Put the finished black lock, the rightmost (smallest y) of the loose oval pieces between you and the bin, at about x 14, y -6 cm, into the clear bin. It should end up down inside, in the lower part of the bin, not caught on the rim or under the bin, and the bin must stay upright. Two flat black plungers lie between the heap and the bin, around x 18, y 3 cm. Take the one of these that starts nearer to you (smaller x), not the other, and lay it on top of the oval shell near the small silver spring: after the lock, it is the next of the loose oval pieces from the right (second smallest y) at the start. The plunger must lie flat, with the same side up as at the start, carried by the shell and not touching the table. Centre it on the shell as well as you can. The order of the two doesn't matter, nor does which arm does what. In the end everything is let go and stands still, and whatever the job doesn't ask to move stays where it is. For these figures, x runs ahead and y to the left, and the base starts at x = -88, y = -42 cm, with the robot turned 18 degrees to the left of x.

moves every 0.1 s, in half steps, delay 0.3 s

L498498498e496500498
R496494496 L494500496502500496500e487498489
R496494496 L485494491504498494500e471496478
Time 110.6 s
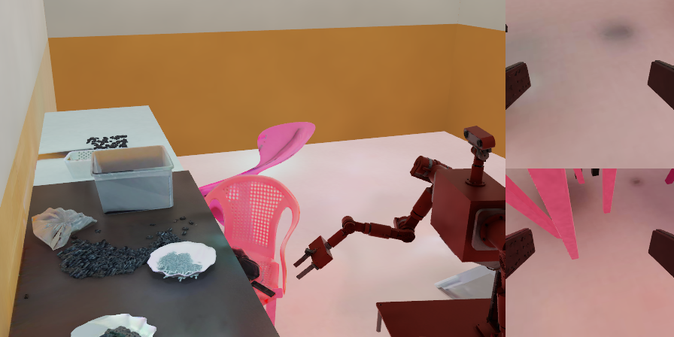C520 R550826802427568497494498600094e673783812 L576837605426567498494496600094e700786604 E500512

R496496496 L475486486506496492500e458494469
R496496496 L467476482509496489500e444488461
R498496498 L461466478511498487500e433482450
R498496498 L462456474511498487500e425474443
R496496498 L464444472511496485500e422464439
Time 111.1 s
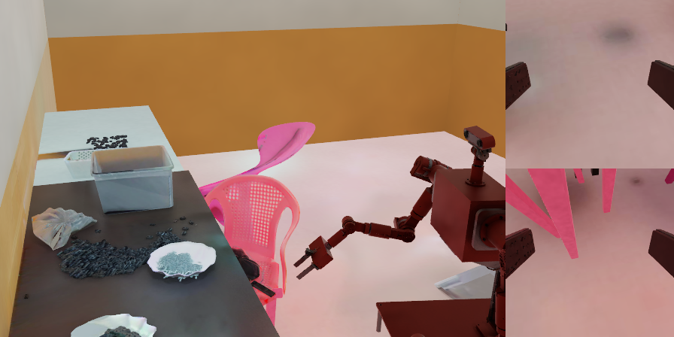C520 R550826801427568497494498600094e673783812 L570832602429571500492492599094e692784598 E500512

R496496496 L468434466509496481500e416452435
R498496496 L476422460507496478500e414440429
R498496498 L486410459507496478500e418428427
R496496498 L501404454505498476500e424418427
R496496498 L517392449504498474500e430404428
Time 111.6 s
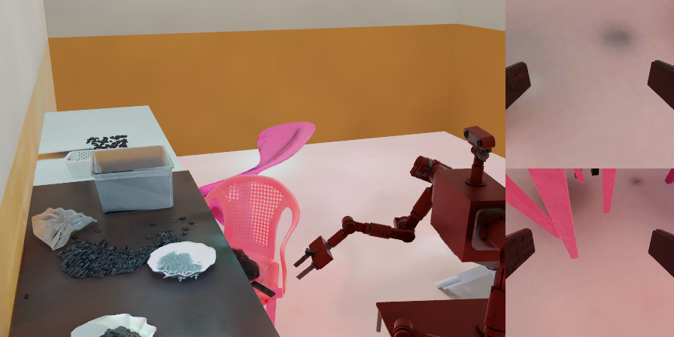C520 R550826801427568497494498600094e673783812 L561816594441580505486483598094e672772582 E500512

R496496498 L533382444504496472500e440396428
R498496496 L548376441502496472500e452390431
R498496498 L564372438500494472500e468386436
R496496498 L580370437498494474500e482386439
R496496498 L590372439498496474500e495390446
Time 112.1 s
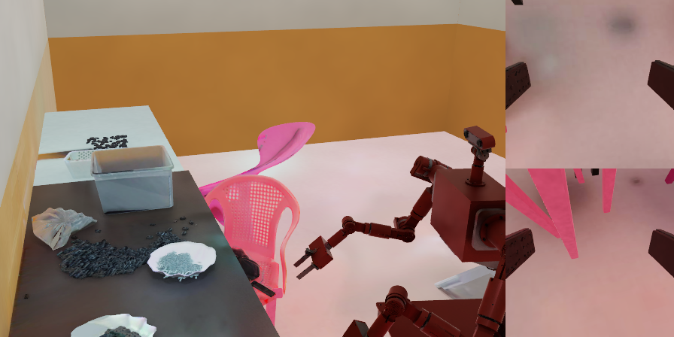C520 R550826802427568497494498600094e673783812 L567786581462592508480483596094e656748563 E500512

R498496496 L600378440495496476500e507394450
R498496496 L603386446495496478500e517404457
R496496498 L603394448497496480500e522412463
R496496498 L603404454497496482500e528424468
R498496498 L597420460497496484500e530436474
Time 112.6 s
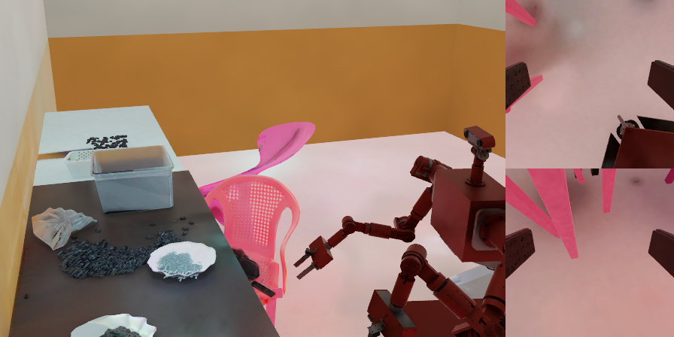C520 R551826802427568497494498600094e674783812 L592753566484599503472492596094e654721549 E500512

R498496498 L584432465497498486500e529446480
R496496496 L570450474497500488500e523460485
R496496496 L551462481498498492500e519472489
R498496498 L529480490e510484495
R498496498 L512494495e504494498
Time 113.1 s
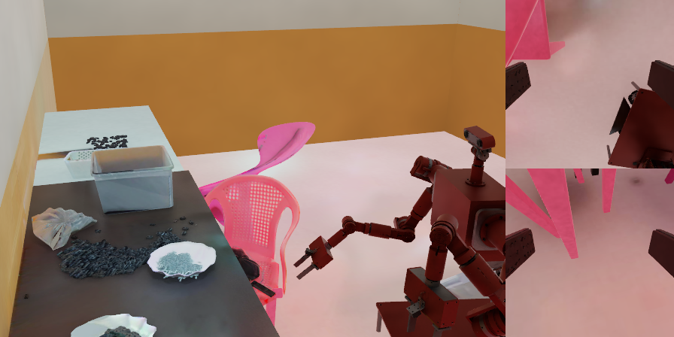C520 R551826802427568497494498600094e674783812 L615733556497600500469499595094e660705542 E500512

R496496498 L504500498
R496496498
R498496498
R498496496
R496498496
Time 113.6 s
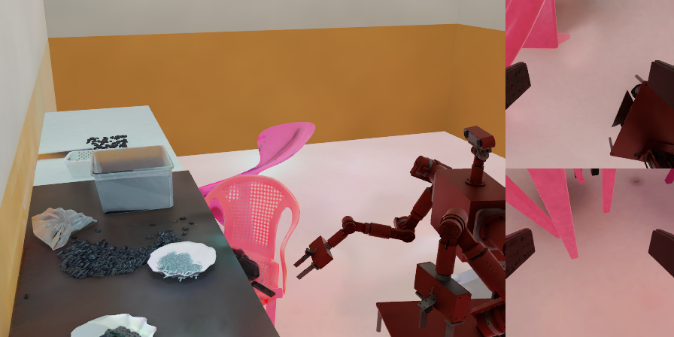C520 R551826802427568497494498600094e674783812 L619730554499600500469500595094e662701541 E500512

R496496498
R498496498
R496496498
R496496498
R498496496
R498496498
R496496498
R496496498
R502492500 L500488498500500498460
R506490502 L500476498500500498460
R506490502 L498472498500500500460
R506490502 L498474498500500500467
R506490502 L500474498500502500482
R506490504 L500472498
R508490504 L498472498
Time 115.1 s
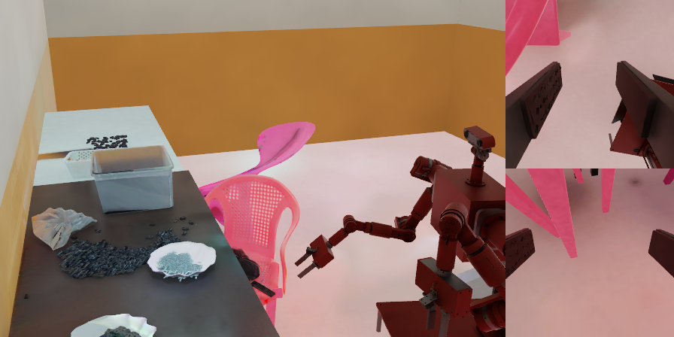C520 R552824802427568497494498600094e675783813 L619725554500600500468500595028e659699543 E500512

R506490502 L498476500
R506486502 L498472498
R508486502 L500470498
R508486504 L500468498
R506488504 L498472496
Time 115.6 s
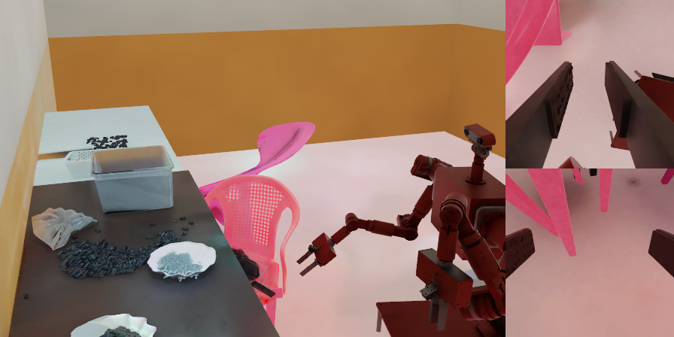C520 R555822804427568497494498600094e678781814 L619718553500600500469500595024e654697547 E500512

R506488502 L498472498
R506486502 L500470498
R506486502 L500468496
R506488502 L500472498
R506486502 L500472498
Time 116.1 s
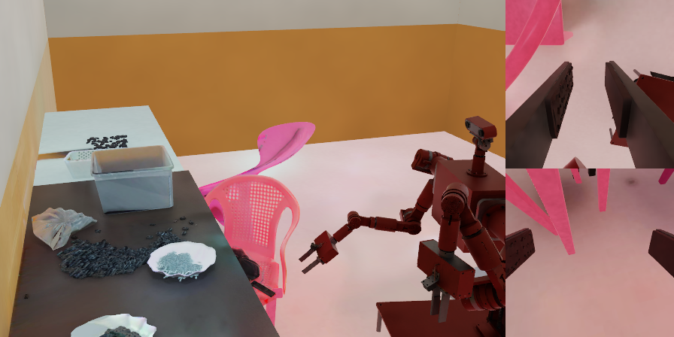C520 R557821806427568497494498600094e681774815 L619711552500600500469500595024e654690547 E500512

R508486502 L498470498
R508486504 L498468498
R506488504 L500472498
R506486502 L500472496
R506486502 L500470496
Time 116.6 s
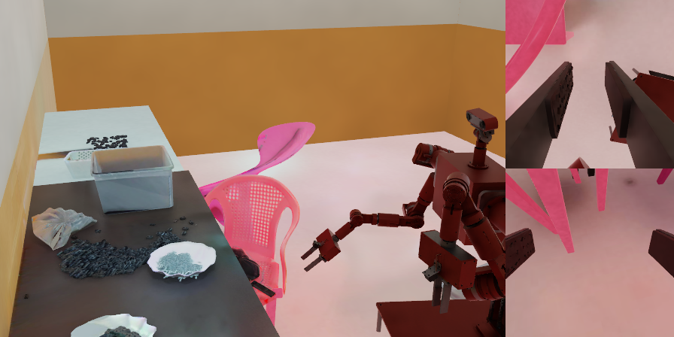C520 R560819807427568497494498600094e684767817 L619704552500600500469500595024e653683547 E500512

R506486502 L500468498
R506488502 L498472498
R506486502 L498472498
R506486502 L500470498
R506486504 L500468498
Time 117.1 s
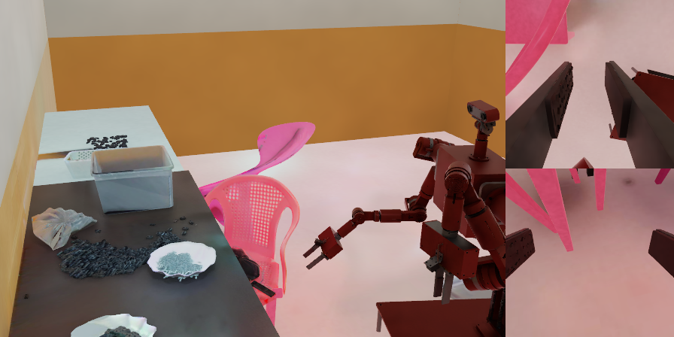C520 R562817809427568497494498600094e686760818 L619697551500600500469500595024e653676547 E500512

R506488504 L500472498
R506488502 L500472496
R506486502 L498470496
R506486502 L498468498
R506486502 L500470498
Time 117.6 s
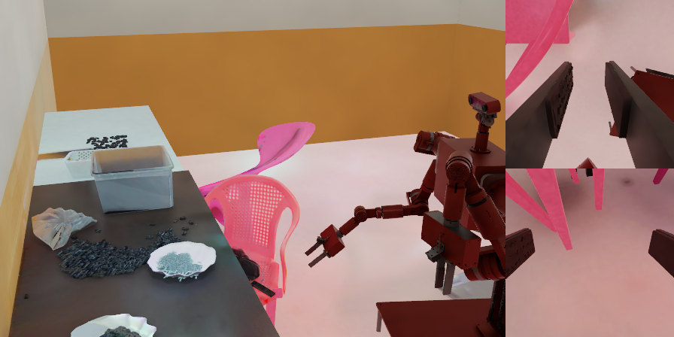C520 R564815810427568497494498600094e688753819 L619690550500600500469500595024e653669547 E500512

R506486502 L500472498
R506488504 L498470498
R506488502 L498468498
R506486502 L500472498
R506486502 L500472498
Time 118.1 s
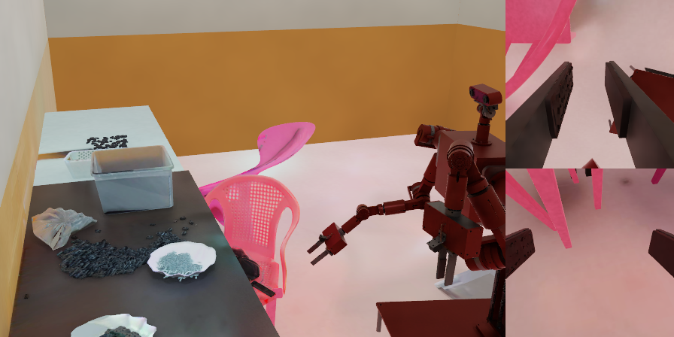C520 R567813812427568497494498600094e689746821 L619683550500600500469500595024e653662547 E500512

R506486502 L500470496
R506486502 L498468496
R506488504 L498472498
R504486504 L500472498
R506486502 L500470498
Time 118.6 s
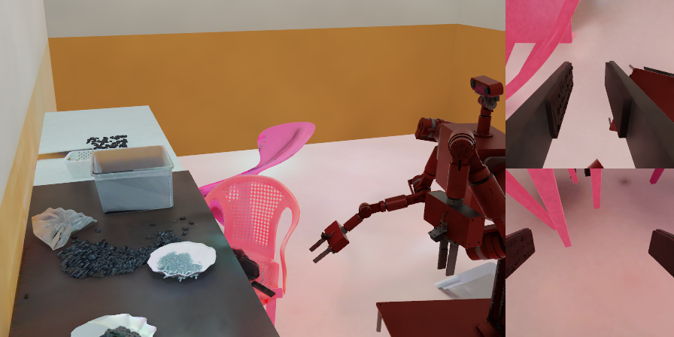C520 R569812813427568497494498600094e690738823 L618676549500600500469500595024e653655548 E500512

R506486502 L500468498
R504486502 L500472498
R504486502 L498472496
R506488502 L498470496
R506486504 L500468498
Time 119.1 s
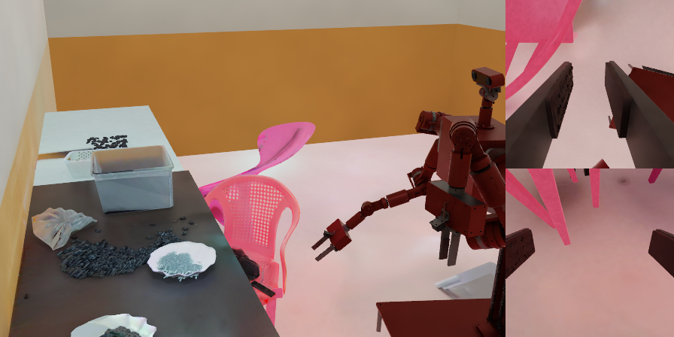C520 R572810815427568496493498600094e691730825 L618669548500600500469500595024e652648548 E500512

R504486502 L500472498
R504486502 L500472498
R504488502 L500470498
R504486502 L498470498
R504486504 L498472498
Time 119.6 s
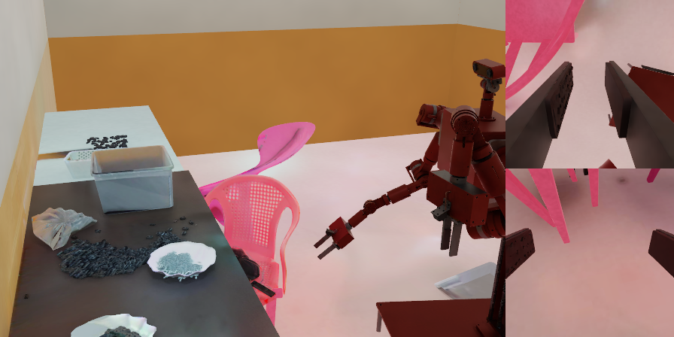C520 R575809816427568496493498600094e690723828 L618662548500600500469500595024e652642548 E500512

R500488500 L500482498
R500490500 L500484498
R502492500 L500480498
R502490500 L500478498
R500488500 L500482498
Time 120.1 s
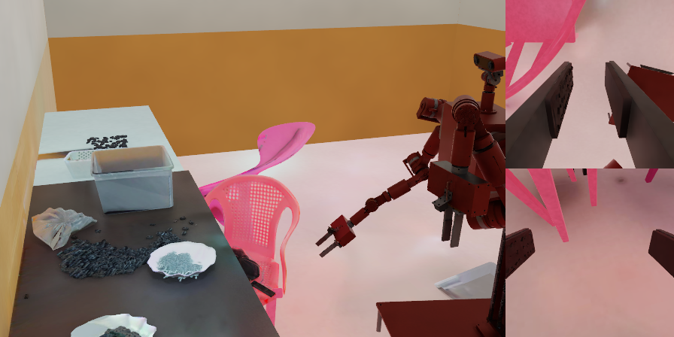C520 R577807817427568496493498600094e689716831 L618656547500600500469500595024e651636549 E500512

R500490500 L500484498
R500492500 L500484498
R498492498 L500486500
R498490498 L500488500
R498492498 L498488500
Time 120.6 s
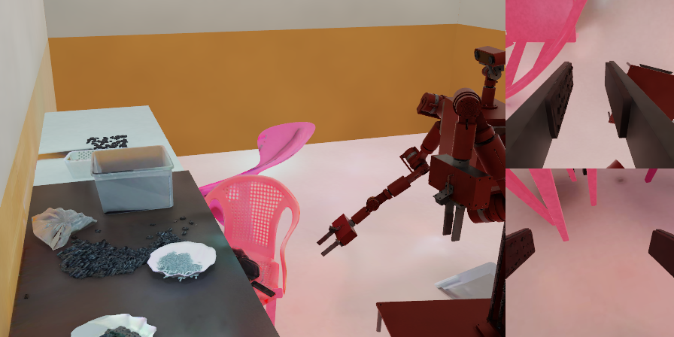C520 R578806818427568496493498600094e687712833 L618652547500600500469500595024e651632549 E500512

R498492500 L498490498
R498492498 L500490498
R498494498 L500490500
R498494498 L500490500
R498492498 L500492498
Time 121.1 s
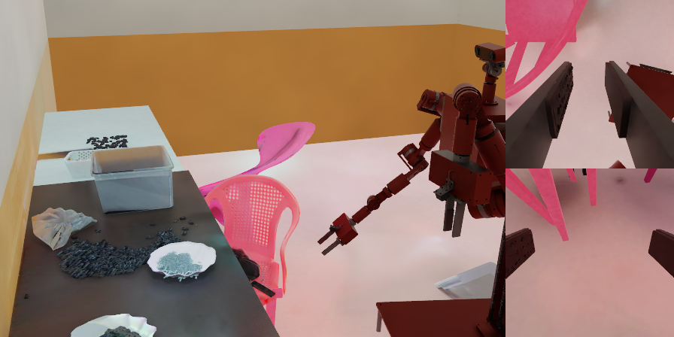C520 R579805818427568496493498600094e686708834 L618650546500600500469500595024e651629549 E500512

R498492498 L500492500
R498494498 L500490500
R496494498 L500490498
R496492498 L500492498
R498492498 L500492500
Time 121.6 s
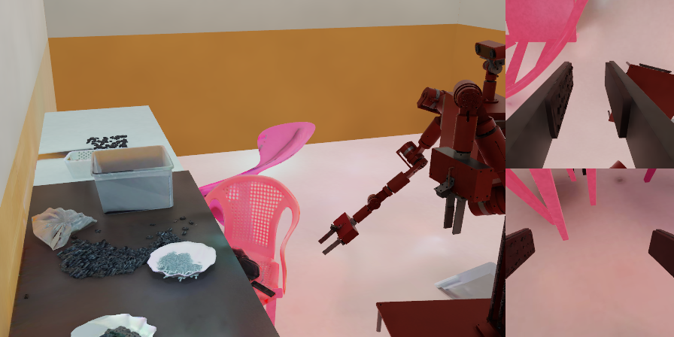C520 R580805819427568496493498600094e685706835 L618648546500600500469500595024e651628549 E500512

R498494498 L500490500
R498494498 L500490500
R496494498 L500494500
R496496496
R494496496
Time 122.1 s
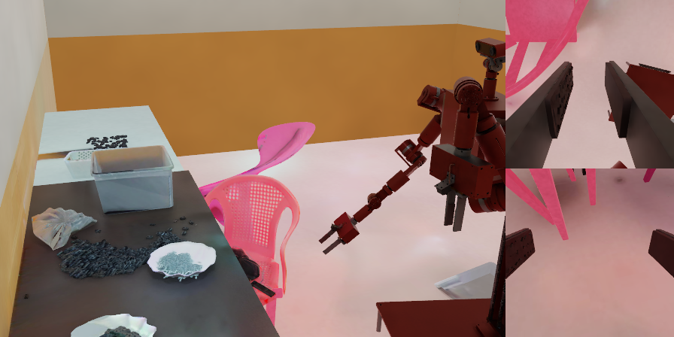C520 R581804819427568496493498600094e683704836 L618646546500600500469500595024e651626549 E500512

R494494498
R494494496
R496496496
R496496496
R496496496
R494496498
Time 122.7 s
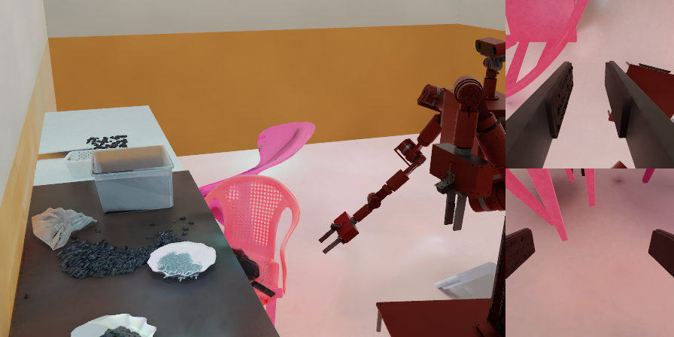C520 R580804820427568496494498600094e683704836 L618646546500600500469500595024e651625549 E500512

R494496498
R496496496
R496496496
R496496496
R494496496
R494496496 B505499496
R496494496 B510498492
R496494496 B515498488
R494496496 B518497486
R494496496 B518497485
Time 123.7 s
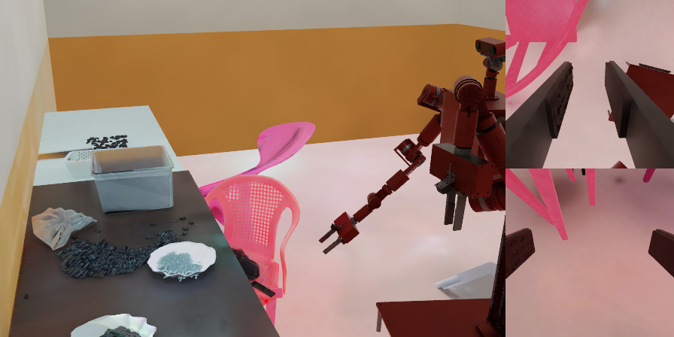C520 R580804820427568497494498600094e683704836 L617646546500600500470500595024e649625549 E500512

R496496498 B518497484
R496496498 B518496484
R496496496 B518496484
R494496496 B518496484
R496496496 B518497485
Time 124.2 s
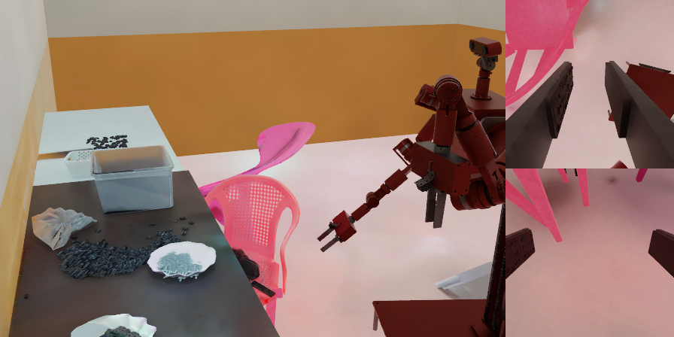C520 R579804825427568499497498600094e682704838 L605646550500600500473500596024e638625552 E500512

R496496496 B518497485
R496496496 B518497485
R494496498 B518497485
R494496496 B518496484
R496496496 B518496484
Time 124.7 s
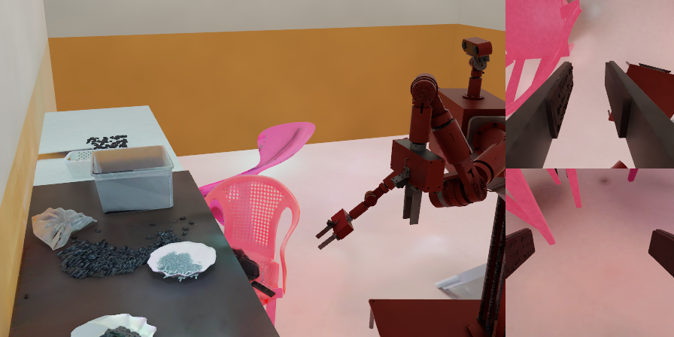C520 R577804831427568502501498600094e681704839 L593646555500600500477500597024e626625555 E500512

R496496498 B518496484
R496496496 B518497485
R494494496 B518497485
R494494496 B519497485
R496496496 B519497484
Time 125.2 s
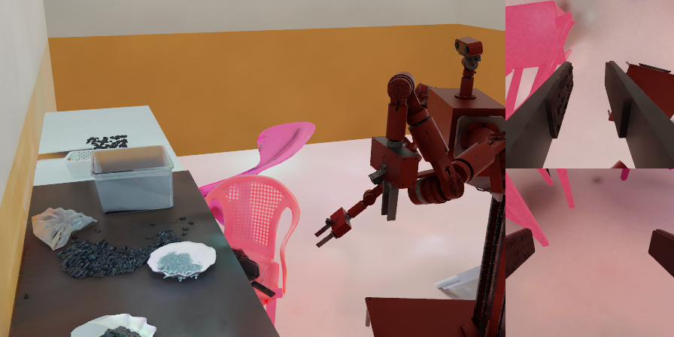C520 R576804837427568505505498600094e680704841 L581646561500600500481500598024e614625559 E500512

R496496496 B519497484
R494496498 B518497484
R494496499 B518496485
R496496496 B518496485
R496496496 B518496485
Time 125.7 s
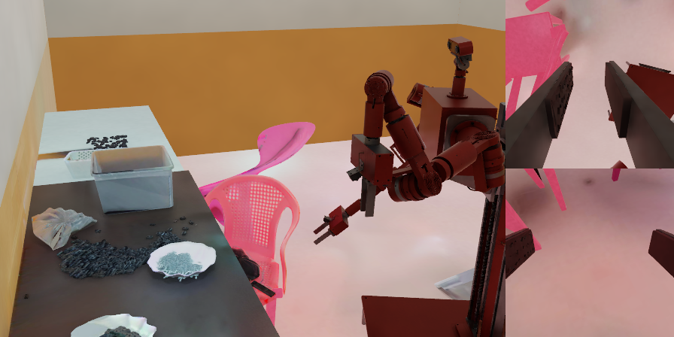C520 R574804842427568508509498600094e679704843 L569646566500600500485500599024e602625564 E500512

R496496496 B518497484
R496496497 B518497484
R496496497 B518497484
R494496497 B518497485
R493496497 B518497485
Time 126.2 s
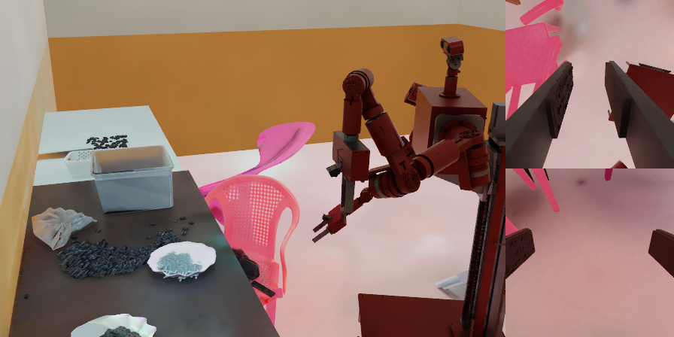C520 R574804848428568511513498599094e678704845 L558646572500600500488500599024e591625569 E500512

R495496497 B518497485
R495496497 B518497484
R494496499 B519496484
R494496499 B519496484
R495494497 B519496484
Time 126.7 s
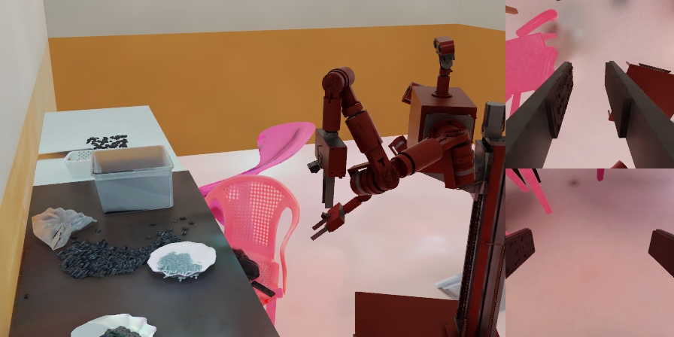C520 R573804854428568513517498599094e677704846 L547646579500600500492500600024e579625574 E500512

R495494497 B518497485
R493496497 B518497485
R495498497 B518497485
R495496497 B518497484
R495496497 B519497484
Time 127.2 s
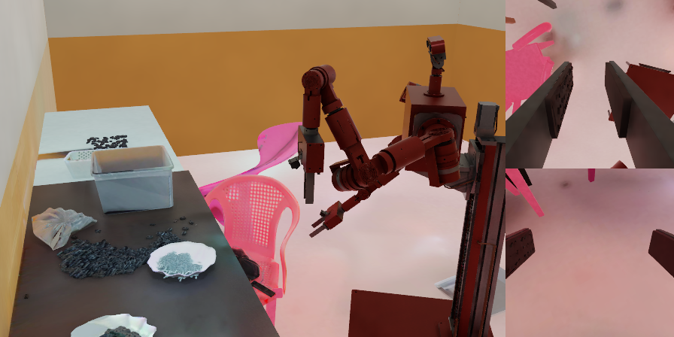C520 R573804860429568516521498598094e676704848 L535646586500600500496500600024e568625580 E500512

R493496497 B518497484
R493496498 B518497484
R496496499 B518496484
R495496497 B518496485
R495494497 B519496485
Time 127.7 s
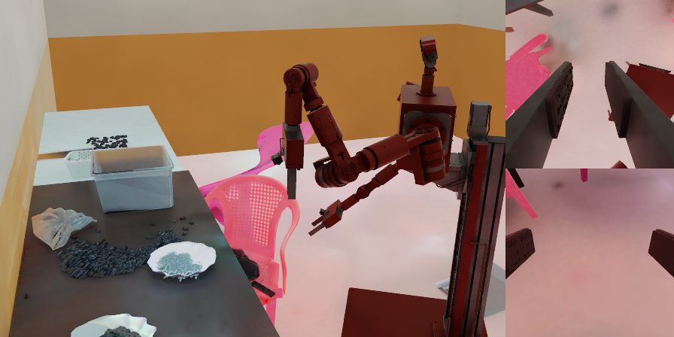C520 R573804866429568519524498597094e675704850 L525646594500600500500500600024e557625586 E500512

R495494497 B519497485
R493496498 B519497484
R493496498 B518497484
R496496499 B518497484
R496496499 B518497484
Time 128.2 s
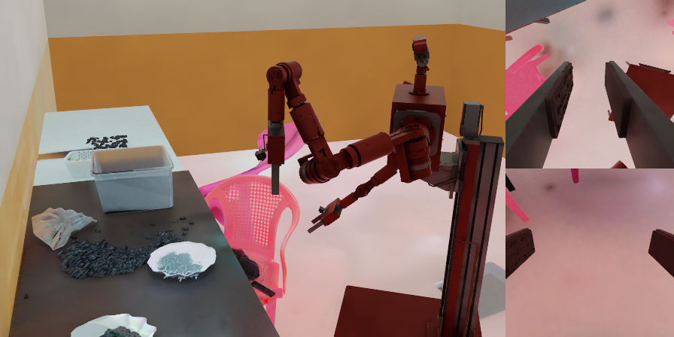C520 R573804872430568522529498596094e675704852 L514646602500600500504500600024e546625593 E500512

R493496498 B518497485
R493496498 B518497485
R495496497 B518497485
R495496498 B519497484
R493496498 B519497484
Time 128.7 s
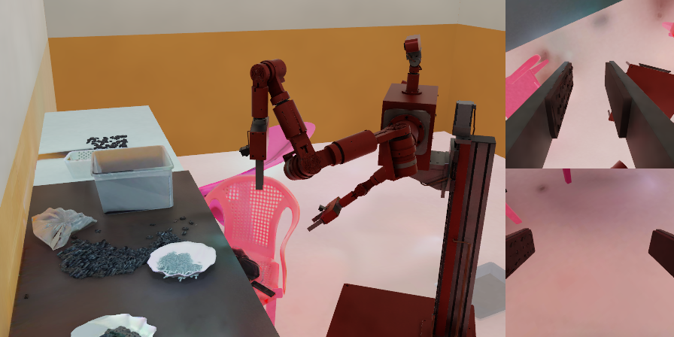C520 R573804877431568524532498595094e674704854 L504646610500600500508500600024e536625600 E500512

R494496500 B519497484
R495496498 B518497484
R495496498 B518497485
R495496498 B518497485
R494494500 B518497485
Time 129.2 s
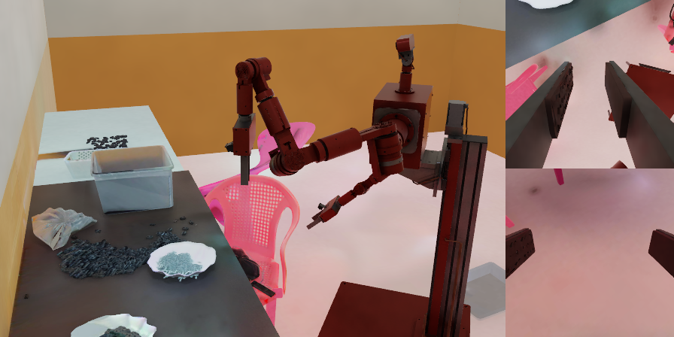C520 R573804883432568527536499593094e674704856 L494646619500600500512500599024e525625607 E500512

R495496498 B519497484
R495496498 B519497484
R493494499 B519497484
R496496500 B518497485
R496496500 B518496485
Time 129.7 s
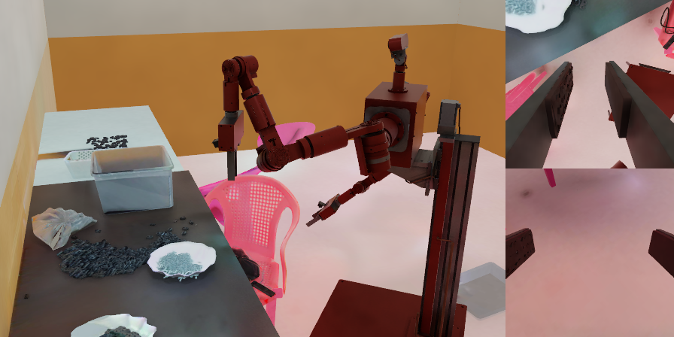C520 R574804889433568530539499592094e673704858 L485646628500600500515500599024e516625615 E500512

R493496499 B518497485
R493496499 B518497484
R495496498 B519497484
R495496498 B519497484
R495496498 B519497485
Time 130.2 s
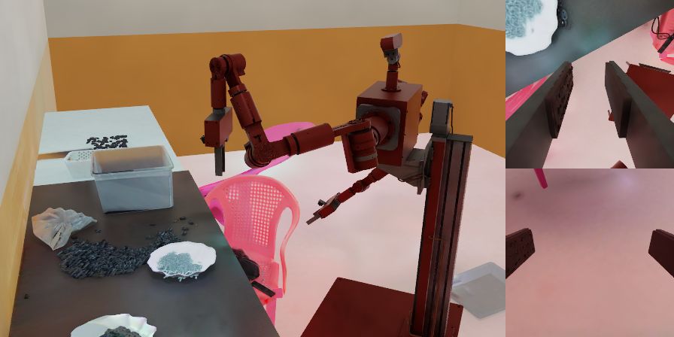C520 R575804895434568532543498590094e673704860 L476646637500600500519500598024e506625623 E500512

R495496498 B519497485
R493496499 B518497485
R494496501 B518497484
R496496500 B518497484
R495496498 B518497484
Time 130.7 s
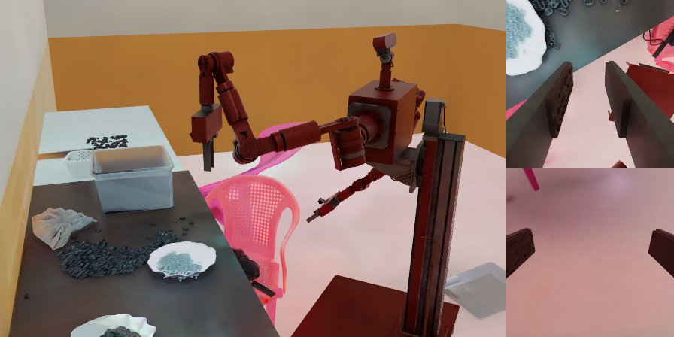C520 R576804901436568535546498589094e673704862 L467646647500600500523500597024e497625632 E500512

R493494499 B519497484
R493494499 B519497485
R495496498 B519497485
R495496499 B518497485
R496496500 B518497484
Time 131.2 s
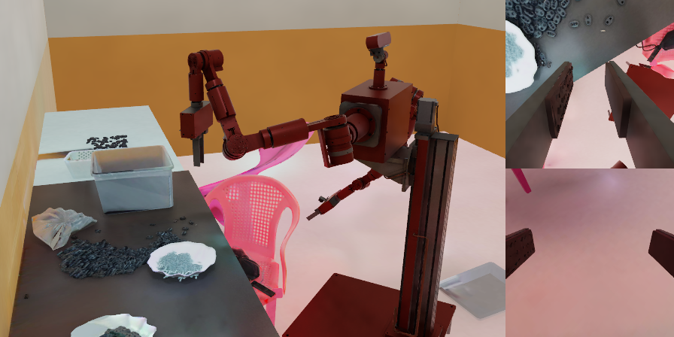C520 R578804907437568537550499587094e673704864 L458646657500600500527500596024e488625641 E500512

R496496500 B518497484
R496498500 B518497484
R494498499 B519497485
R494496499 B519497485
R497496499 B514498489
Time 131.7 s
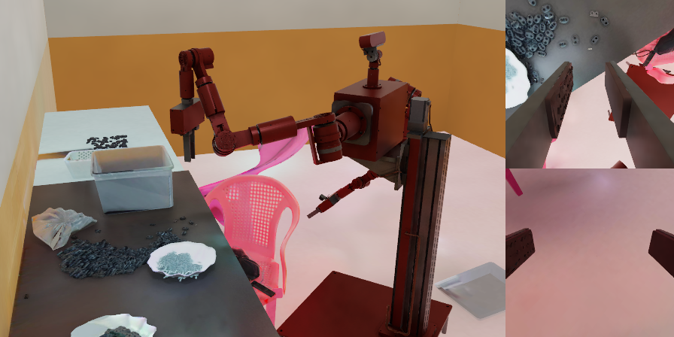C520 R579804912439568539553499585094e672704866 L451646668500600500531500595024e479625650 E500512

R497496499 B509498493
hold
hold
R497498499
R496498501
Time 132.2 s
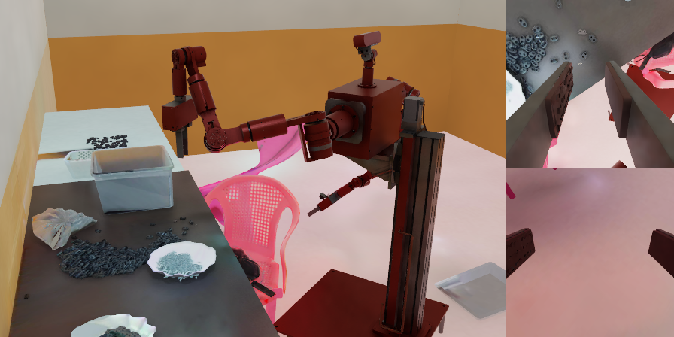C520 R580804917440568542556499583094e672704867 L445646675500600500533500594024e473625657 E500512

hold
hold
hold
hold
L498502501498502501500e500500500
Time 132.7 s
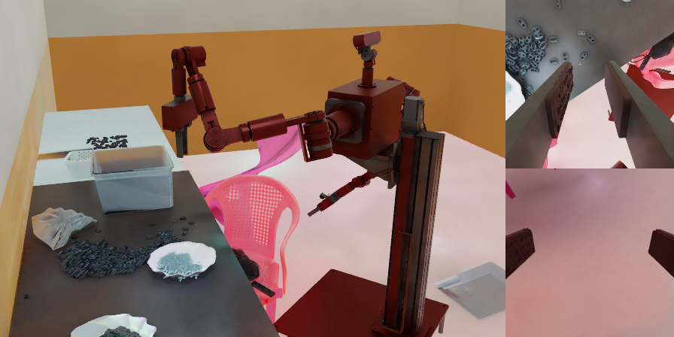C520 R580804916440568541555499583094e672704867 L445646675500600500533500594024e473626657 E500512

L496508501498508501500e501504497
L494516502502514499500e503510493
L492526503502518499500e502516489
L489536502502524499500e504522485
L487544502502530499500e507526481
L487548502504534499500e507528478
L487552502504536499500e509530477
L488558501502538499500e510530476
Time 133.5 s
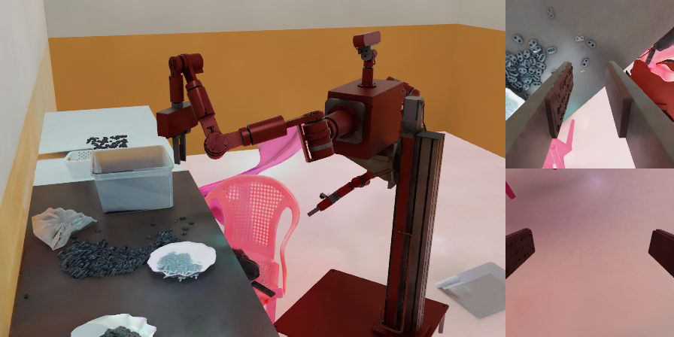C520 R580804916440568541555499583094e672704867 L442654676501600501552499585024e474631654 E500512

L489562498503542501500e513530472
L491562497503544501500e516530470
L492562496501546502500e516526470
L494560494501546502500e518524469
L494558492501544502500e518520469
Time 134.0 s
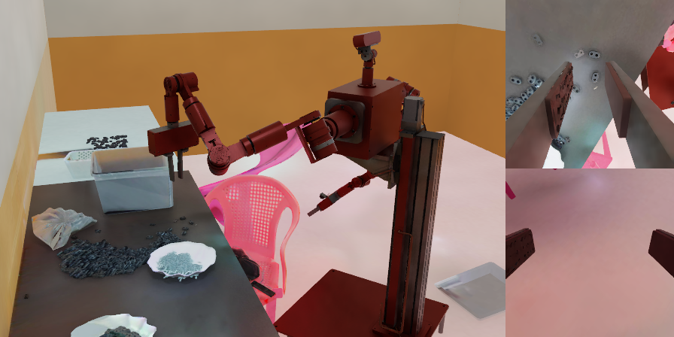C520 R580804916440568541556499583094e672704867 L439670677501600504581497558024e477639647 E500512

L496558491501544502500e519518471
L499554491501544502500e519516471
L501550490501542502500e518512473
L502546492501540502500e518510476
L503542491501536502500e516506477
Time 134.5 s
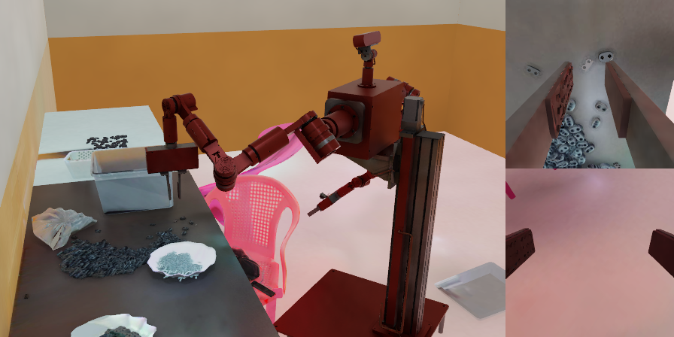C520 R580804916440568541556499583094e672704867 L437685675501600505598498517024e482645640 E500512

L503536491498532501500e514504481
L503530493498528501500e512502485
L502522496501522502500e510502486
L502514496501516502500e508500490
L502508496500508500500e504500495
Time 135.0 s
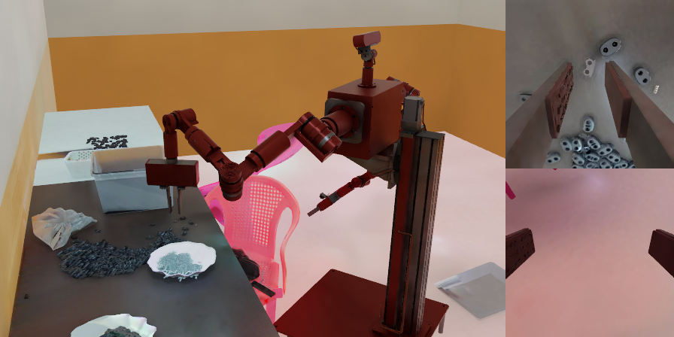C520 R580804916440568541556499583094e672704867 L438696673501600505599500484024e486647634 E500512

Le500498500
hold
hold
hold
hold
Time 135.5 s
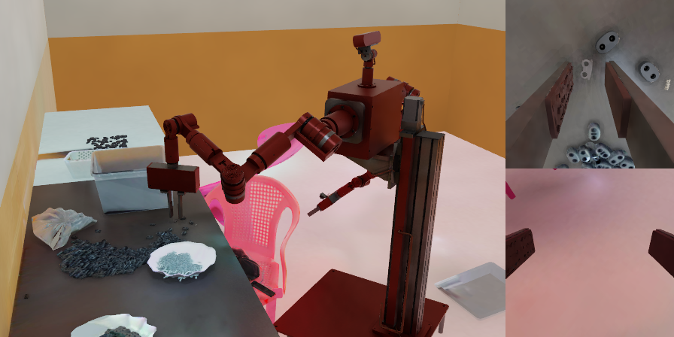C520 R580804916440568541556499583094e672704867 L438698673501600505597501477024e487647632 E500512

L500502500
L498506501
L498506501
L500506500
L500506500
L498506501
L498506501
L498504501
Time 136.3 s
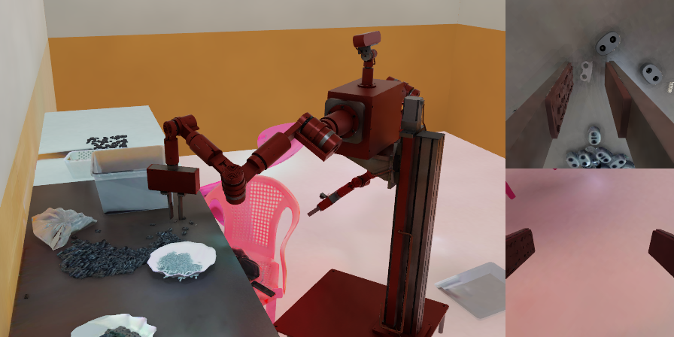C520 R580804916440568541556499583094e672704867 L438700673501600505597500476024e487648632 E500512

L500504500
L500504500
L500504500
L498506501
L498504501
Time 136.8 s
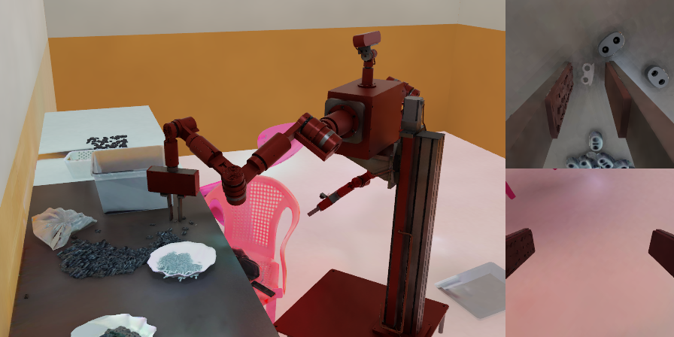C520 R580804916440568541556499583094e672704867 L438701673501600505597500476024e487649632 E500512

hold
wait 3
L500500500500500500495
L500500500500500500495
L500498500500500500495
L499498498500500500495
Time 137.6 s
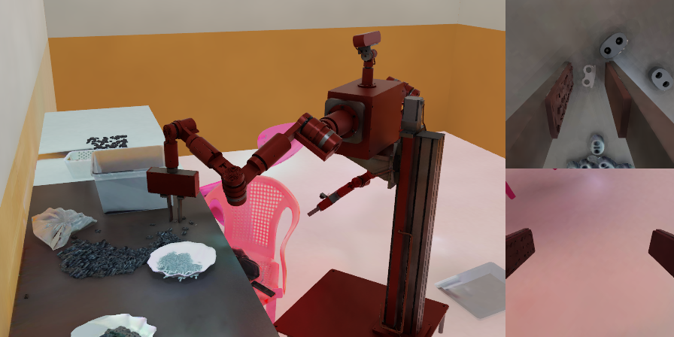C520 R580804916440568541556499583094e672704867 L438702673501600505597500477022e487649633 E500512

L497500499500500500495
L498500501500500500495
L498500501498502501495
L498498501498500501495
L500498500500500500495
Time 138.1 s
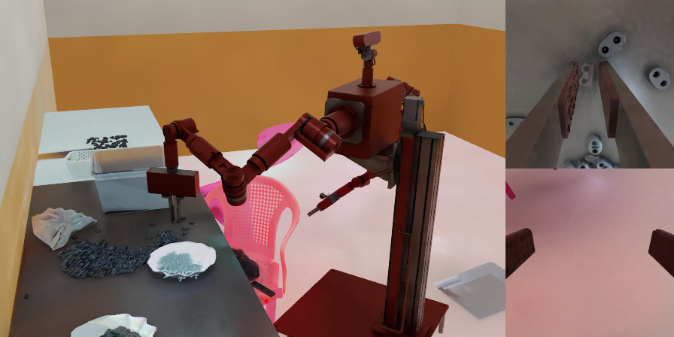C520 R580804916439568541555499583094e672703867 L438702673502600505597500477014e487649633 E500512

L498500501501500502495
L500500500501500502495
L500498500500500500495
L500500500500500500495
L498500501500500500509
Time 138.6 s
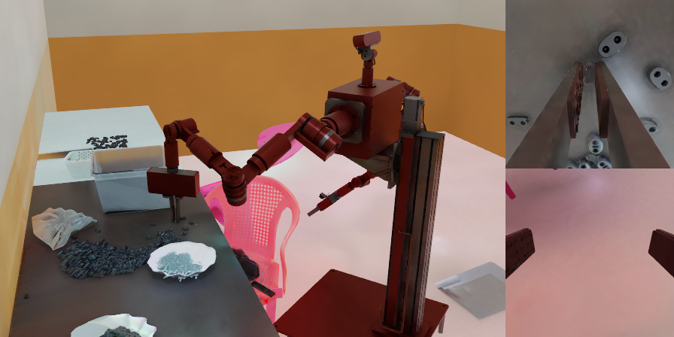C520 R580804916439568541555499583094e672703867 L438702673500600505597501477009e487649633 E500512

hold
hold
hold
hold
L500486500
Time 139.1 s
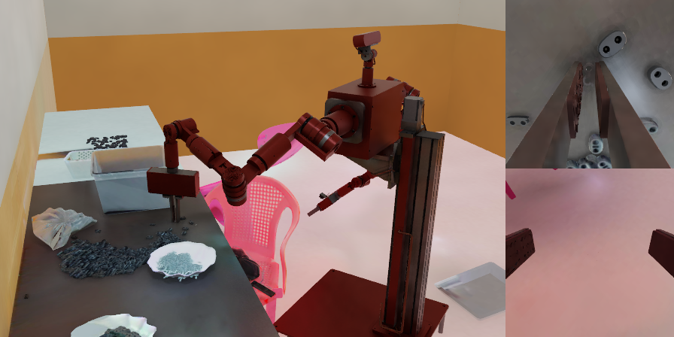C520 R580804916439568541555499583094e672703867 L438702673501600505597500477009e487649633 E500512

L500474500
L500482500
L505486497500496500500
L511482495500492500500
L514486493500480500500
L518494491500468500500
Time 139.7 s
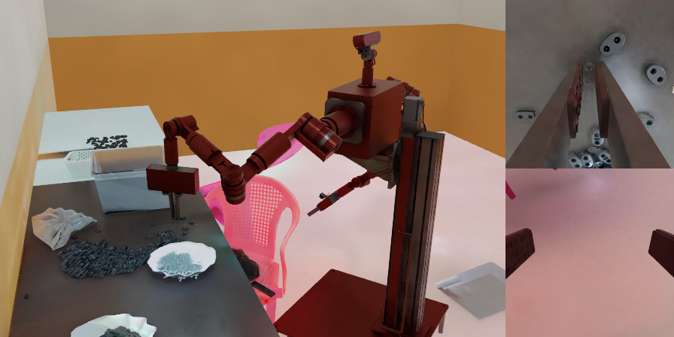C520 R580804916440568541555499583094e672703867 L438699673501600505598500478009e487648632 E500512

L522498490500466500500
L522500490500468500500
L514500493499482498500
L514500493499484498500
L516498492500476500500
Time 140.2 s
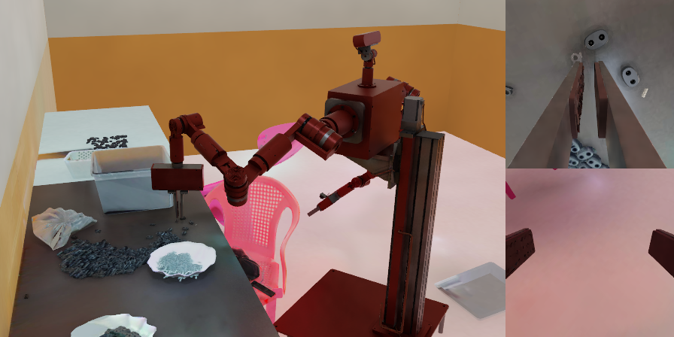C520 R580804916440568541556499583094e672703867 L443697671499600505600501505008e490648629 E500512

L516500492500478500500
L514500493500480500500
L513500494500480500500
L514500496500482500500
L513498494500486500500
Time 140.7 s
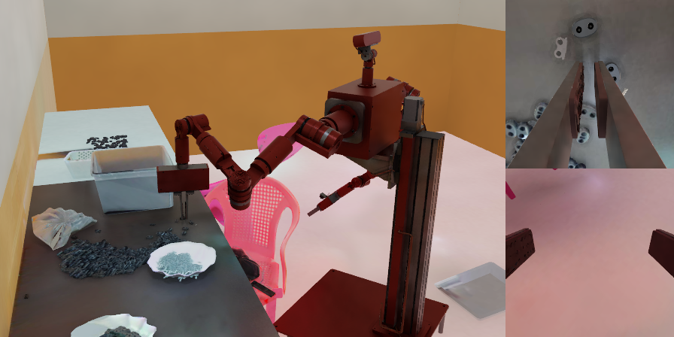C520 R580804917440568541556499583094e672703867 L446697669498600505597501523008e493651627 E500512

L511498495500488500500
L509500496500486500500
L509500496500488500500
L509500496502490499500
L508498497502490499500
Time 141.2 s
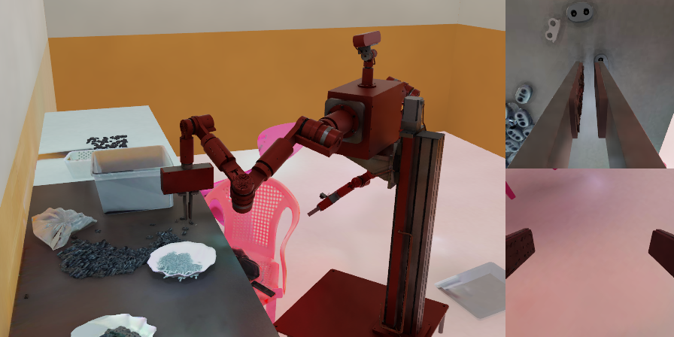C520 R580804917440568541556499583094e672703867 L449697667497600504593501537008e495653626 E500512

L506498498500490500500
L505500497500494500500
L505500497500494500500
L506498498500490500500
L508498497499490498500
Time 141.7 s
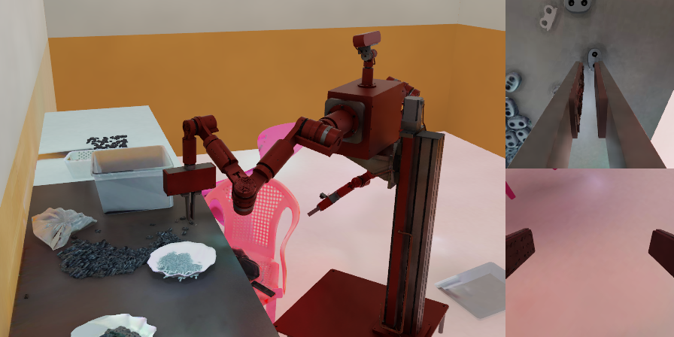C520 R580804917440568541556499583094e672703867 L451697666497600505589501545008e496655626 E500512

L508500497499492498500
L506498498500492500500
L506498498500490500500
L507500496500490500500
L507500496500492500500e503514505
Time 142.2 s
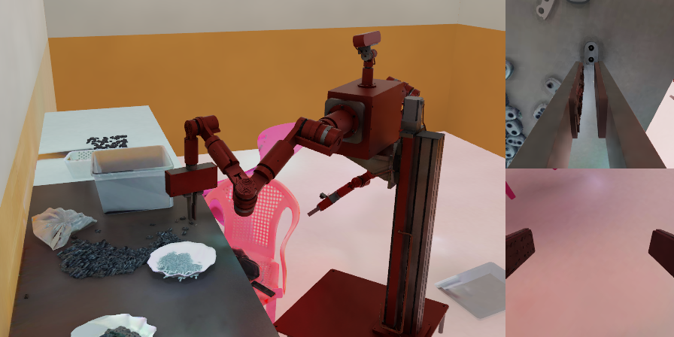C520 R580804917440568541556499583094e672703867 L452697666497600504585500552008e496656626 E500512

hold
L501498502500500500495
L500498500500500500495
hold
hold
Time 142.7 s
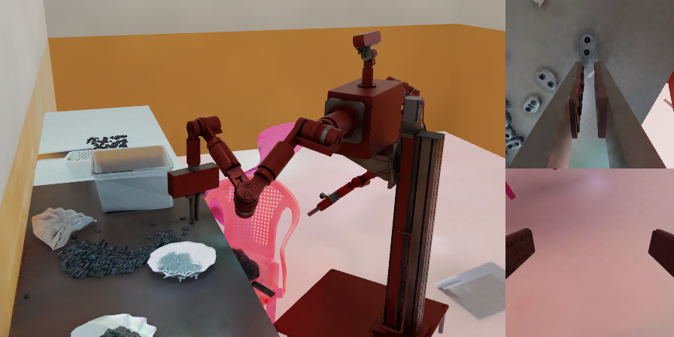C520 R580804917440568541556499583094e672703867 L454697665497600504582500557000e497658626 E500512

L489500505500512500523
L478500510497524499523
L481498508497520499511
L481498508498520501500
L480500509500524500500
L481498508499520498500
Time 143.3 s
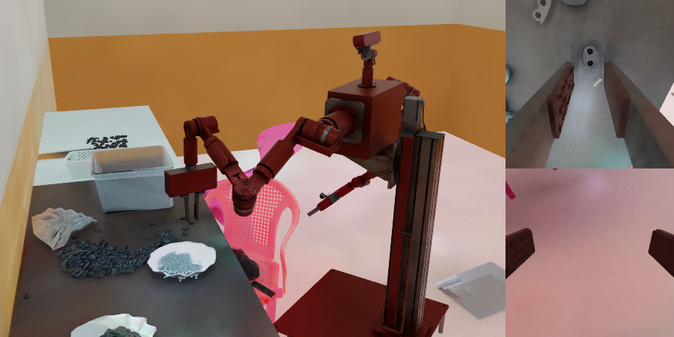C520 R580804917440568541556499583094e672703867 L451698667498600503589500546023e495655627 E500512

L484498508497516499500
L484498508498518501500
L483500507500518500500
L487500506500514500500
L487498506498512501500
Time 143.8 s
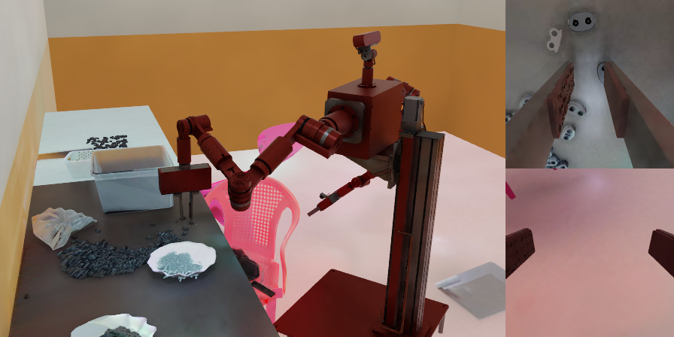C520 R580804916439568541556499583094e672703867 L446698669499600502596500528023e492651628 E500512

L489498505497512499500
L489498505500512500500
L491498504500510500500
L493500504499508498500
L493500504500508500500
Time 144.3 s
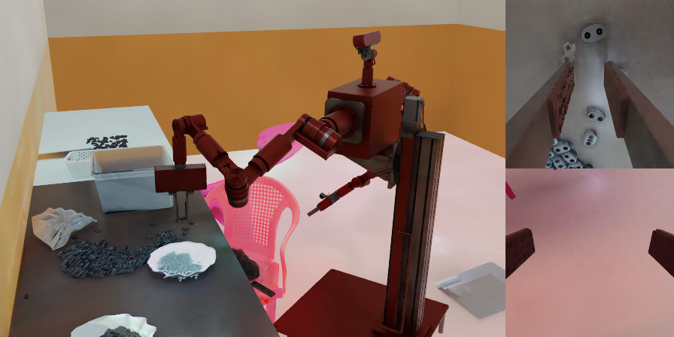C520 R580804916439568541556499583094e672703867 L443698670499600501599501515023e489649630 E500512

L492498503500506500500
L494498502500506500500
L495500503500506500500
L495500503500506500500
L493498504500508500500
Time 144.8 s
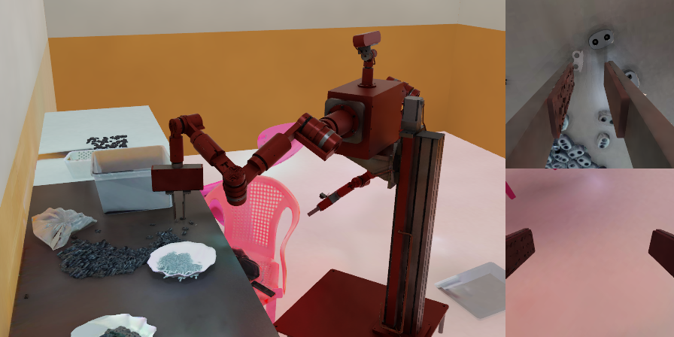C520 R580804916439568541555499583094e672703867 L441698671499600501600500508023e488648632 E500512

L493500504498508501500
L494500502498506501500
L494498502499506498500
L495498503499506498500
L493498504500506500500
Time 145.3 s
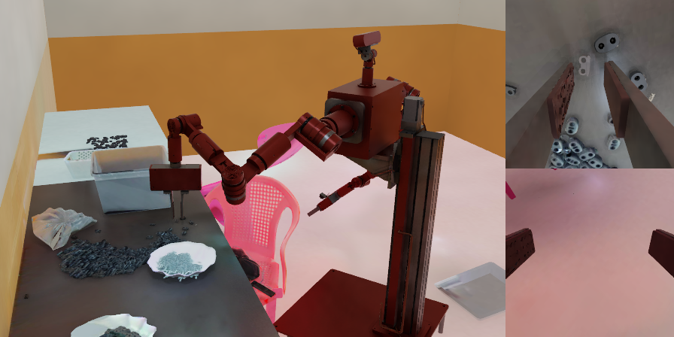C520 R580804916439568541555499583094e672703867 L439698672499600500600501502023e487648633 E500512

L494500502500506500500
hold
hold
hold
hold
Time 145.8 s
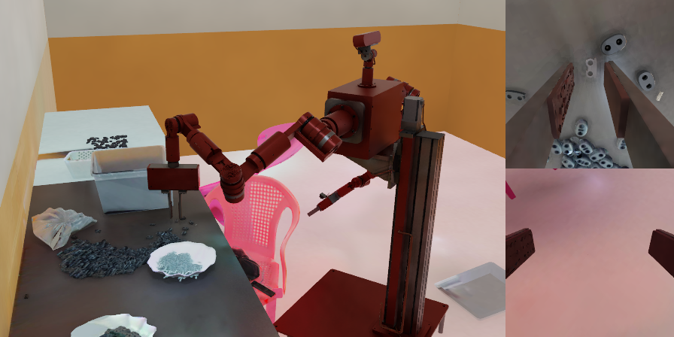C520 R580804916439568541555499583094e672703867 L438698672500600500600500497023e486648634 E500512

L500502500
L503506501
L503506501
L502506499
L501504497500502500500
L501504497
L502506499
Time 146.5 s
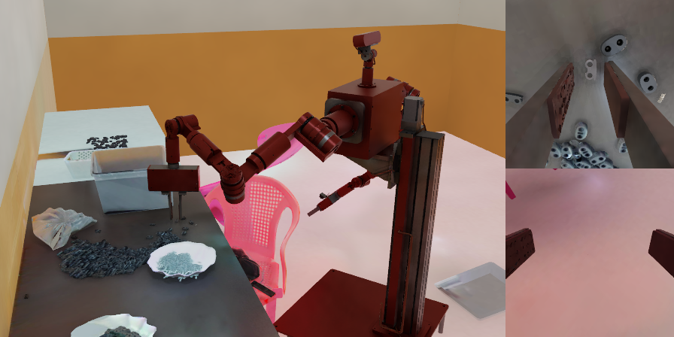C520 R580804916439568541555499583094e672703867 L438700672500600500600500497023e486648634 E500512

L502506499
L502504499
L502504499
L499504498
L498504497
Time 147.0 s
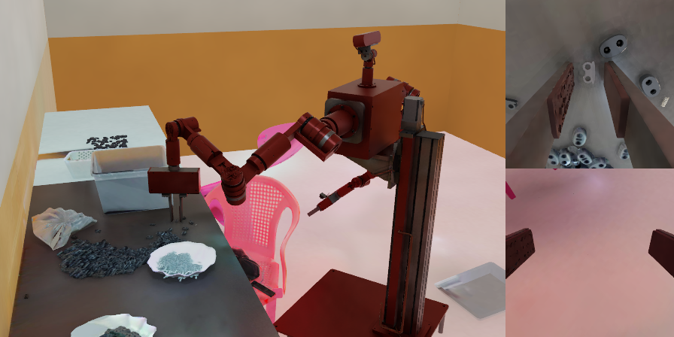C520 R580804916439568541555499583094e672703867 L439702672500600500600500496023e487649634 E500512

hold
hold
hold
hold
hold
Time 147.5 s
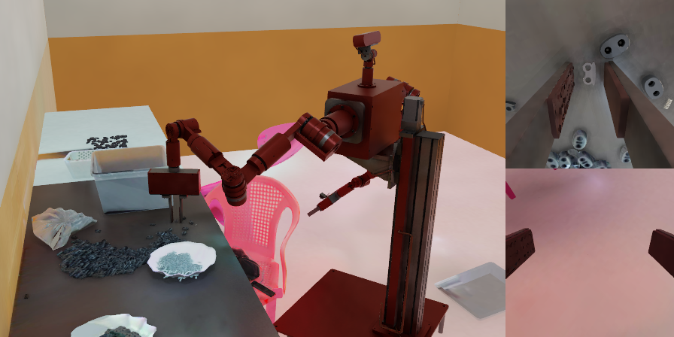C520 R580804916439568541555499583094e672703867 L438702672500600500600500496023e487649633 E500512

L500500500500502500495
L500502500500502500495
L500500500500500500495
L499498498500500500495
L497500499501500502495
L498500501501500502495
L498500501500500500495
L497498499498500501495
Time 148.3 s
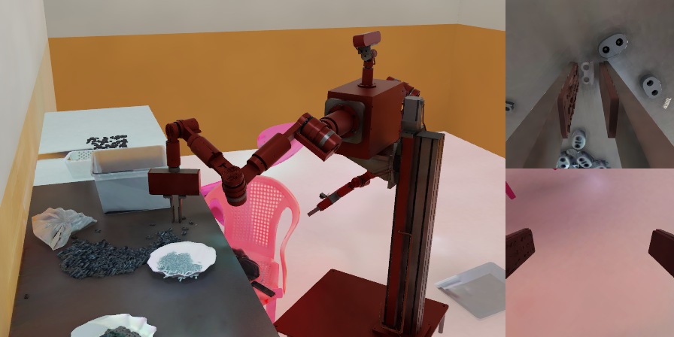C520 R580804916439568541555499583094e672703867 L439702672500600501600500495014e487649633 E500512

L499498498498500501495
L502498499500500500495
L500498500500500500495
L501500502500500500495
L501500502500500500509
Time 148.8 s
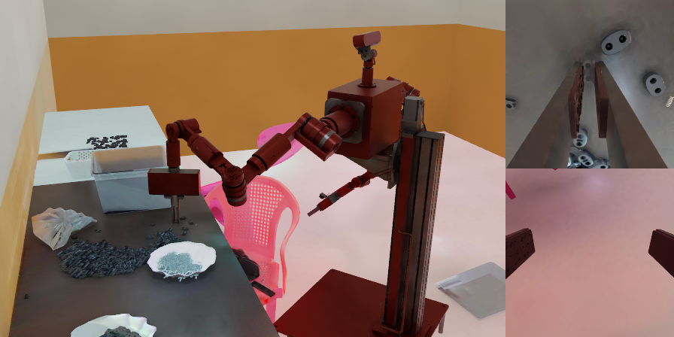C520 R580804916439568541555499583094e672703867 L438702672499600500600501495008e487649633 E500512

L500486500
L500474500
L500484500
L506486498500498500500
L511480495500494500500
L517486493500482500500
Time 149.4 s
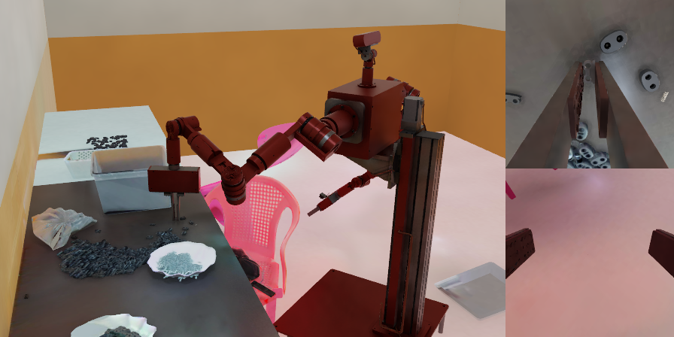C520 R580804916439568541555499583094e672703867 L438699672499600500600501495008e487648633 E500512

L522494490500474500500
L519498492500480500500
L517500493500482500500
L519500492500482500500
L519500492500482500500
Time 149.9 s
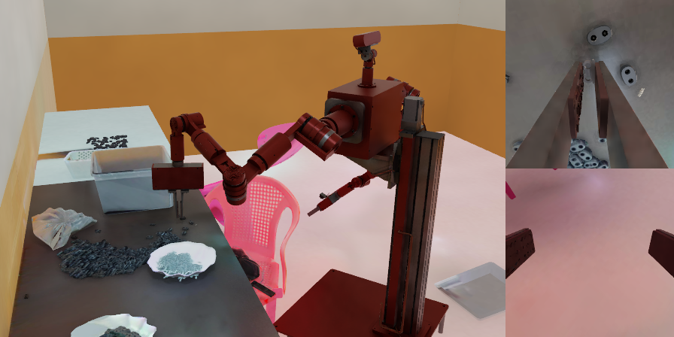C520 R580804916439568541555499583094e672703867 L442697670499600500599501511008e489648631 E500512

L516500492499484498500
L514500493501488497500
L514498496502488499500
L511500495500488500500
L511500495500488500500
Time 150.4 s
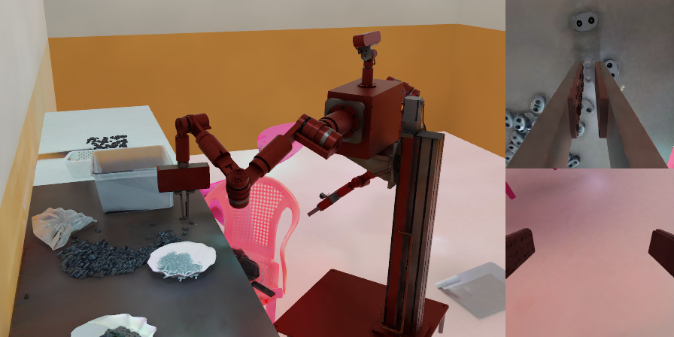C520 R580804916439568541556499583094e672703867 L447697668500600500596500526008e491650628 E500512

L511498495500490500500
L509500496500492500500
L506500498500494500500
L506498498500494500500
L508498497500492500500
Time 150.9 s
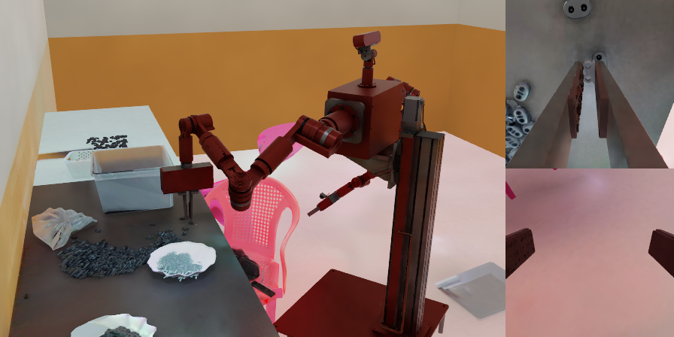C520 R580804916440568541556499583094e672703867 L449697667499600500593501536008e493651627 E500512

L508500497500494500500
L506500498500494500500
L506500498500494500500
L508498497500494500500
L508498497500492500500
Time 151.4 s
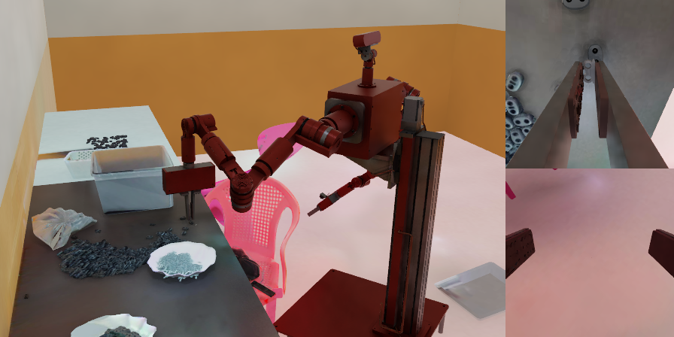C520 R580804917440568541556499583094e672703867 L451697666499600500591501542008e494652626 E500512

L506500498500494500500
L506500498499494498500
L508500497499494498500
L506498498500494500500e503514505
L504498499e502512506
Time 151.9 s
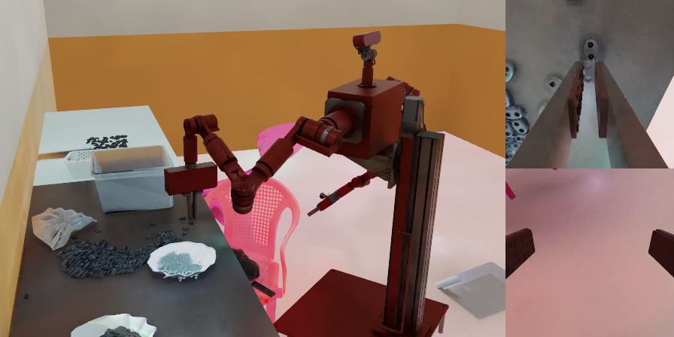C520 R580804917440568541556499583094e672703867 L453697665499600500588501547008e495654626 E500512

hold
hold
hold
L497502502
L493504504
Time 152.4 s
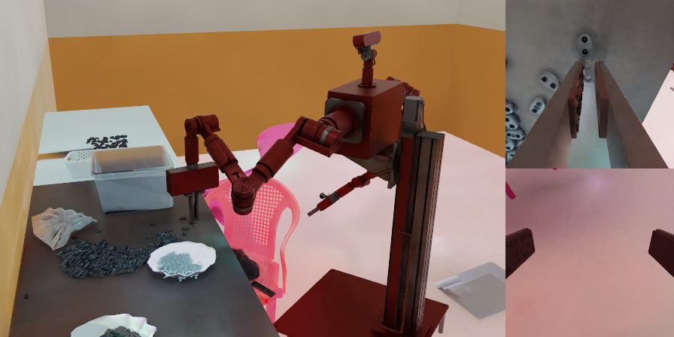C520 R580804917440568541556499583094e672703867 L454697665500600500587500549008e495655627 E500512

L493502507
L493502507
L494502506
L496502505
L496502505
L495502503
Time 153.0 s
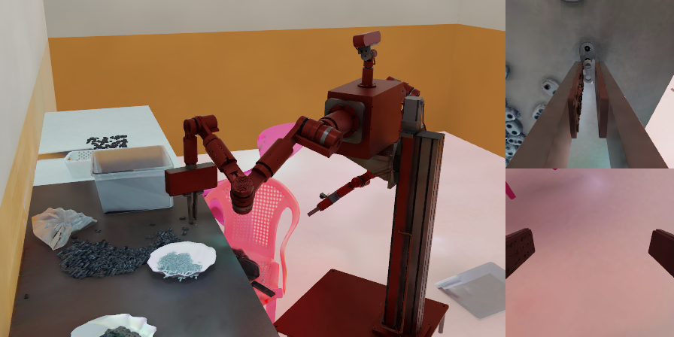C520 R580804916440568541556499583094e672703867 L452698667500600499587500549008e494655628 E500512

L495502503
L496502505
L498500504
L498502501
L498504501
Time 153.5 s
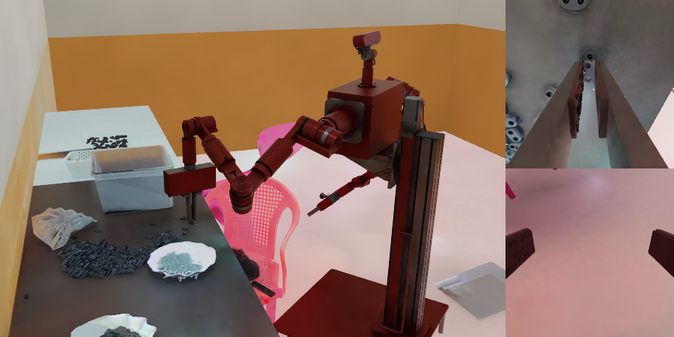C520 R580804916440568541556499583094e672703867 L451699668500600499587500549008e493655628 E500512

L499506503
L499506503e500512507
L499506503
hold
hold
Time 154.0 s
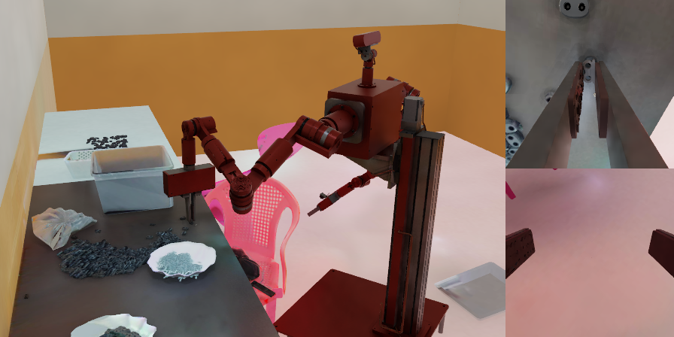C520 R580804916440568541556499583094e672703867 L451700669500600500587501549008e493655629 E500512

hold
hold
L500498500500500500525
L500498500502500499525
L500498500502500499511
hold
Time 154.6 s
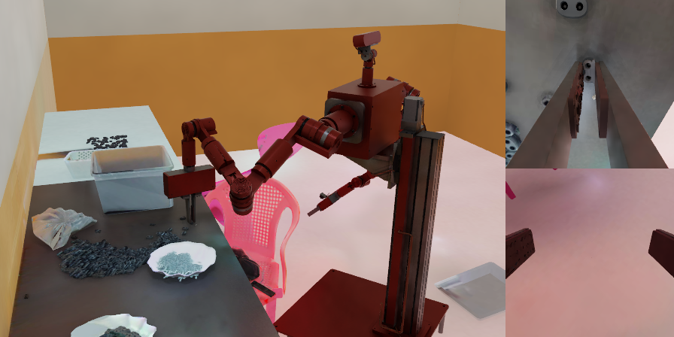C520 R580804916440568541556499583094e672703867 L451700669500600500587500549022e493656630 E500512

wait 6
L495490503501500502500
L491482508504502502500
L489488512504502502500
L489496512504502502500
L489498512504504502500
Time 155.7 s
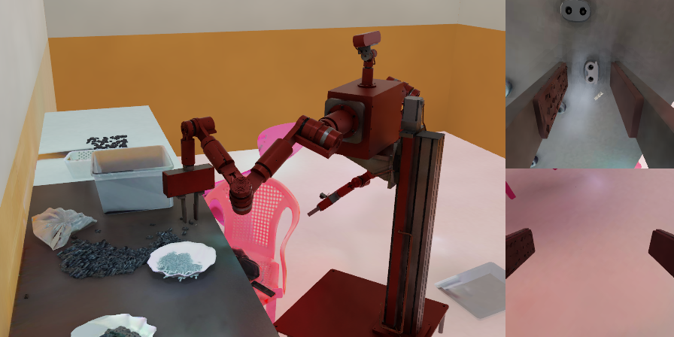C520 R580804916440568541556499583094e672703867 L450699670499600502587500549033e493656630 E500512

L491498511504502502500
L492500510504502502500
L491500508
L493498507504502502500
L493498507
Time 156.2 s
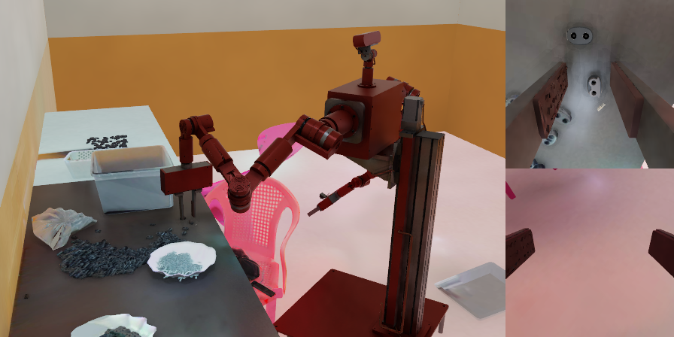C520 R580804916439568541556499583094e672703867 L447698673498600505589500547033e492656631 E500512

L494498506
L496500505501502502500
L494498506
L494498506503500501500
L496500505e500510507
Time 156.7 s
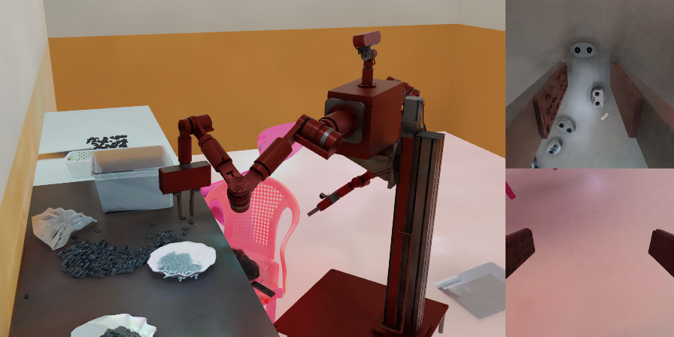C520 R580804916439568541556499583094e672703867 L446698674496600507589500545033e491656631 E500512

L496500505501502502500
L494498506
L494498506503500501500
L496498505
L496500505503502501500
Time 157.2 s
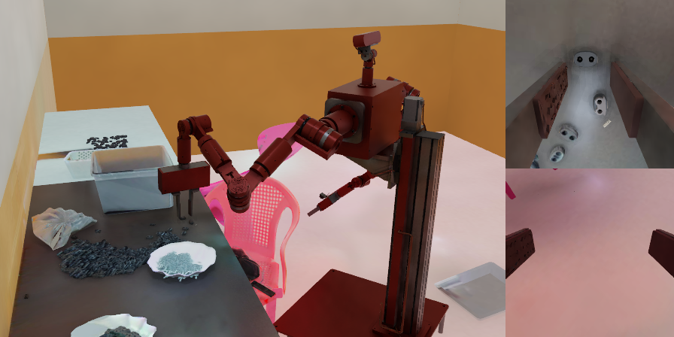C520 R580804916439568541556499583094e672703867 L444698676495600509590500544033e491657633 E500512

L494498506
L497498502
hold
hold
hold
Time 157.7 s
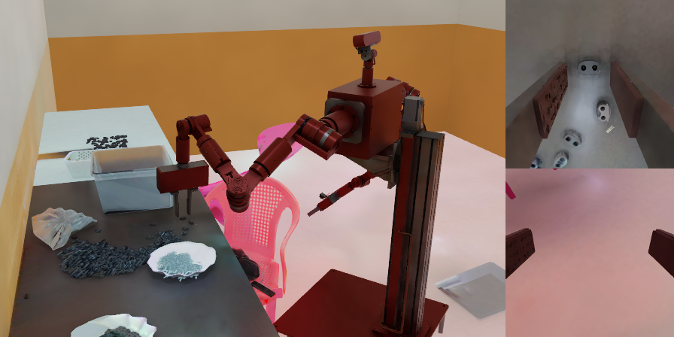C520 R580804916439568541556499583094e672703867 L443698677495599511590500544033e491657633 E500512

hold
L500502500
L500506500
L501506502
L501506502501500502500
L498506501
L500506500
L501506502
L500506500
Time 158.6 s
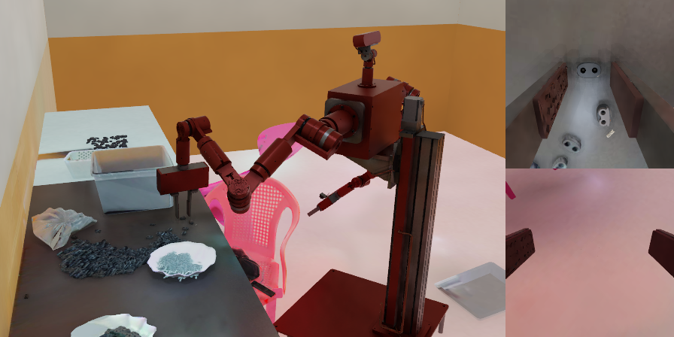C520 R580804916439568541556499583094e672703867 L443700677494599511590500544033e491658633 E500512

L500504500
L501504502
L499506503
L498504501
hold
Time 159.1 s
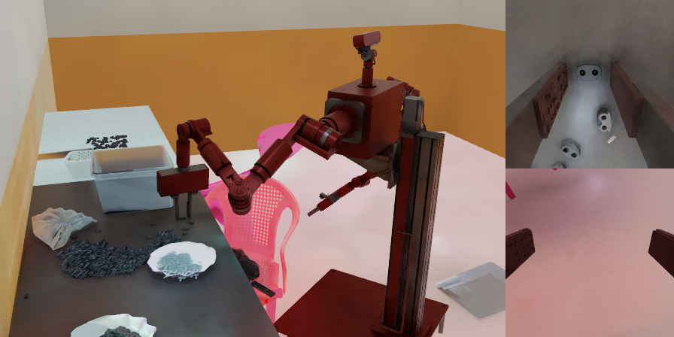C520 R580804916439568541556499583094e672703867 L443701677494599511590500544033e492659633 E500512

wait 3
L500500500500500500495
L500500500500500500495
L500498500500500500495
L500498500500500500495
L500500500500500500495
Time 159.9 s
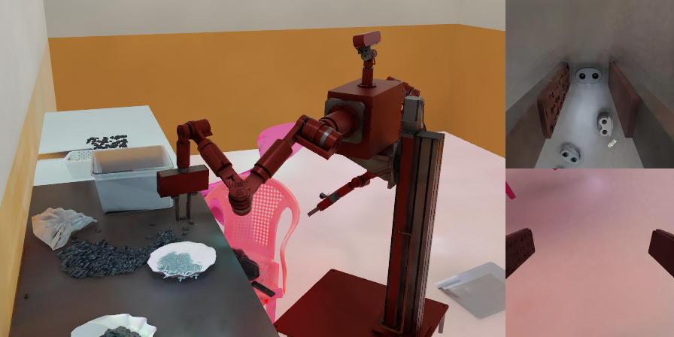C520 R580804916439568541556499583094e672703867 L443702678494599511590500544028e492660633 E500512

L500500500500500500495
L500498500500500500495
L502498499500500500495
L500498500500500500495
L500500500500500500495
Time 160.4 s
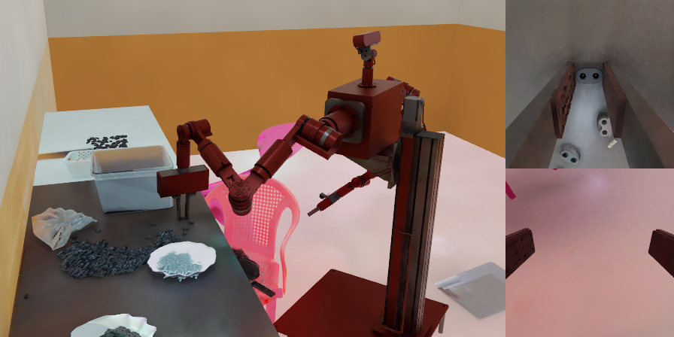C520 R580804916439568541556499583094e672703867 L443702678494599511590500544020e492660633 E500512

L500500500500500500507
L502486499
L501474497
L501472497
L501474497
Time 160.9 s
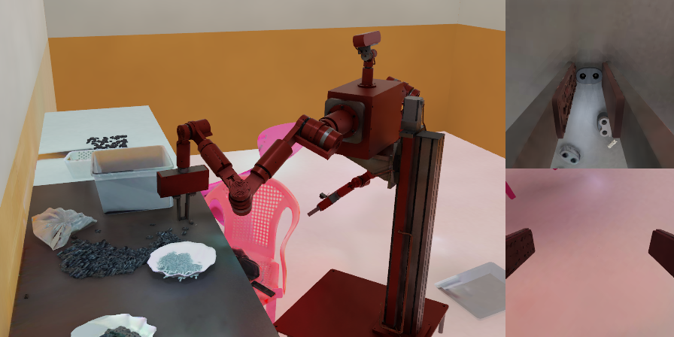C520 R580804916439568541556499583094e672703867 L443701677494599511590500544019e492659633 E500512

L501486497
hold
hold
hold
L499488503e497494502
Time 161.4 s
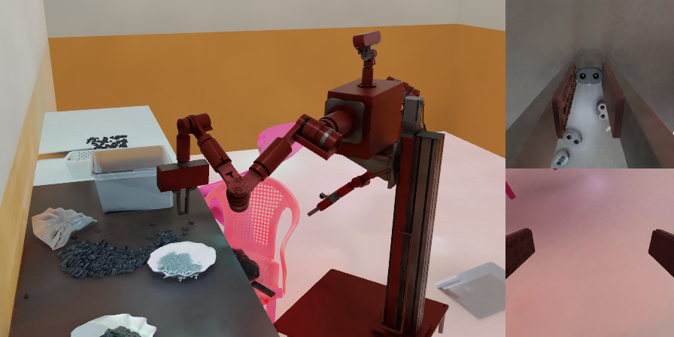C520 R580804916439568541556499583094e672703867 L443697677494599511590500544019e490656633 E500512

L494462506499500506500e488484508
L489426509501500512500e479470512
L488396508500502514500e473454513
L491376501499502520500e471442514
L497364495497500524500e473434513
L502360484498496526500e478428510
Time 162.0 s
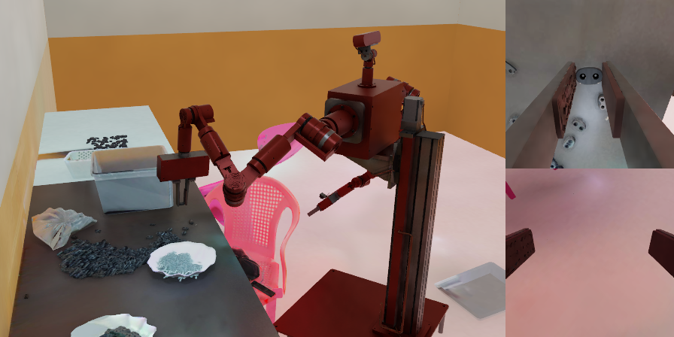C520 R580804916439568541555499583094e672703867 L442683678488599511590506543019e487650635 E500512

L509364474496496527500e484428506
L515378468497494524500e491432504
L518398466497494521500e496442501
L515424473497494517500e501456497
L510456483499496510500e501472497
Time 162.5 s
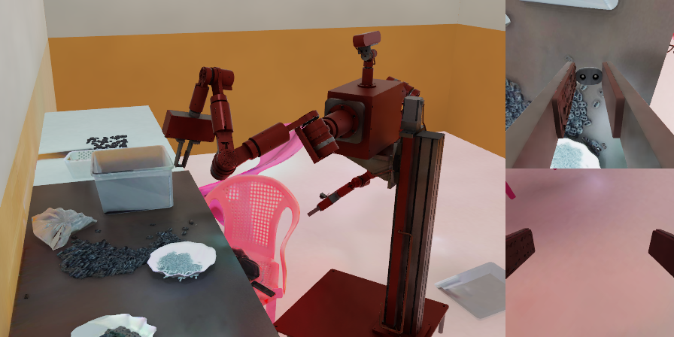C520 R580804916440568541556499583094e672703867 L443648673466594507585527546019e482635637 E500512

L504482495e502490499
L500496500
hold
hold
hold
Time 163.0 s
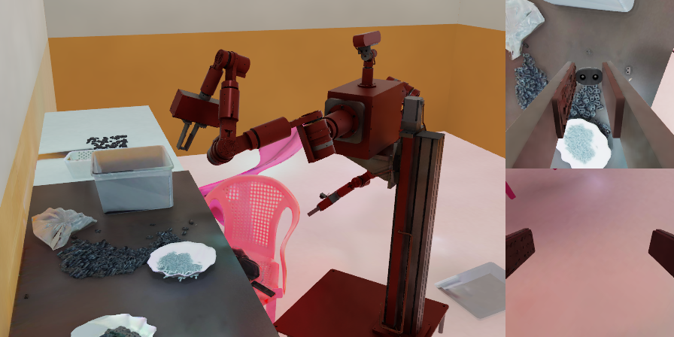C520 R580804916440568541556499583094e672703867 L446638669458591505581535548019e481627637 E500512

L494500506e499500503
L478508524507500496500e493504512
L456518549514502493500e488512522
L436528569519500492500e482518531
L418540582521498491500e481522539
L402554587519498492500e479526548
L393570584516494494500e478530553
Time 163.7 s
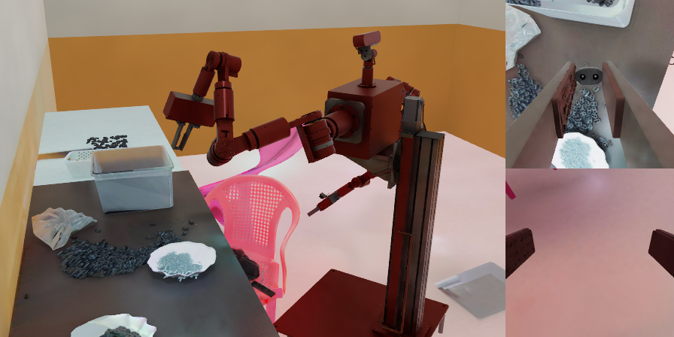C520 R580804916439568541555499583094e672703867 L437641679462591514582527550019e479630642 E500512

L386588578509492496500e481534558
L386604567503494498500e484534559
L393616552498494501500e487536559
L405622537492494503500e492536556
L420616527487498506500e495532554
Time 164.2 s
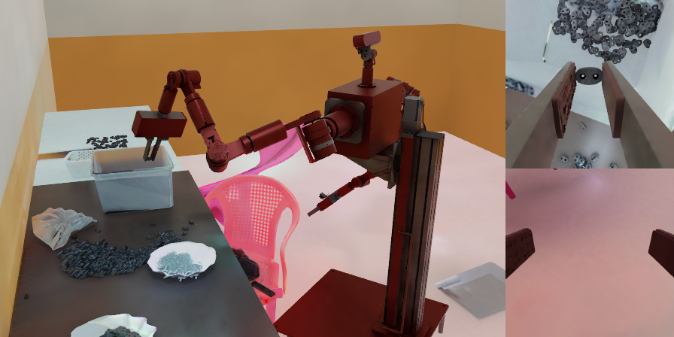C520 R580804916440568541555499583094e672703867 L407662700465591523581517557019e475638655 E500512

L436608516484500506500e496528548
L453590510486502504500e498522540
L468564507489504505500e500516529
L484538501492502503500e499510517
L494514499e500502507
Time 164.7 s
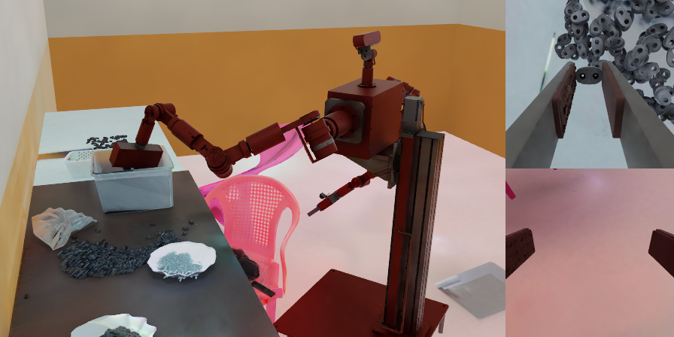C520 R580804916440568541555499583094e672703867 L387691706461591512579526556019e473645667 E500512

hold
hold
hold
hold
L500500500500500500514
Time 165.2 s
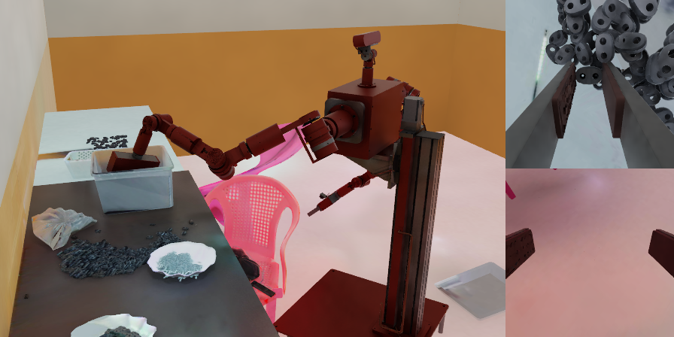C520 R580804916440568541555499583094e672703867 L385697706460591509579529554019e473648670 E500512

L500500500500500500512
hold
hold
hold
hold
hold
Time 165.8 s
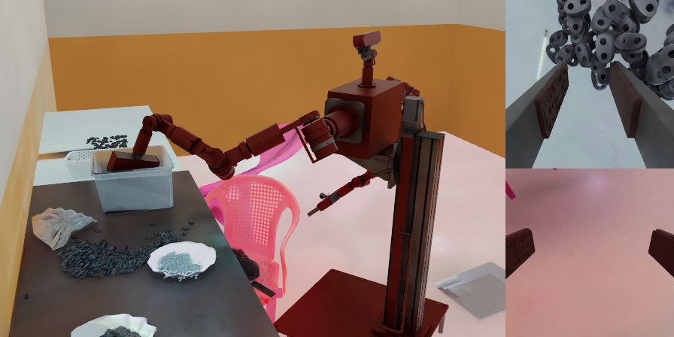C520 R580804916440568541555499583094e672703867 L385697706460591509579529554032e473648670 E500512

hold
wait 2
L504480502e498490501
L515428504e494470499
L532374500502500499500e491448494
L546344493e491434489
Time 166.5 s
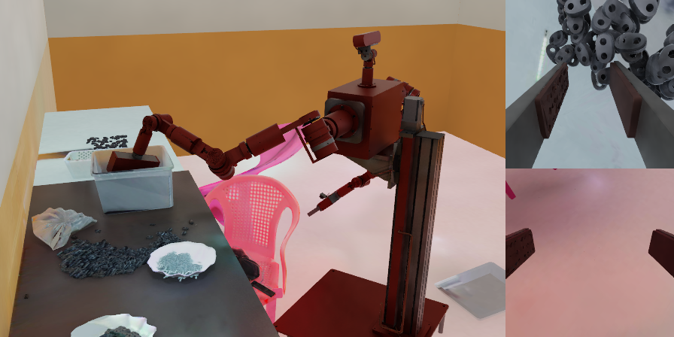C520 R580804916440568541555499583094e672703867 L385696706460591509579529554032e472645670 E500512

L555342485e494432487
L556366479e497442488
L537416483498500501500e499464491
L514468493e499486496
L502494499
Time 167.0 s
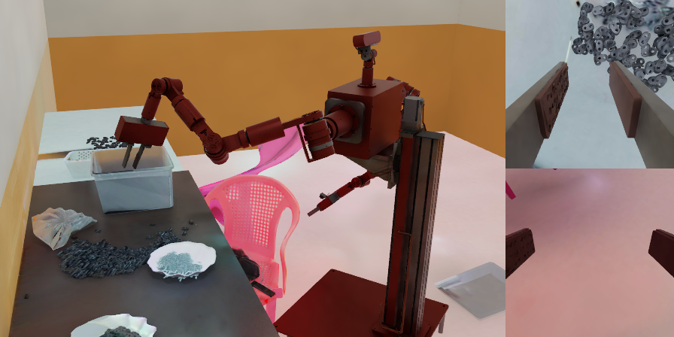C520 R580804916440568541555499583094e672703867 L398659704461591509579528554032e471633669 E500512

hold
hold
hold
hold
hold
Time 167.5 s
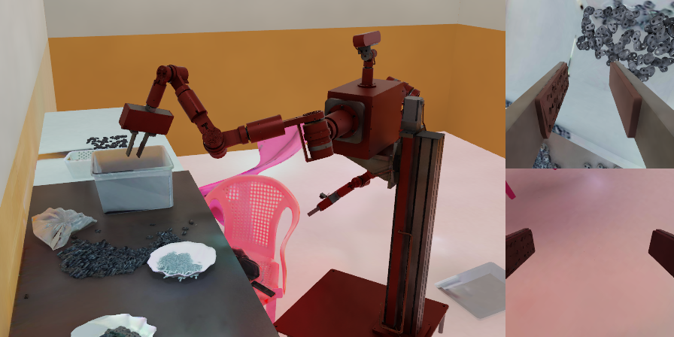C520 R580804916440568541555499583094e672703867 L399655703460591509579529554032e471630668 E500512

hold
hold
hold
hold
hold
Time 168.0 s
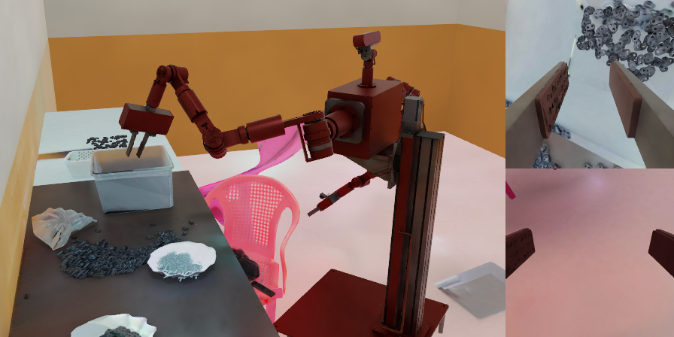C520 R580804916440568541555499583094e672703867 L399655703460591509579529554032e471630668 E500512

hold
hold
hold
hold
hold
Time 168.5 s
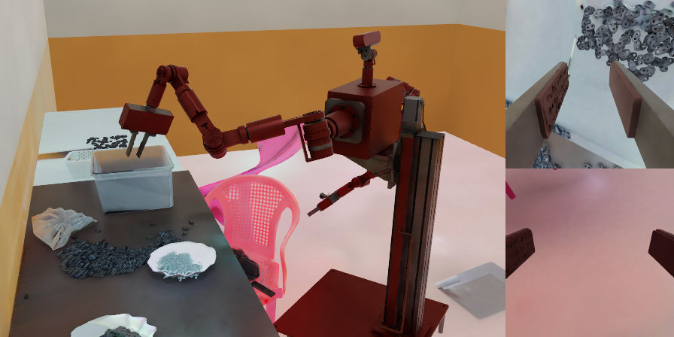C520 R580804916440568541555499583094e672703867 L399655703460591509579529554032e471630668 E500512

done
